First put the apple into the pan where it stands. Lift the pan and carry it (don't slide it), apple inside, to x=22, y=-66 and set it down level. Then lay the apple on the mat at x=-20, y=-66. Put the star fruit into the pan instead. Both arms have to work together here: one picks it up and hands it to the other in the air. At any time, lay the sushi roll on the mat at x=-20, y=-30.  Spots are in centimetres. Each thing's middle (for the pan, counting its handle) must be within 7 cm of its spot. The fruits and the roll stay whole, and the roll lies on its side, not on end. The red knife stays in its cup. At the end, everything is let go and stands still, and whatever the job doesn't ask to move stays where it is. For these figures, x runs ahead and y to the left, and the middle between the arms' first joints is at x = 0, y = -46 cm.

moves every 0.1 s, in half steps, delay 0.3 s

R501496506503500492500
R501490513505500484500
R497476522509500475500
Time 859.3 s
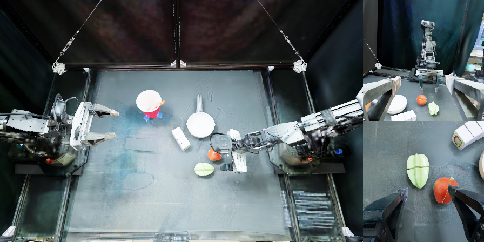C566 R530703297440579488495511599064 L450649312599488503499514599063

R494468532512500467500
R492470538510502471500
R491476539508502477500
R490480534508502484500
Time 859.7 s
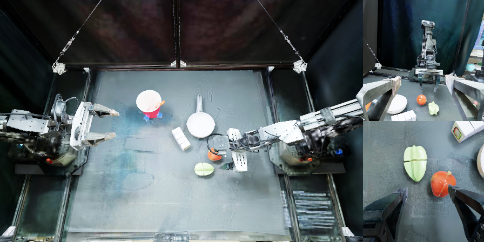C566 R532703299454588491494507600064 L450649312599488503499514599063

R488482526507502490500
R486488515
R486496510
R486502507
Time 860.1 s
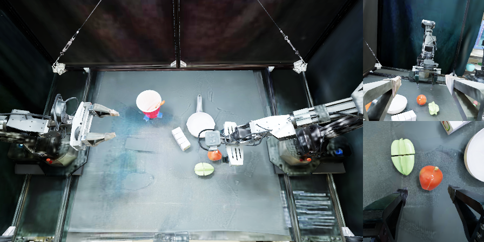C566 R532701304466594496494502600064 L450649312599488503499514599063

R484504506
R486504507501502503500
R490502508
R491498506
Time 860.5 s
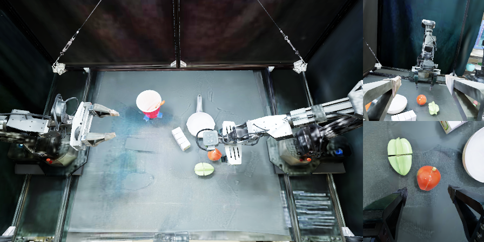C566 R531702305467594496494502600064 L450649312599488503499514599063

R492494505
R491494506
R494496506
R492494505
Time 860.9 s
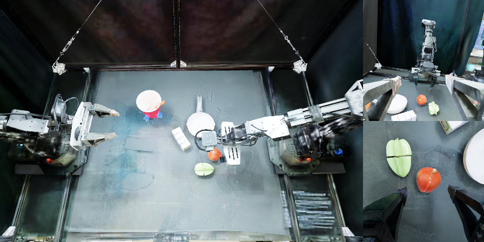C566 R531703305467594497495502600064 L450649312599488503499514599063

R493494503
R493494503
R493494503
R494494501
R496496499
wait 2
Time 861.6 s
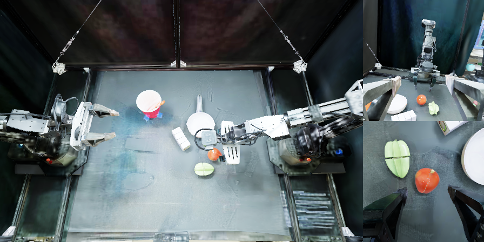C566 R531703305467594497495502600064 L450649312599488503499514599063

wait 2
R499518502
R494536501
R493550503
R502558501
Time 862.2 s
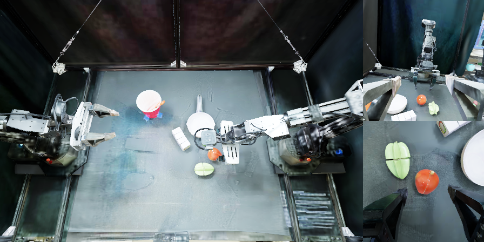C566 R530703305466594497495502600064 L450649312599488503499514599063

R506554502
R509550501
R512540500
R512534500
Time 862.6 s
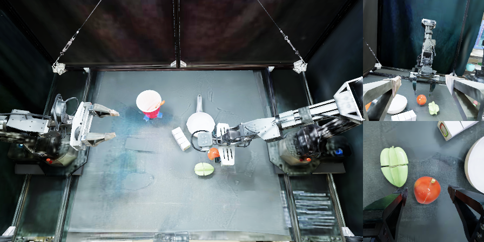C566 R527710306465594497496502600064 L450649312599488503499514599063

R512522500
R516516501
R516512501501498496494
R516510501501498496494
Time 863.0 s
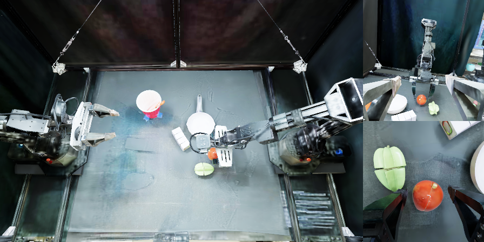C566 R526715306465594497495502600064 L450649312599488503499514599063

R516510498501500496487
R516510498501500496487
R513508499499500497487
R511506498499500497487
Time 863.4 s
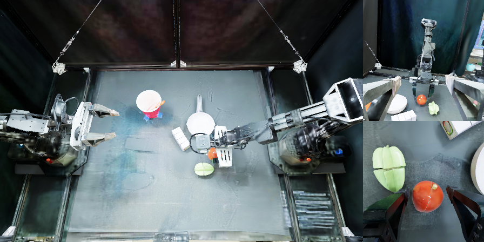C566 R526715306465594497495501600055 L450649312599488503499514599063

R510506499499500497487
R510506499499500497487
R508506498499500497494
R508506498499500497494
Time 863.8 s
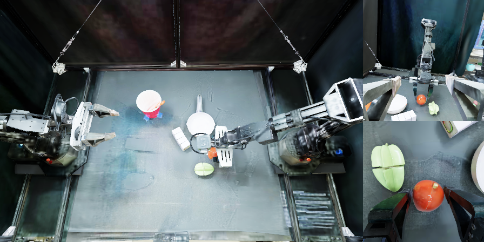C566 R527715306465594497495502600049 L450649312599488503499514599063

R510496499499500497494
R510484499499498497504
R507464500
R500448500
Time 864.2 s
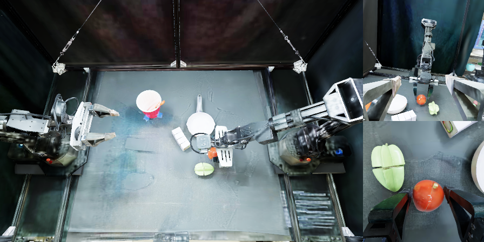C566 R527715306465594497495502600049 L450649312599488503499514599063

R493446500
R487450501
R486464500
R484476502
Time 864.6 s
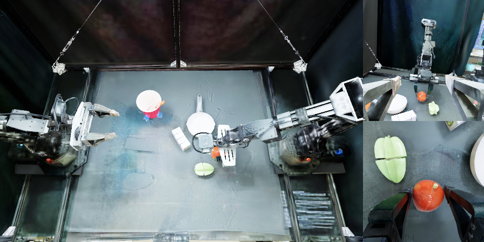C566 R530711306469595496495502600049 L450649312599488503499514599063

R484480502
R486482500
R486482500
R486484500
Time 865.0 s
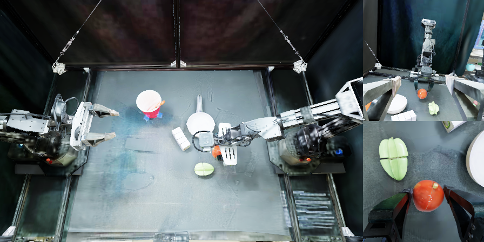C566 R530708306469595496495502600049 L450649312599488503499514599063

R490488501
R493492500
R496496502
hold
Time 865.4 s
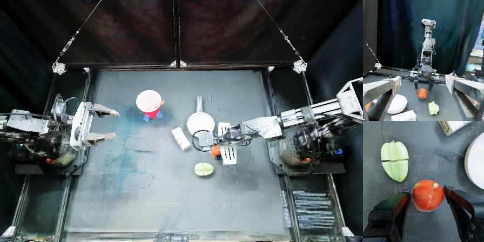C566 R529707306467594496495502600049 L450649312599488503499514599063

hold
hold
hold
hold
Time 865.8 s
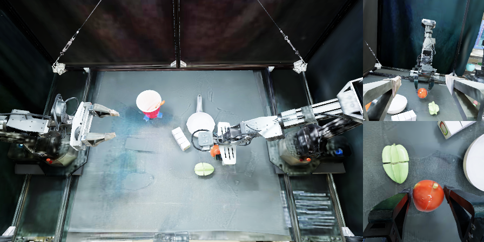C566 R528706306466594496495502600049 L450649312599488503499514599063

R495486516500506500500
R490472529500512500500
R479468553502518501500
R477474568502518501500
R473478573502520501500
R474490576500520500500
R472498575500520500500
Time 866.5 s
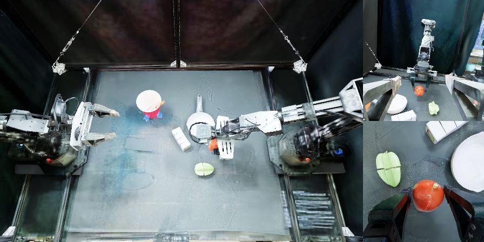C566 R525701313465594500502501600049 L450649312599488503499514599063

R473504578499520497500
R482506550499514497500
R484526542498514499500
R484544535498514499500
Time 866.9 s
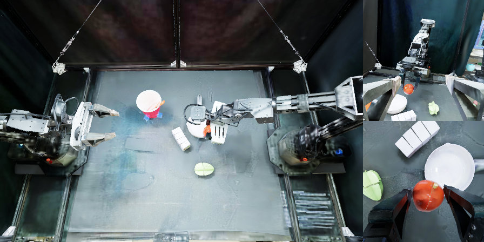C566 R520698327464593505515501599049 L450649312599488503499514599063

R486550539500516500500
R489536528500512500500
R493534514500508500500
R497536505
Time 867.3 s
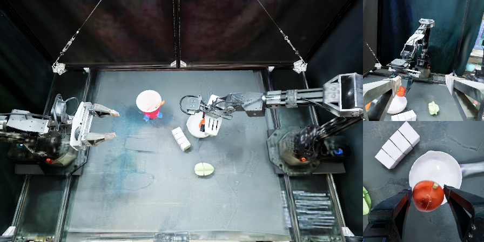C566 R517703334465593507523501597049 L450649312599488503499514599063

R501536503
R506536499
R511536498498504496500
R511530498
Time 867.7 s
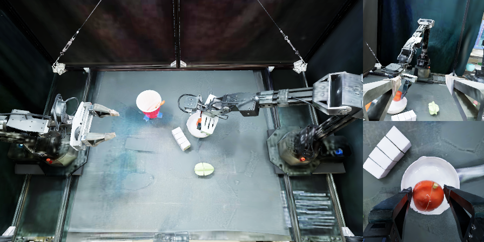C566 R515707337464593509525501597049 L450649312599488503499514599063

R512530496
R514530497
R515532495
R515532495
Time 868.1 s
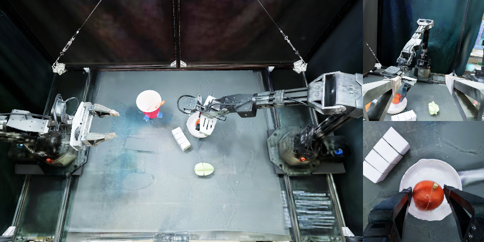C566 R514710337463593509526501597049 L450649312599488503499514599063

R515526495
R515520495
R515516495
R514516497
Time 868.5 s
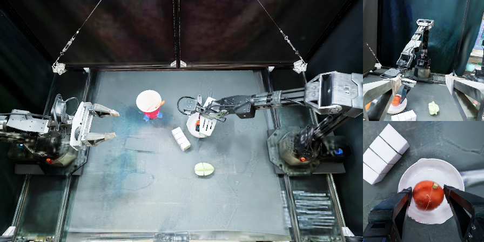C566 R514712337463593509526501597049 L450649312599488503499514599063

R515518495
R515518495
R511512498
R507508497
R503504499
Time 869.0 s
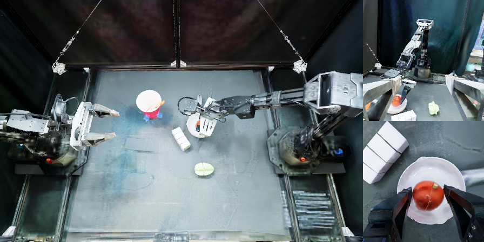C566 R515714337464593509527501596049 L450649312599488503499514599063

hold
hold
hold
R501502498500500500514
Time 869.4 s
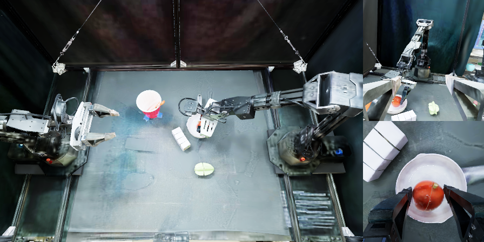C566 R516714337465593509527501596049 L450649312599488503499514599063

R503502499501500498513
R500500500500500500508
hold
hold
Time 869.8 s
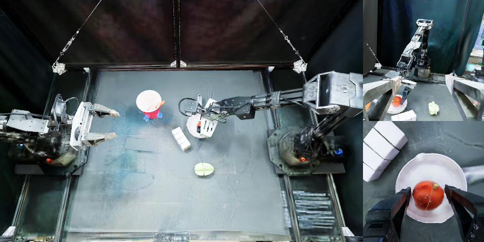C566 R516715337465593509527501596061 L450649312599488503499514599063

hold
R504474498
R507450497
R504434501502516501494
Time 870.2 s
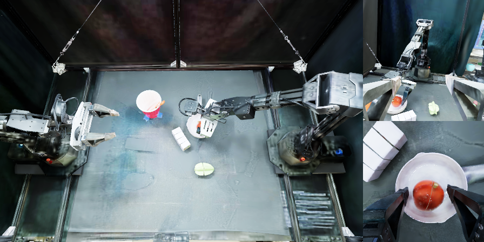C566 R516715336465593509528501596061 L450649312599488503499514599063

R499428504502532504494
R492436509504540505490
R486446510504540505493
R486454517504540505500
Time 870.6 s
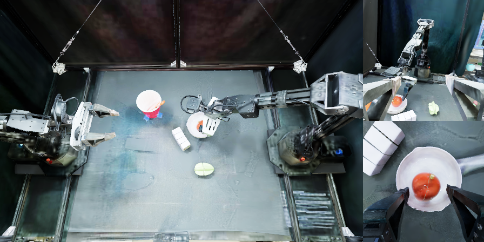C566 R520708337469594511538501592056 L450649312599488503499514599063

R486458522504540505500
R485462526504542505500
R485470526502542504500
R484478528502542504500
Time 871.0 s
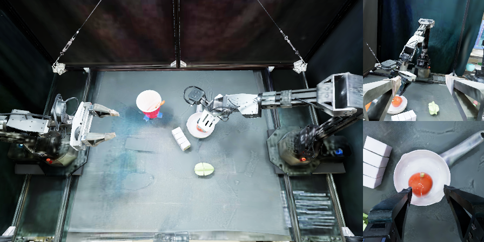C566 R520703339474594520562501578050 L450649312599488503499514599063

R485482531501542503500
R485486533502542501500
R486488536502544501500
R489490538503544502500
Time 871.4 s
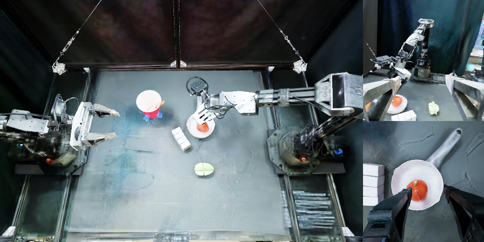C566 R519700344480594526581501558050 L450649312599488503499514599063

R488490540503546502500
R489492538503544502500
R491496539502546501500
R491498539501540503500
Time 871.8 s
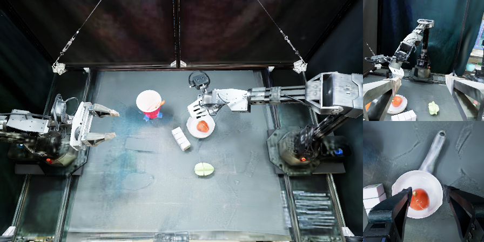C566 R518701348488594531594501533050 L450649312599488503499514599063

R490502537503532502500
R491502532503524502500
R490496522503514502500
R492498516503508502500
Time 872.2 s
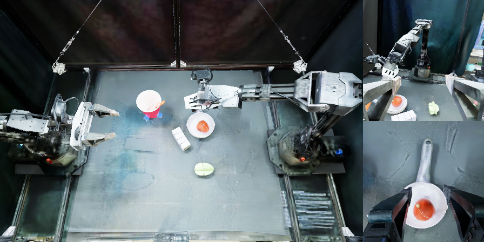C566 R518703354497595532600501507050 L450649312599488503499514599063

R491500513
R491504513
R492506512
R494506513
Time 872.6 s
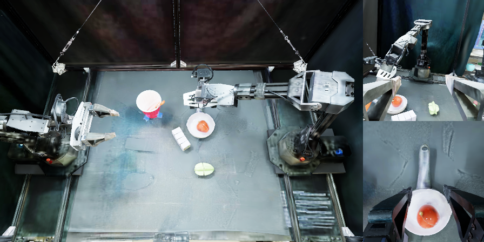C566 R518704356499595533600500502050 L450649312599488503499514599063

R498504511
R499498509
R500498507
R500496507
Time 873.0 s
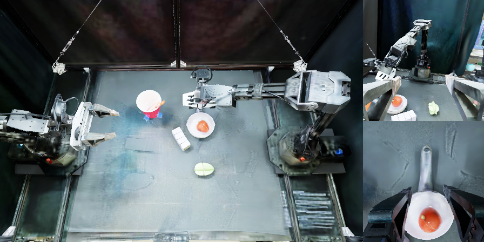C566 R516706356498594533600501502050 L450649312599488503499514599063

R500496507
R502496508
R499496504
R498496503
R498496503
R497496501
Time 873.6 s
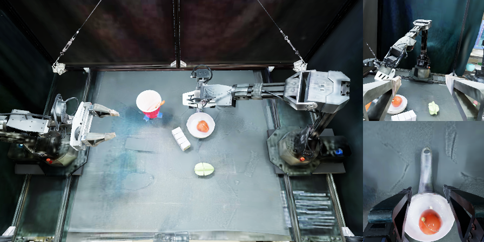C566 R517706357498594534600501502050 L450649312599488503499514599063

hold
R497514505
R496530514
R498546513
R502554508
R504550505
R506546502
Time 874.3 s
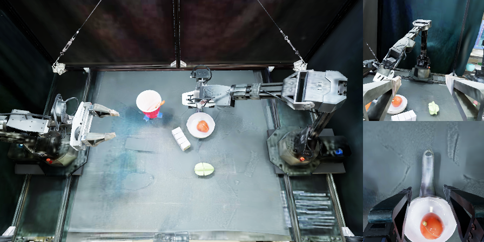C566 R516709359497594534600502502050 L450649312599488503499514599063

R509538501
R507530500
R510520499
R508512498
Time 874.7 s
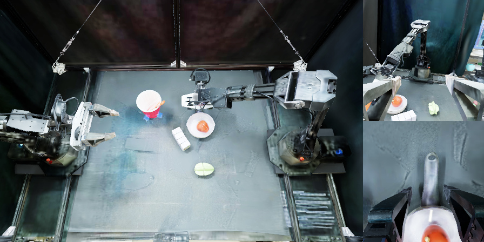C566 R515716360497594534600503502050 L450649312599488503499514599063

R509510497498498499460
R508508495498500499460
R508508495498500499465
R507506497498500499474
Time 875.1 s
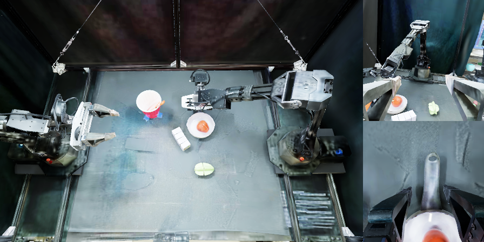C566 R515718361497594534600503502031 L450649312599488503499514599063

R508506498499500497474
R507504497499500497474
R507492497
R502478497
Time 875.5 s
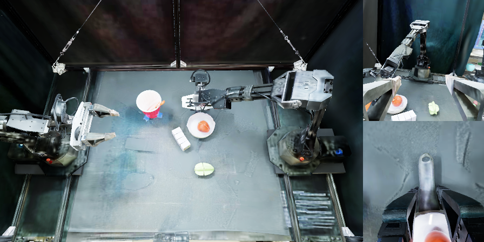C566 R515718361496594534600503502027 L450649312599488503499514599063

R501462498
R493442500
R489440502
R481442504502498508490
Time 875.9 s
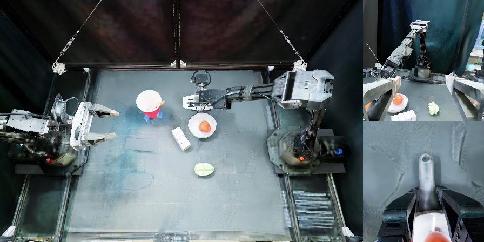C566 R518718360500594533600500501027 L450649312599488503499514599063

R481456504503498507490
R481466507503498507490
R481472507503498507490
R480474506502498508490
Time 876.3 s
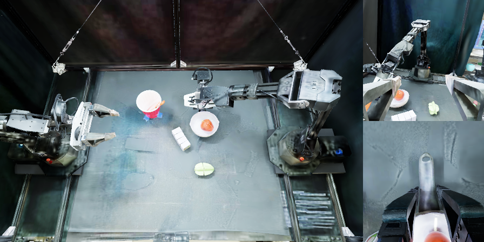C566 R519712359501595532600499501027 L450649312599488503499514599063

R478474507503498509490
R480474508505500508490
R486480507503500507490
R491488503
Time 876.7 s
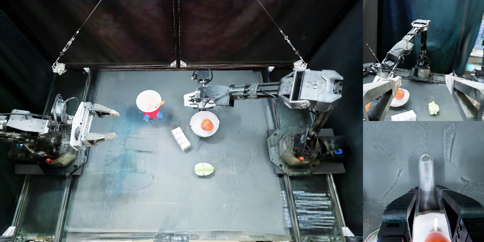C566 R518711359500595532600499502027 L450649312599488503499514599063

R496496499
hold
hold
hold
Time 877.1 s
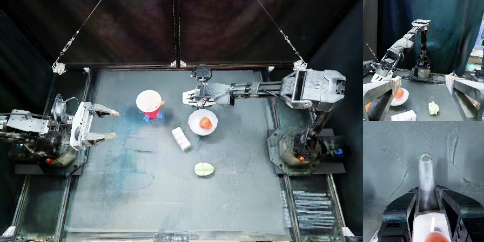C566 R516709360498594533600502502027 L450649312599488503499514599063

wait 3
R503486502500496500490 L514502504506498509500
R507474504501492498490 L529504507511498517500
R522464517503486499490 L546506511518496524500
R535462530503480499490 L556506517524494530500
R558476543501478498490 L556508517522496531500
R572494547501478498490 L551508517519498529500
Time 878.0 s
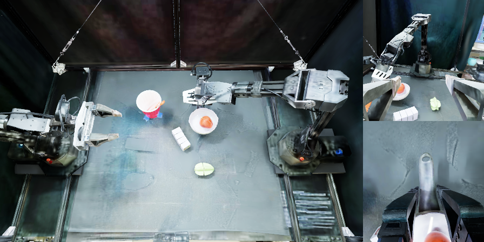C566 R517703362494594534600503509027 L455651313600499503497506600063

R565504540501482498490 L542504516516498523500
R560528537501482498490 L542506516518498524500
R556546534501478498490 L548508515520500528500
R547544523499484497490 L537504512515500522500
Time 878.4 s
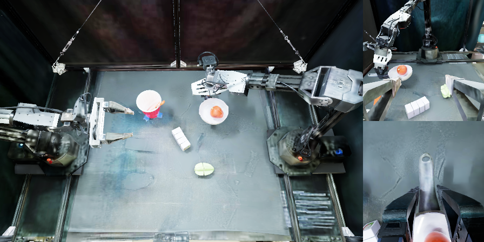C566 R527700371489593536597503522027 L464655315598517505497493600063

R534554513498486499490 L538508515515502522500
R524566504498482499490 L545508515519504526500
R519574500498486496490 L550516518521506533500
R518576495496492495490 L550516518523508534500
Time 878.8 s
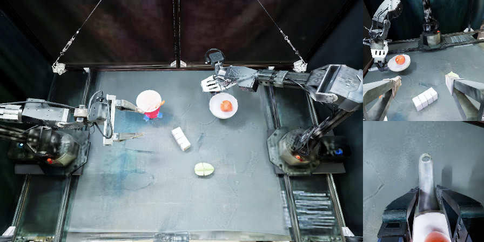C566 R533704376485592536595503532027 L470658316595531505500484599063

R514564490496496495490 L548520517521510533500
R514554490496498495490 L546522518521512533500
R515542491494500494490 L542524516517514533500
R515534491494502494490 L540524516517516533500
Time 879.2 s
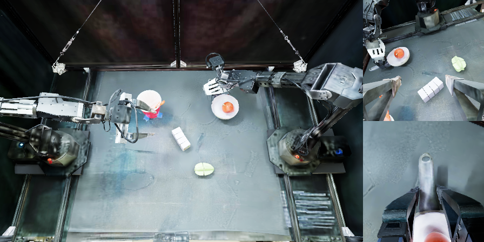C566 R534712377482591536592503539027 L478665318586552505511471595063

R517528489494502494490 L538524515512516532500
R514526490496502495490 L536526514512518532500
R512526489496500495490 L533524515511518531500
R514526490496500495490 L532526514510520533500
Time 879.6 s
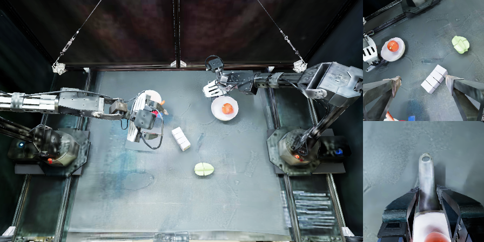C566 R534714377482592536592503539027 L485673320572570503529465589063

R511520490 L530526513509522530500
R506512494 L527528510506524530500
R504506498 L522526510505524529500
R499504497 L519526510503524528500
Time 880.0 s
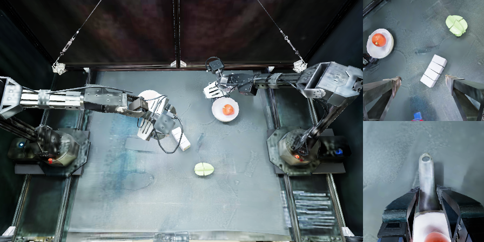C566 R535716376484592535592502538027 L490682322554584500549468581063

L518526509501526527500
L516526508499526528500
L512532508497528527500
L510528507496526524500
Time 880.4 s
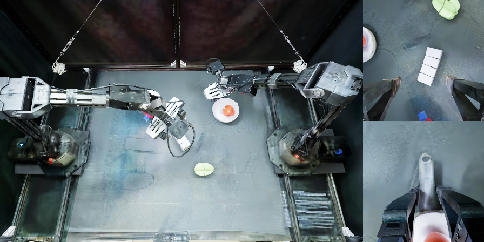C566 R535717376484592535592502538027 L494692323535594495568479570063

L508512505496516514500
L507504504496512509500
L507500504496512507500
L506498506496512507500
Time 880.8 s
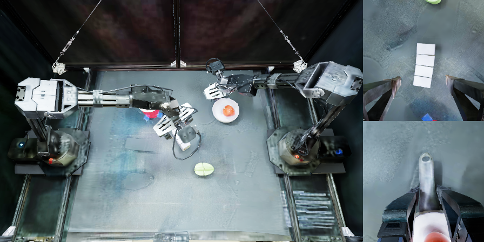C566 R535717376484592535592502538027 L494702323516598489581493559063

L504496505497510505500
L506490506
L508488503
L506486502
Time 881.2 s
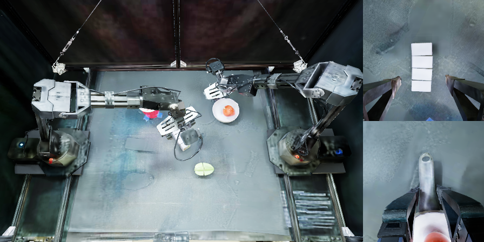C566 R535717376484592535592502538027 L494707324506599487586501552063

L506488502
L503488502
L502486501
L499480502
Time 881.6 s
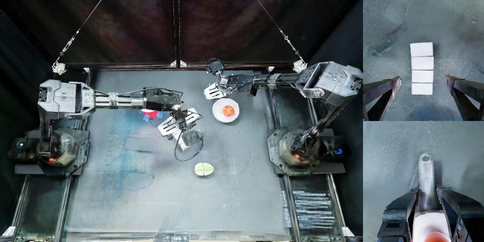C566 R535717376484592535592502538027 L495709324507599487586501551063

L499480502
L497478501
L497478501
L499478502
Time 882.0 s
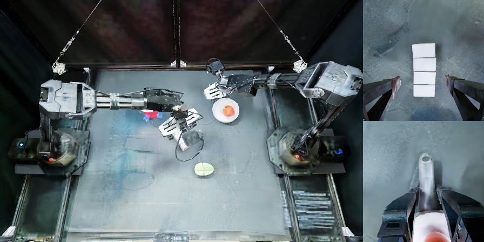C566 R535717376484592535592502538027 L495710324507599486586501551063

L499478502
L499478502
L499484502
L500488500
L501494498
hold
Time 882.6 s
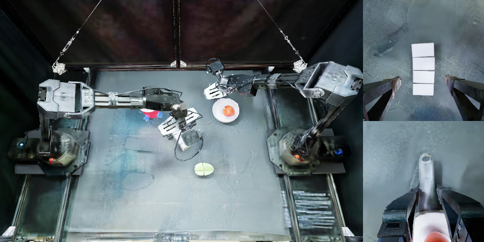C566 R535717376484592535592502538027 L495708324508599486586500551063

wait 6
R500500500500500500523 L499518497499498502500
R500500500500500500523 L500534493500496500500
R500500500500500500519 L500552493
L497564493
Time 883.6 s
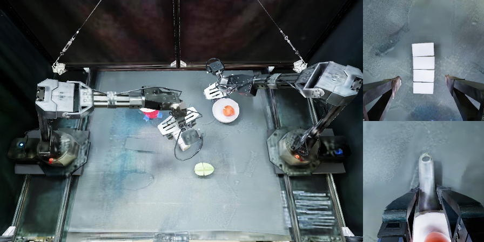C566 R535717376484592535592502538030 L495708324509599486586500552063

R501478498 L495566492498498506500
R503456495 L494564491498498506500
R504430491499488502516 L495552490
R502414487501474503516 L495544490
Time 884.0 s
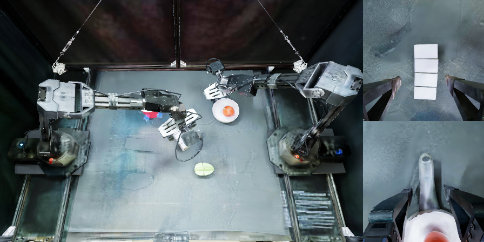C566 R536717376485593534593501538048 L496713324511599487585498553063

R505424477501466503509 L494534491
R511434476499464504500 L494528491
R521452468498462503500 L494524491499502504494
R528464461497462501500 L494524491499502504494
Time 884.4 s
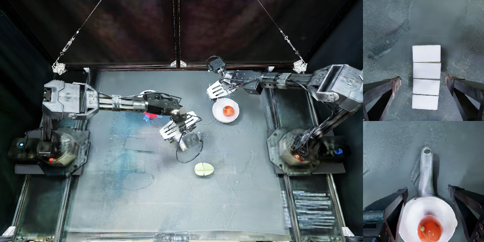C566 R537707372481593531586500551064 L496718324511598486584498554063

R531472456497462501500 L494524491498500506487
R531478453497462501500 L494524491498500506487
R529482452497464501500 L495516492499502504487
R532486451497462501500 L498510496501500503487
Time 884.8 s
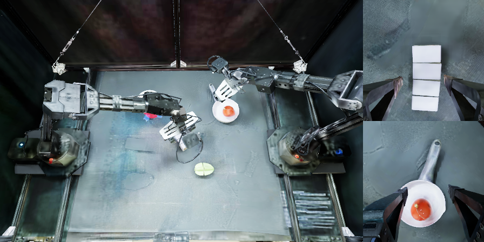C566 R541699364473594523567501575064 L496719324510599486584499554051

R532496451497466501500 L499504497500500500487
R531506449497472501500 L499502502500500500487
R518508469497484501500 L500500500500500500487
R507518486497494501500 L499492502500500500494
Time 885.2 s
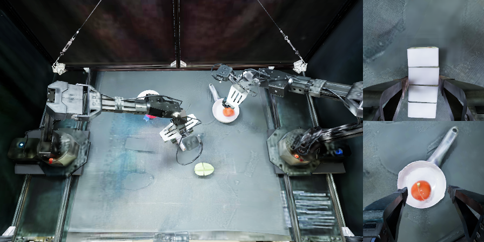C566 R546697357470594516549501587064 L495721323509599486584500554037

R501530496 L499478502500500500494
R500526500 L499468502500500500494
R501516498 L502460504501500498504
R500508500 L508454503
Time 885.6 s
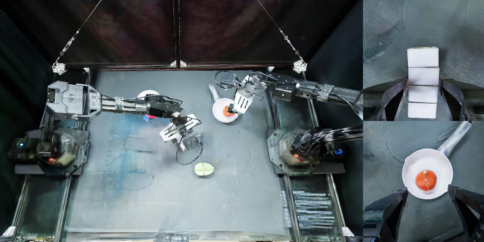C566 R548700353468594513542502591064 L495721323508599486584501554036

R501508498 L512450503502500494500
R500506500 L515450503501500491500
R501508498 L514454504501500491500
R500504500 L515452503501500491500
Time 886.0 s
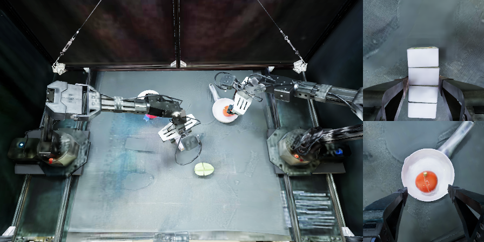C566 R548701353468594513542502591064 L493719322505599485584504554036

L514452504503498492500
L517456504503500492500
L515462503501500491500
L515468503500500493500
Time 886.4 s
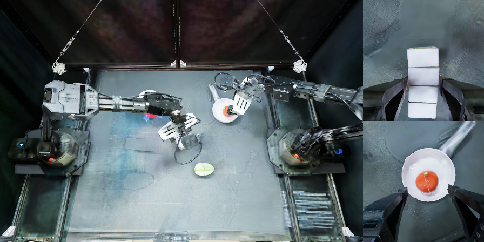C566 R548702353468594513542502591064 L493716322505599485584504554036

L513468502501500491500
L513468502501500491500
L512472503502500494500
L511476502502500494500
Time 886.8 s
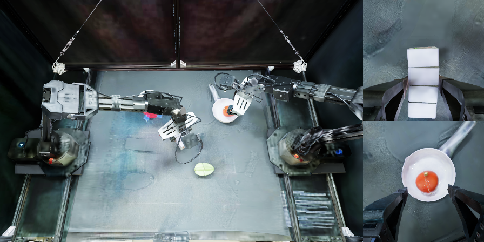C566 R548702353468594513542502591064 L493715322505599485584504554036

L505486503
L504492501
hold
hold
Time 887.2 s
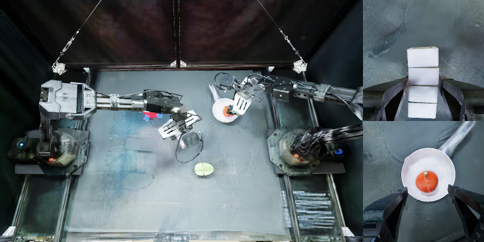C566 R548702353468594513542502591064 L495711323508599486584501554036

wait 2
R500520500 L492490487500498500500
R500538500 L481478474499494502500
R500546500 L465478451499492502500
R498544503 L450488434499492502500
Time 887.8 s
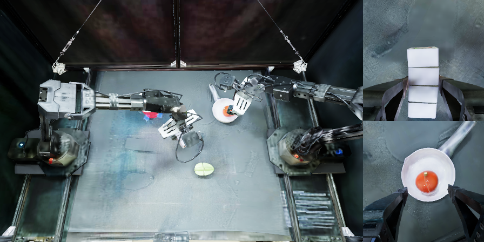C566 R548703353468594513542502591064 L495710322509599486583500555036

R496538502 L448494433501492503500
R497532501 L446500433501492503500
R497528501 L443504434501490503500
R498528499 L443510434501490503500
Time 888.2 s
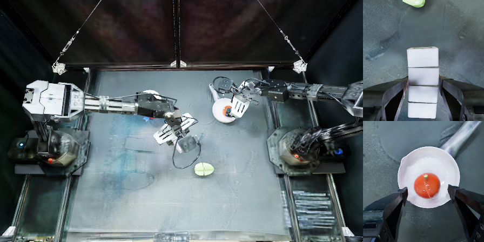C566 R548710353468594513542502591064 L490706313511599487580499560036

R498522499 L443512434499490504500
R498516499 L441512433499490504500
R498514499 L445512435501490503500
R499508497 L443512437501490503500
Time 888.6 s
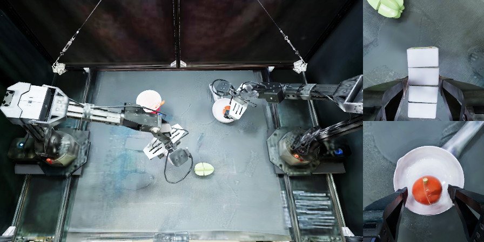C566 R547714354468594513543502590064 L482705301512598487576499565036

R501504496 L442516436501490506500
R501502496 L442516436501492506500
R499500497501498498494 L441516437502492504500
R501502496501498498494 L442516436502490504500
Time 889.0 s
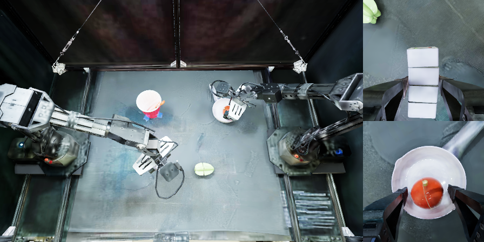C566 R547716354468594513543502590064 L474704289514598488570499571036

R499502497500500500487 L444516439502490504500
R498502496500500500487 L444520439502492504500
R499500497498500499487 L443524441502492504500
R499500497500500500487 L443528441502492504500
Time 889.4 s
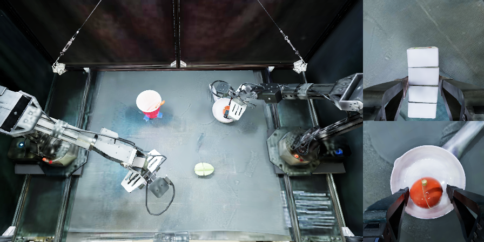C566 R547716354469594513542501591054 L466704277514598489565499576036

R499500497500498500494 L445538445504490505500
R498500499500500500494 L449548447504490505500
R499500497500500500494 L456548462504494505500
R500500500500500500504 L466564475506496506500
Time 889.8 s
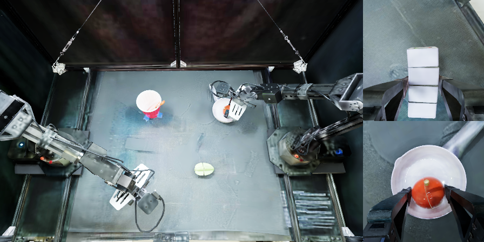C566 R547716354469594513542502591051 L458706265515598489559500581036

L474578488506496506500
R498486499 L480576501506498506500
R498472499 L483566508506500506500
R499460502 L487548513507500507500
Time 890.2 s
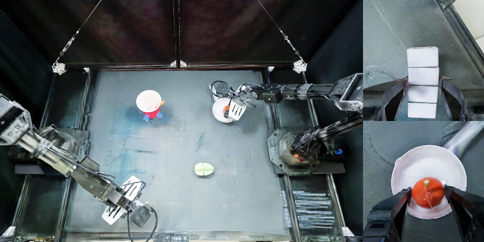C566 R547716354469594513542501591051 L453711257517598489555500583036

R495452508 L486538515507500507500
R491454513 L485532512506502506500
R490458515 L486530515506502506500
R491464513 L485528512507502507500
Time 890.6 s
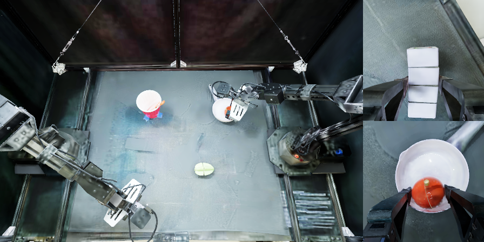C566 R548713352471595511542502591051 L453716257517598489555500584036

R491466513 L485526512507502507500
R491466513 L488522511506500506500
R490466515504500505500 L491514506
R490466515 L495506504
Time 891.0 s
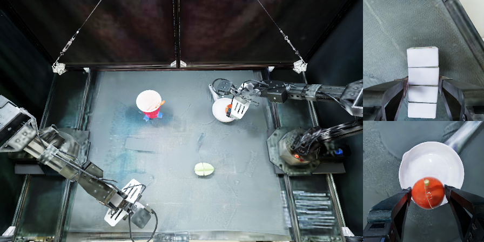C566 R548709352471595511542502591051 L452718257516598490555499583036

R490470515504502505500
R492478516504502505500
R493482514
R492482516505502503500
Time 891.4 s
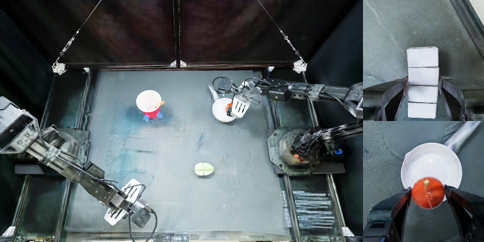C566 R548706351470595510541503591051 L451719258514599492555499583036

R492482516505502503500
R492484516505502503500
R492488512
R495492508
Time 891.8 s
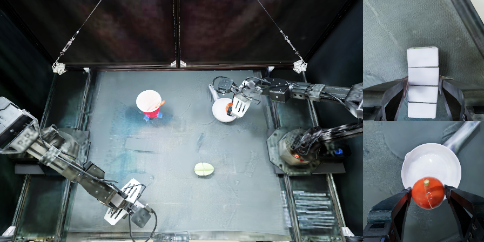C566 R548705352470595511541502591051 L451720258514599492555499583036

R499496504
R501498503
hold
hold
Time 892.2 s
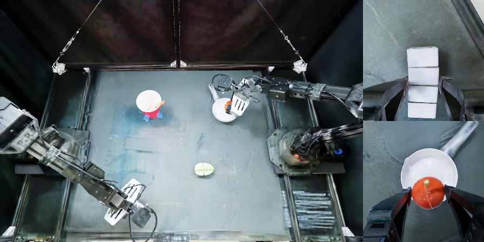C566 R547704353469594513542501591051 L451720258514599492555499583036

hold
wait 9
R499490480 L501500498500502500528
R499482461 L501498498498500499528
R493482433 L503498499498500499518
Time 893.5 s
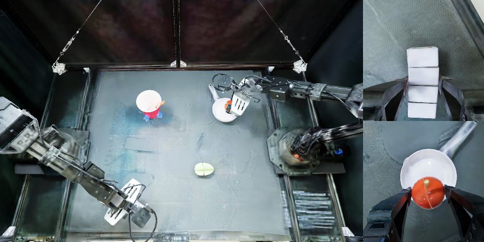C566 R547704353469594513542501591051 L451720258514599492555499583036

R494494415499492497500
R499502406499490494500
R502508406499492494500 L500486500
R505512405499492494500 L499472502
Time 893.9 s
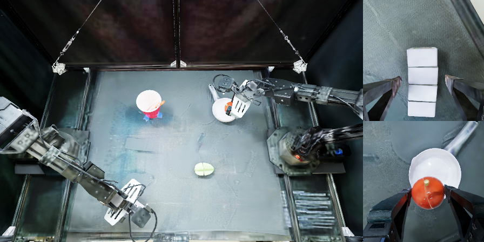C566 R545699346468594514544502590051 L451720258514599492555499583063

R504512407499492494500 L500458500
R506512437499492494500 L504464498
R507514438502494494500 L521452501495494492500
R507514431502496494500 L532440509494488491500
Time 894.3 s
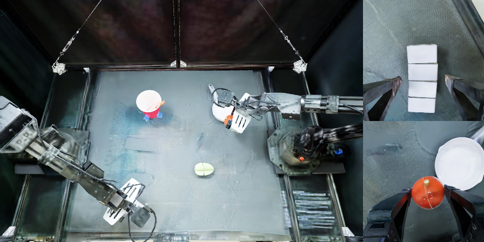C566 R544699330468594513543503590051 L450718259512599493555499583063

R504514410502492494500 L542426513492484487500
R507514438502492494500 L534444513495486490500
R510514442502492494500 L551458521493484488500
R507514435502496494500 L568466528493480486500
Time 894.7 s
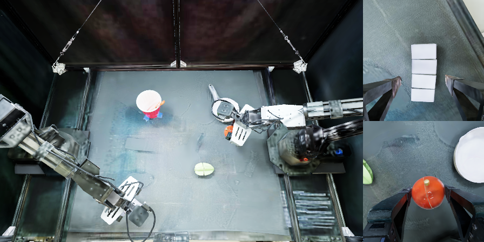C566 R543699319469594512543503590051 L452710260515598491552499585063

R505514415502492494500 L583464538492476483500
R503512440502492494500 L563470527494482487500
R500510442503492495500 L563478527494482487500
R496508433502496497500 L571484530493480486500
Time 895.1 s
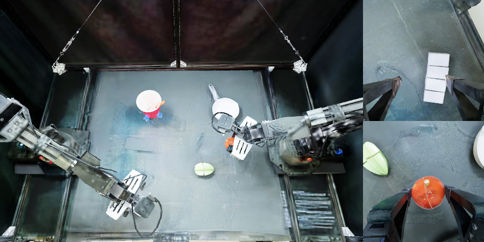C566 R544700307470595511543503590051 L460706264522597490544499590063

R495506416502492497500 L585484539494476484500
R498506441502492497500 L564488530496482488500
R498506444503494495500 L565490528496482488500
R495508435503496495500 L573490531495480485500
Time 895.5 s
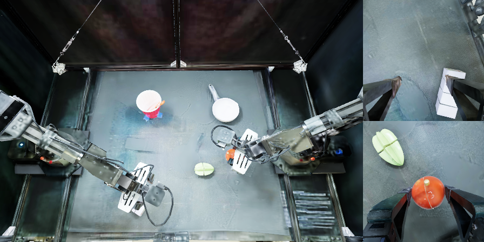C566 R543701296471595511542502591051 L470704269530595490534499594063

R497508417502492497500 L587488543495476482500
R499506440504492498500 L565488533497482486500
R500508442504494498500 L565488533499484487500
R498512434504496498500 L572488533497482486500
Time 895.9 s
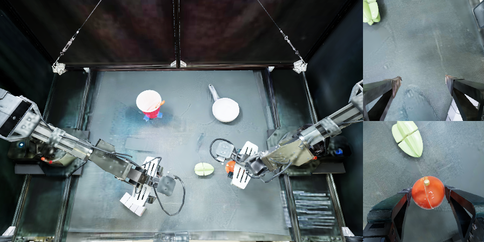C566 R542701284472596510542502591051 L480703274537593491524499597063

R497514417502494497500 L587488543497476483500
R499510440503492499500 L565488536497482486500
R501518448503494499500 L565488536500482486500
R498528444504494498500 L574488537499480483500
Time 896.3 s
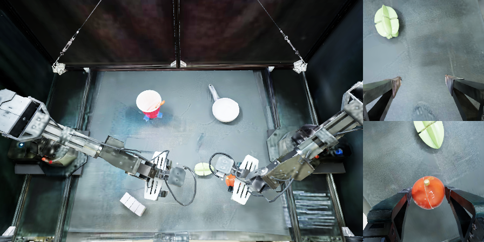C566 R541702273473596510541502591051 L490703279543590494514499599063

R498532434502494497500 L584488540499478483500
R500524452501494498500 L562488533499486487500
R503526471 L554492531500488488500
R502530482 L552494527500490488500
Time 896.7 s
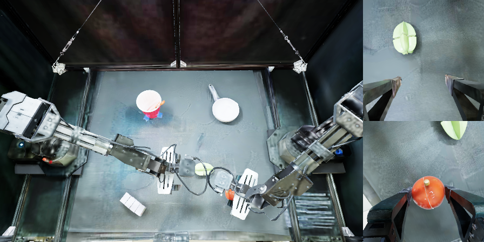C566 R540706264474596511540501591051 L500703284550587499503499600063

R502530482 L551494524500490488500
R503526485 L547492523499490490500
R504522486 L541490522499490490500
R505518492 L531492518500494493500
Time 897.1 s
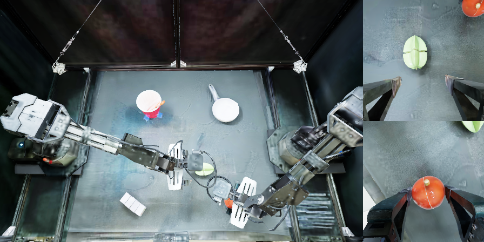C566 R540710260474596510540501591051 L507705287553585502498499600063

R504516493503494499500 L525494514499496494500
R506516494 L522498514
R505518496 L521500511
R507518497 L519500510
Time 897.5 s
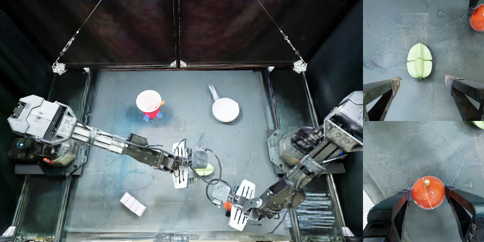C566 R540713259474596510540501592051 L510706289555584504495499600063

R508516498 L519498510
R509514501 L517494511
R511512502504496498500 L517488511501498496500
R512510503504496498500 L516486513501496496500
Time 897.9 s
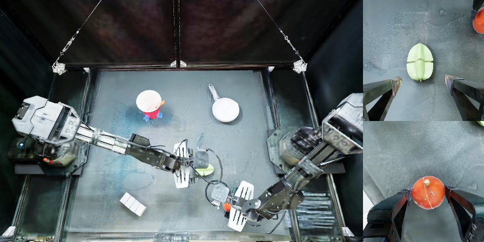C566 R539714258474596509540502592051 L511708289555584504495499600063

R512508503 L514486512
R512508503 L514486512
R512510503504496498500 L514484507
R509508504 L511490509
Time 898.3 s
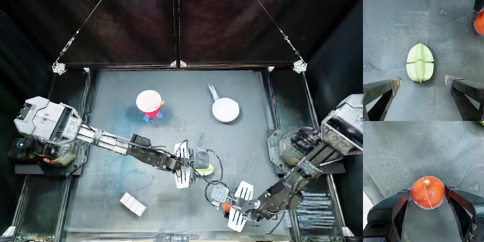C566 R539715258474596509540502592051 L511709289555584504494499600063

R509508504 L507492507
R506502502 L502496504
hold
hold
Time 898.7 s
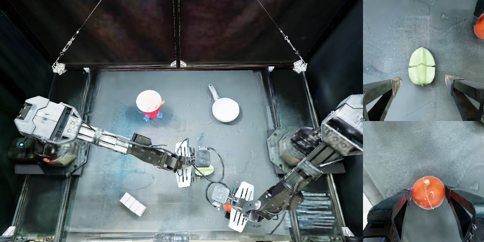C566 R540716258474596510539501592051 L513707290556583504493499600063

hold
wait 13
R498500499500500500514 L504516501500502500500
R498500499500500500514 L511534502
R498500499500500500510 L513552502
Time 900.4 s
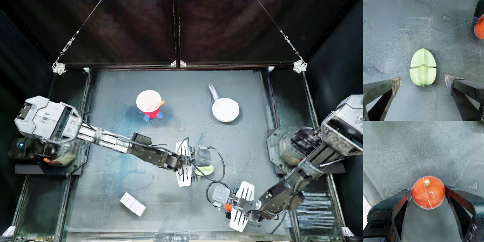C566 R540716258474596510538500592051 L513707290556583505493499600063

L514556504
R501484498 L513550506
R501468498 L512542508
R503440495 L509532508
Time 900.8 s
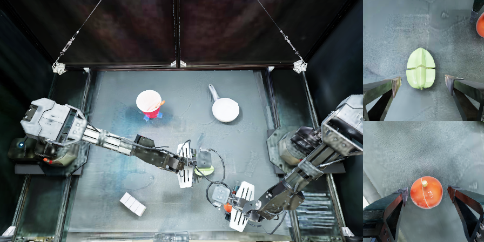C566 R540716258475596511538500592064 L515715290556583504494499600063

R502418489 L506524509
R500432488 L503518507
R499434487 L502512508
R499430487 L502508508
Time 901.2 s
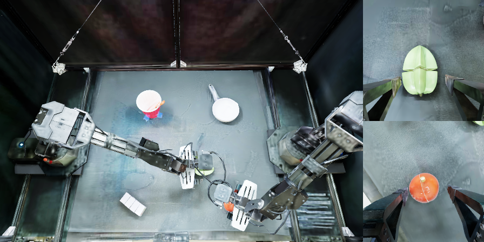C566 R542709259476596512539499592064 L516719290556583504494499600063

R498436489 L502506508500500500494
R495448490 L502504508501500498494
R495468490 L499506509500500500487
R494480491 L496508507501500503487
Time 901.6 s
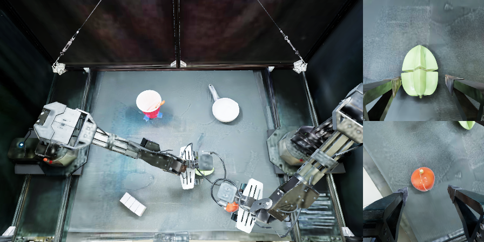C566 R543699258476596512539499592064 L517720290557582504494499600061

R494488491 L497496505499500502487
R493488493 L494484501502500501487
R493488493 L497470501500500500487
R494488491 L498462499500500500487
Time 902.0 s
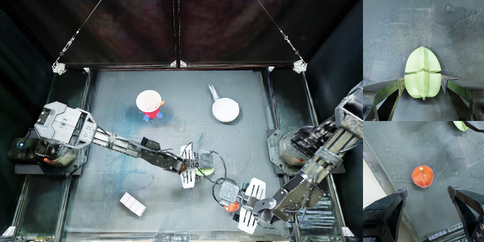C566 R543696258476596512539499592064 L517720291557582503494500600044

R495490492 L501458498499500497487
R496496495 L508452495499500494494
R498498499 L509454494500502493494
L509454497500502493494
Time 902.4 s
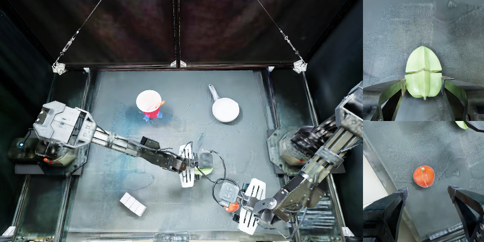C566 R543695257475596511539500592064 L515719291554584504494499600041

L508454495499502494504
L509452497
L509456497499500494500
L509462497500500493500
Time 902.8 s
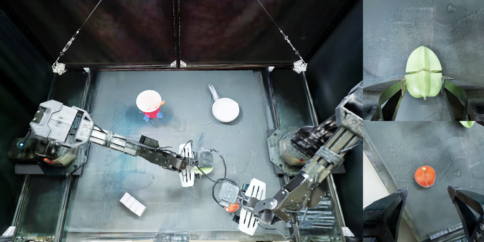C566 R543695257474596510539500592064 L515716291554584504494499600041

L508470495499502494500
L508470495499502494500
L508470495500502493500
L507472497500500493500
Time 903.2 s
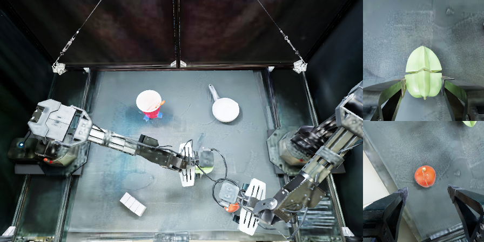C566 R543695257474596510539500592064 L515715291554584504494499600041

L507474497
L503486495
L502496497
hold
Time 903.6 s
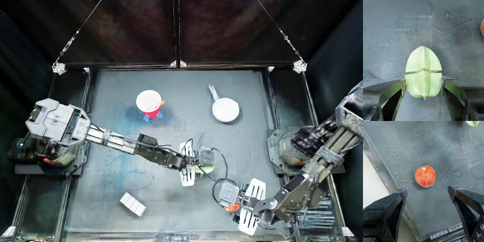C566 R542695257474596510539500592064 L516711291556583504494499600041

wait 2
R495494518498496503500
R488490537496492507500
R479484561492490512500
R476482577490490512500
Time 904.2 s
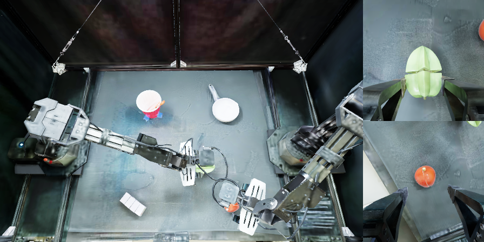C566 R542694257474596509537501593064 L517711291557582504494499600041

R477482576490490512500
R478486574489490510500
R480488575489490510500
R480486575486492510500
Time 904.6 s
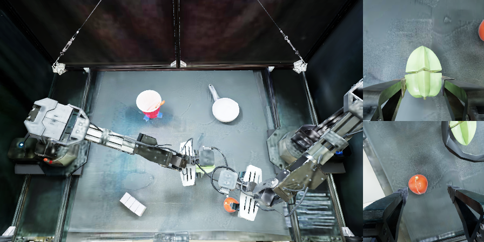C566 R539690268466594502528509596064 L517711291557582504494499600041

R478484574486492510500
R478484574486490510500
R479488572485492509500
R477486571483492508500
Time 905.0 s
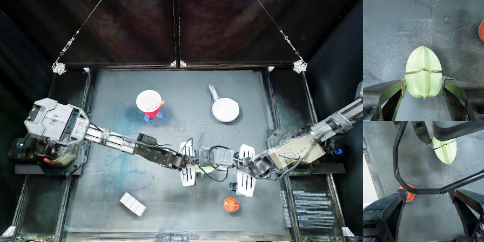C566 R535686281460591492518517597064 L517711291557582504494499600041

R476486573483492508500
R477486571483494508500
R476480570480494508500 L499494502506500502500
R472476572479494510500 L497486508512500503500
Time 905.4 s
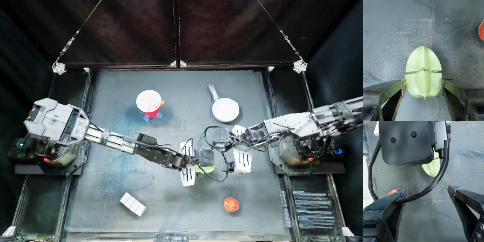C566 R531682294455588481506524597064 L517711291557582504494499600041

R468478570478494507500 L496482507514500504500
R466476571480494508500 L493476517521500504500
R465476572480492508500 L491470528527498503500
R466478571480492508500 L490472534531498504500
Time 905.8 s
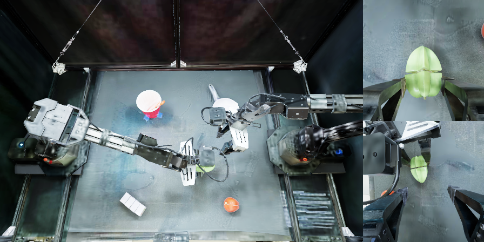C566 R528679307453583471497532595064 L516709292556583508494494600041

R460484572480492508500 L488470540536500504500
R455488573480492508500 L487466549541498503500
R464492551485496505500 L490474537529498503500
R472504520491502503500 L491476539532498502500
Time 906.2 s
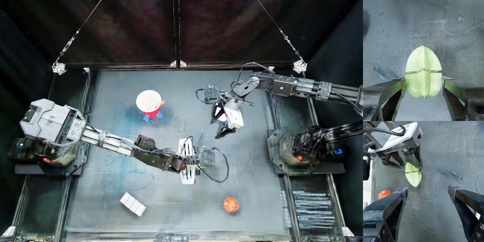C566 R523676319452578460487539591064 L515705298554581523493477597041

R472516496493502503500 L487472549539498502500
R478514493 L484470557542498501500
R486510493 L484476554540498500500
R492504495 L482484546532498502500
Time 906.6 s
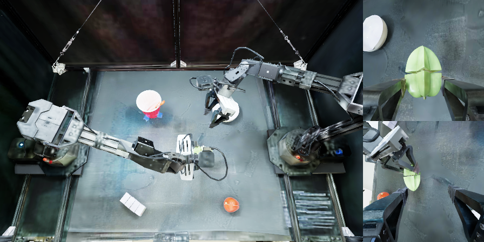C566 R519676325451575455485543589064 L513700306552575540492457590041

R493504496 L483490537529498503500
R493504496 L484496532525498502500
R493504496 L485498526521498501500
R493504496 L486500522518500502500
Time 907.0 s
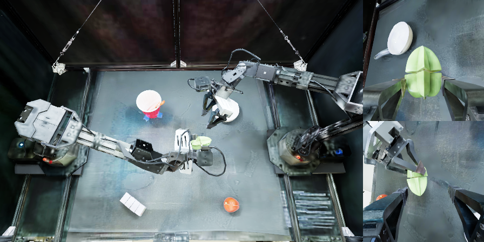C566 R518677325451574455485543589064 L512695314553565554491441580041

R497500498 L485500519515498503500
L486502517511498502500
L488502514511498502500
L487502516512498503500
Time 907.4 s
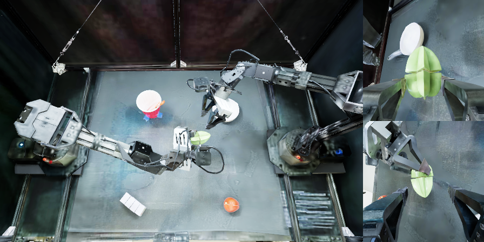C566 R517677325450574454485545588064 L511693318553559561490433573041

L486502517512498503500
L487506513509498504500
L488506507505498503500
L490508505
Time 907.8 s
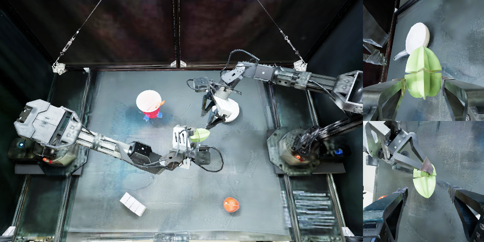C566 R517677324450573454485545588064 L511692319553556564490430570041

L490508505
L490512505
L492508505
L492506502
L496504502
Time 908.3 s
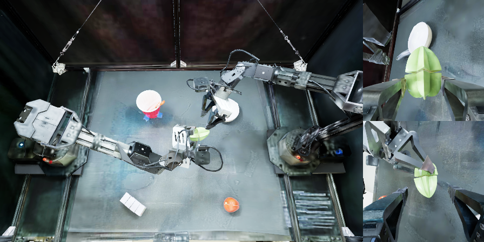C566 R517677324450573454485545588064 L511692320553555565490429569041

L498504499
hold
hold
hold
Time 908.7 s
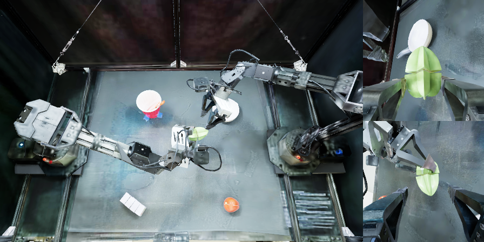C566 R517677324450573454485545588064 L510692320552555565490428569041

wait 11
R489516491501496503500
R482536484502494504500
R477544477502494504500
R481546474
R485540476499496502500
R493528481
R497524483
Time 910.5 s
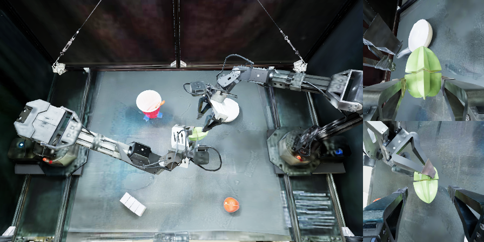C566 R513682323449573454481542589064 L510692320552555565490428569041

R497524483
R497524483
R498522484
R502518487
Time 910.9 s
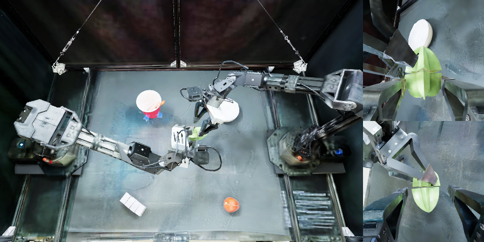C566 R510685321448572454480542588064 L510692320552555565490428569041

R502518487
R500518486
R502520487
R505514489
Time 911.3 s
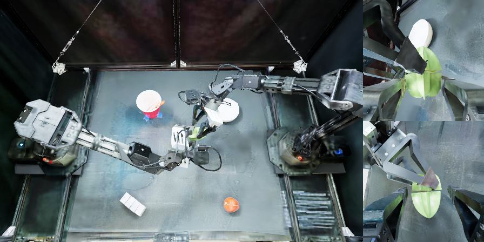C566 R509687320448572454480542588064 L510692320552555565490428569041

R508512491
R507510493498500496494
R508508491498500496494
R508508491498500496487
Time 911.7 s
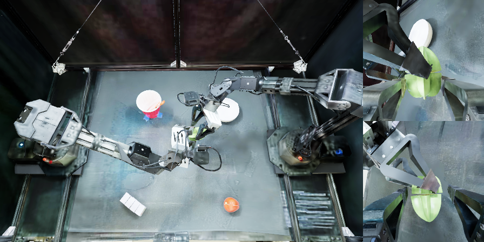C566 R508688319448572454480542588064 L510692320552555565490428569041

R507508493499500497487
R502504497498500499487
R501500498500500500487
R501502498500500500487
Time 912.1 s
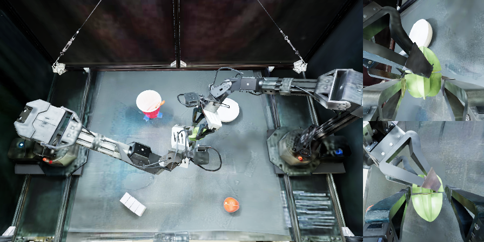C566 R509689318449572453480543588049 L510692320552555565490428569041

R500502500500500500487
R501500498500500500494
R503500499500500500494
R503502499500500500494
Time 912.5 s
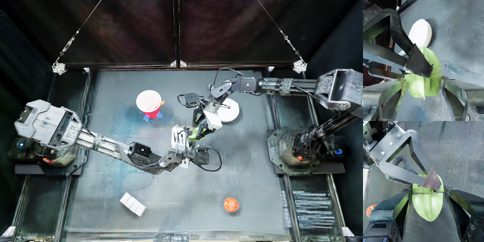C566 R509690318449572453480543588048 L510693320552555565490428569041

R502500501500500500504
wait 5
L500496500
hold
hold
hold
L500498500501500498523
L497500501500500500523
L499500502500500500515
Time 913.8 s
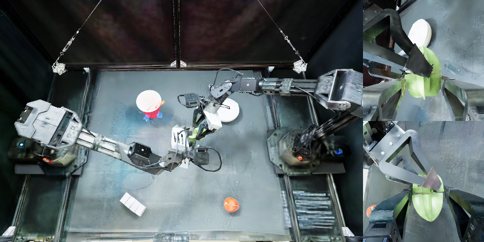C566 R509690318449572453480543588048 L510693320552555565490428569041

R496494502
R495494504
R496496502
R496496502
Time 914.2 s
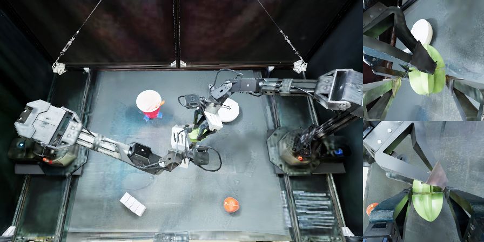C566 R510690318450573453480543588048 L510693320552555566490427568063

R496496502 L488488485
R496496502 L477476473
R496496502 L464462457
R496496502 L457454445
R498496503 L455458449
R509498515504502501500 L443466463
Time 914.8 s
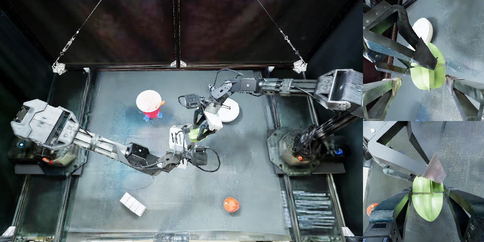C566 R510690317450572452480544588048 L506690318552555566490428568063

R520500528509502501500 L431472474
R529504536510502499500 L426476482
R544510546513504499500 L432484487
R556516553514504497500 L439490491
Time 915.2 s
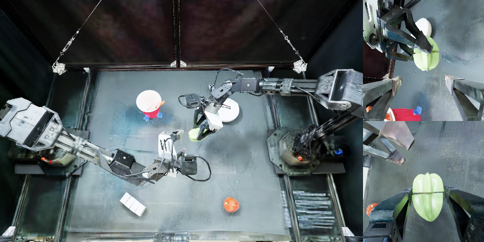C566 R511690319449573454480541589048 L497683310552555565490428568063

R565516562517506497500 L441494495
R548514543511504498500 L460498495
R547514541511504498500 L473500497
R554518545514504497500 L477504499
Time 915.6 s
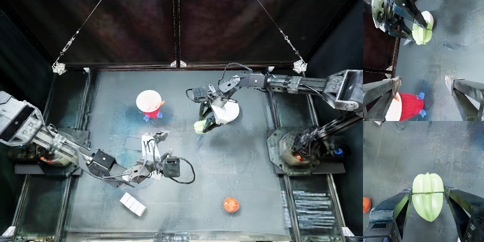C566 R519691330448577463482532593048 L485679309553555565490428569063

R564520559517506497500 L476504496
R548516543511504498500 L483504493
R547522541509504497500 L492504495
R552530544512504496500 L497506498
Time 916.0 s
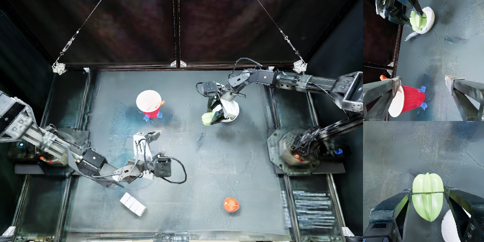C566 R526692337447579470483524596048 L481679309553555565489428569063

R559534556514506497500 L498506499
R547528538509506497500 L498506499
R541540532509506497500 L499506497
R539552528511504498500 L501504498
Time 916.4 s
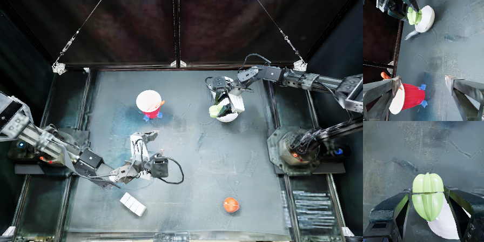C566 R534695347446582480485515598048 L480679308553555565490428569063

R540560531511506498500
R533550519505506496500 L501504498
R522548507501506496500 L501504498
R516550498498504496500
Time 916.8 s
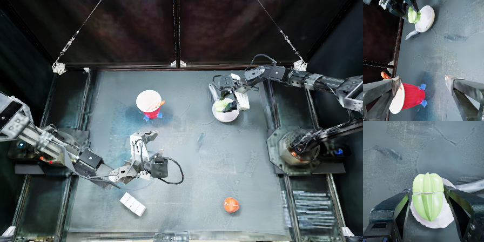C566 R540701354445583489487505599048 L480679308553555565490428569063

R512550496496504495500
R512544493495504497500
R513540492495502497500
R513532492495502497500
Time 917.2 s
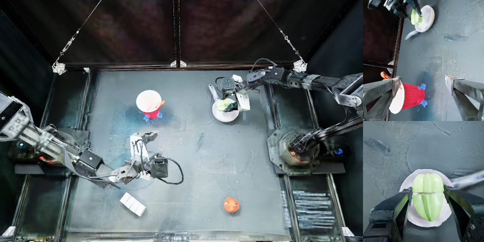C566 R541706355445583491488502599048 L480679308552555565490428568063

R511530490493502496500
R511530490493502496500
R512532489493502496500
R511534490495502497500
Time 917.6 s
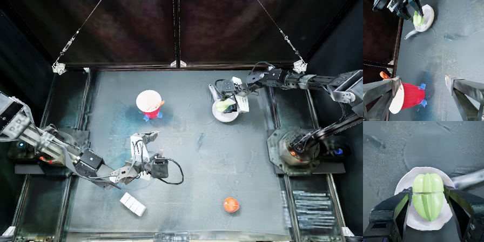C566 R541710356445583492488502599048 L480679308552555565490428568063

R511526490495502497500
R510520488493502496500
R512518489493502496500
R512518489493502496500
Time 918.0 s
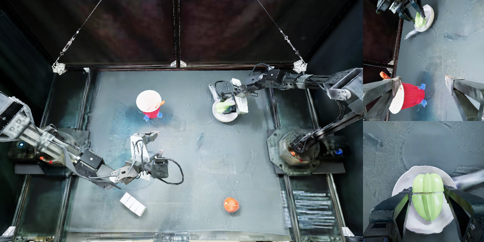C566 R541712356445583492488502599048 L480679308552555565490428568063

R510516488493500496500
R510516488493502496500
R509514489
R506508494
R504504498
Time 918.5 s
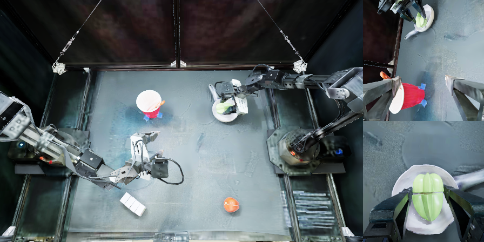C566 R542713355446583491489503599048 L480679308552555565490428568063

hold
hold
hold
hold
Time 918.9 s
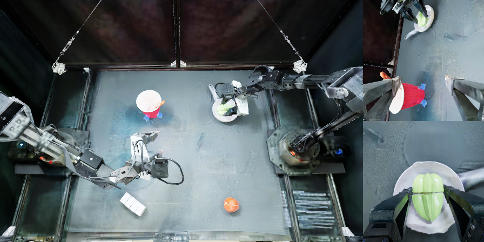C566 R542714355446584490489505599048 L480679308552555565490428568063

R500500500502498501514
R500500500500500500511
R500500500500500500506
hold
hold
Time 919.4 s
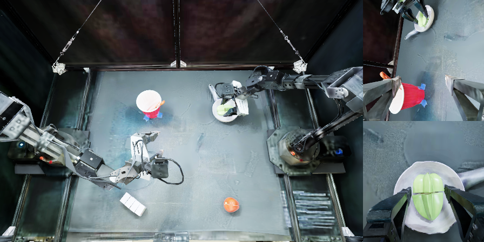C566 R542714355446584490490505599058 L480679308552555565490428568063

hold
R503484499
R507468500
R511438502502500501506
R513414506503498502506
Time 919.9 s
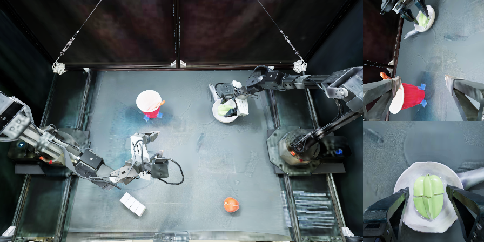C566 R543714355447584490490505599058 L480679308552555565490428568063

R511408512
R511412512
R507430512
R502446511
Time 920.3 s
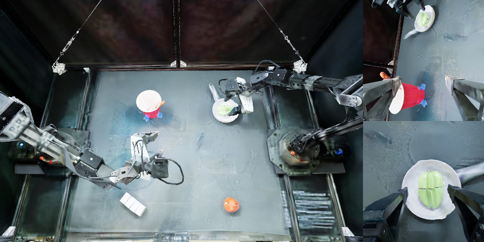C566 R546702354447584489490506599063 L480679308552555565490428568063

R498466511
R496478509
R495484508
R493484510
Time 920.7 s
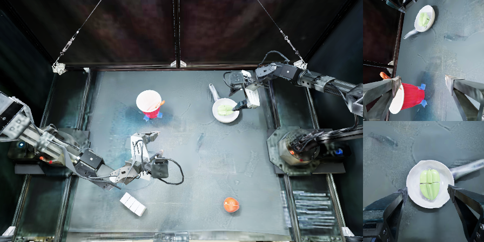C566 R548696354447584489489506599063 L480679308552555565490428568063

R493486510
R493486510
R496490507
R497492505
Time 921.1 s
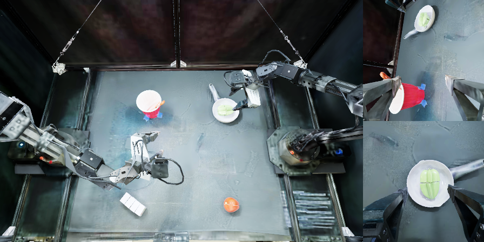C566 R548695354447584489489505599063 L480679308552555565490428568063

R497496501
hold
hold
hold
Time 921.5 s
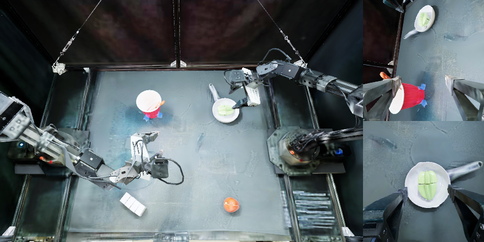C566 R547694355446584490489504599063 L480679308552555565490428568063

hold
hold
hold
hold
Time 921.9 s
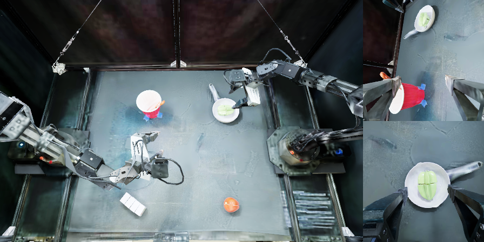C566 R547694355446584491489504599063 L480679308552555565490428568063

hold
hold
hold
hold
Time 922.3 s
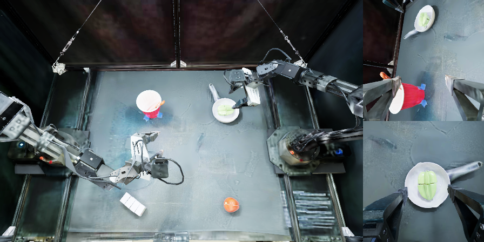C566 R547694355446584491489504599063 L480679308552555565490428568063

hold
hold
hold
hold
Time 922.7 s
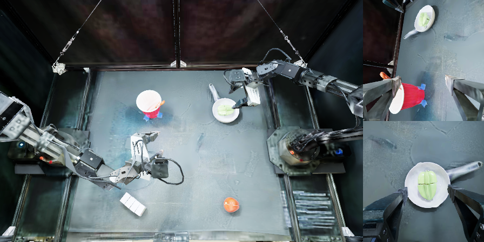C566 R547694355446584491489504599063 L480679308552555565490428568063

done
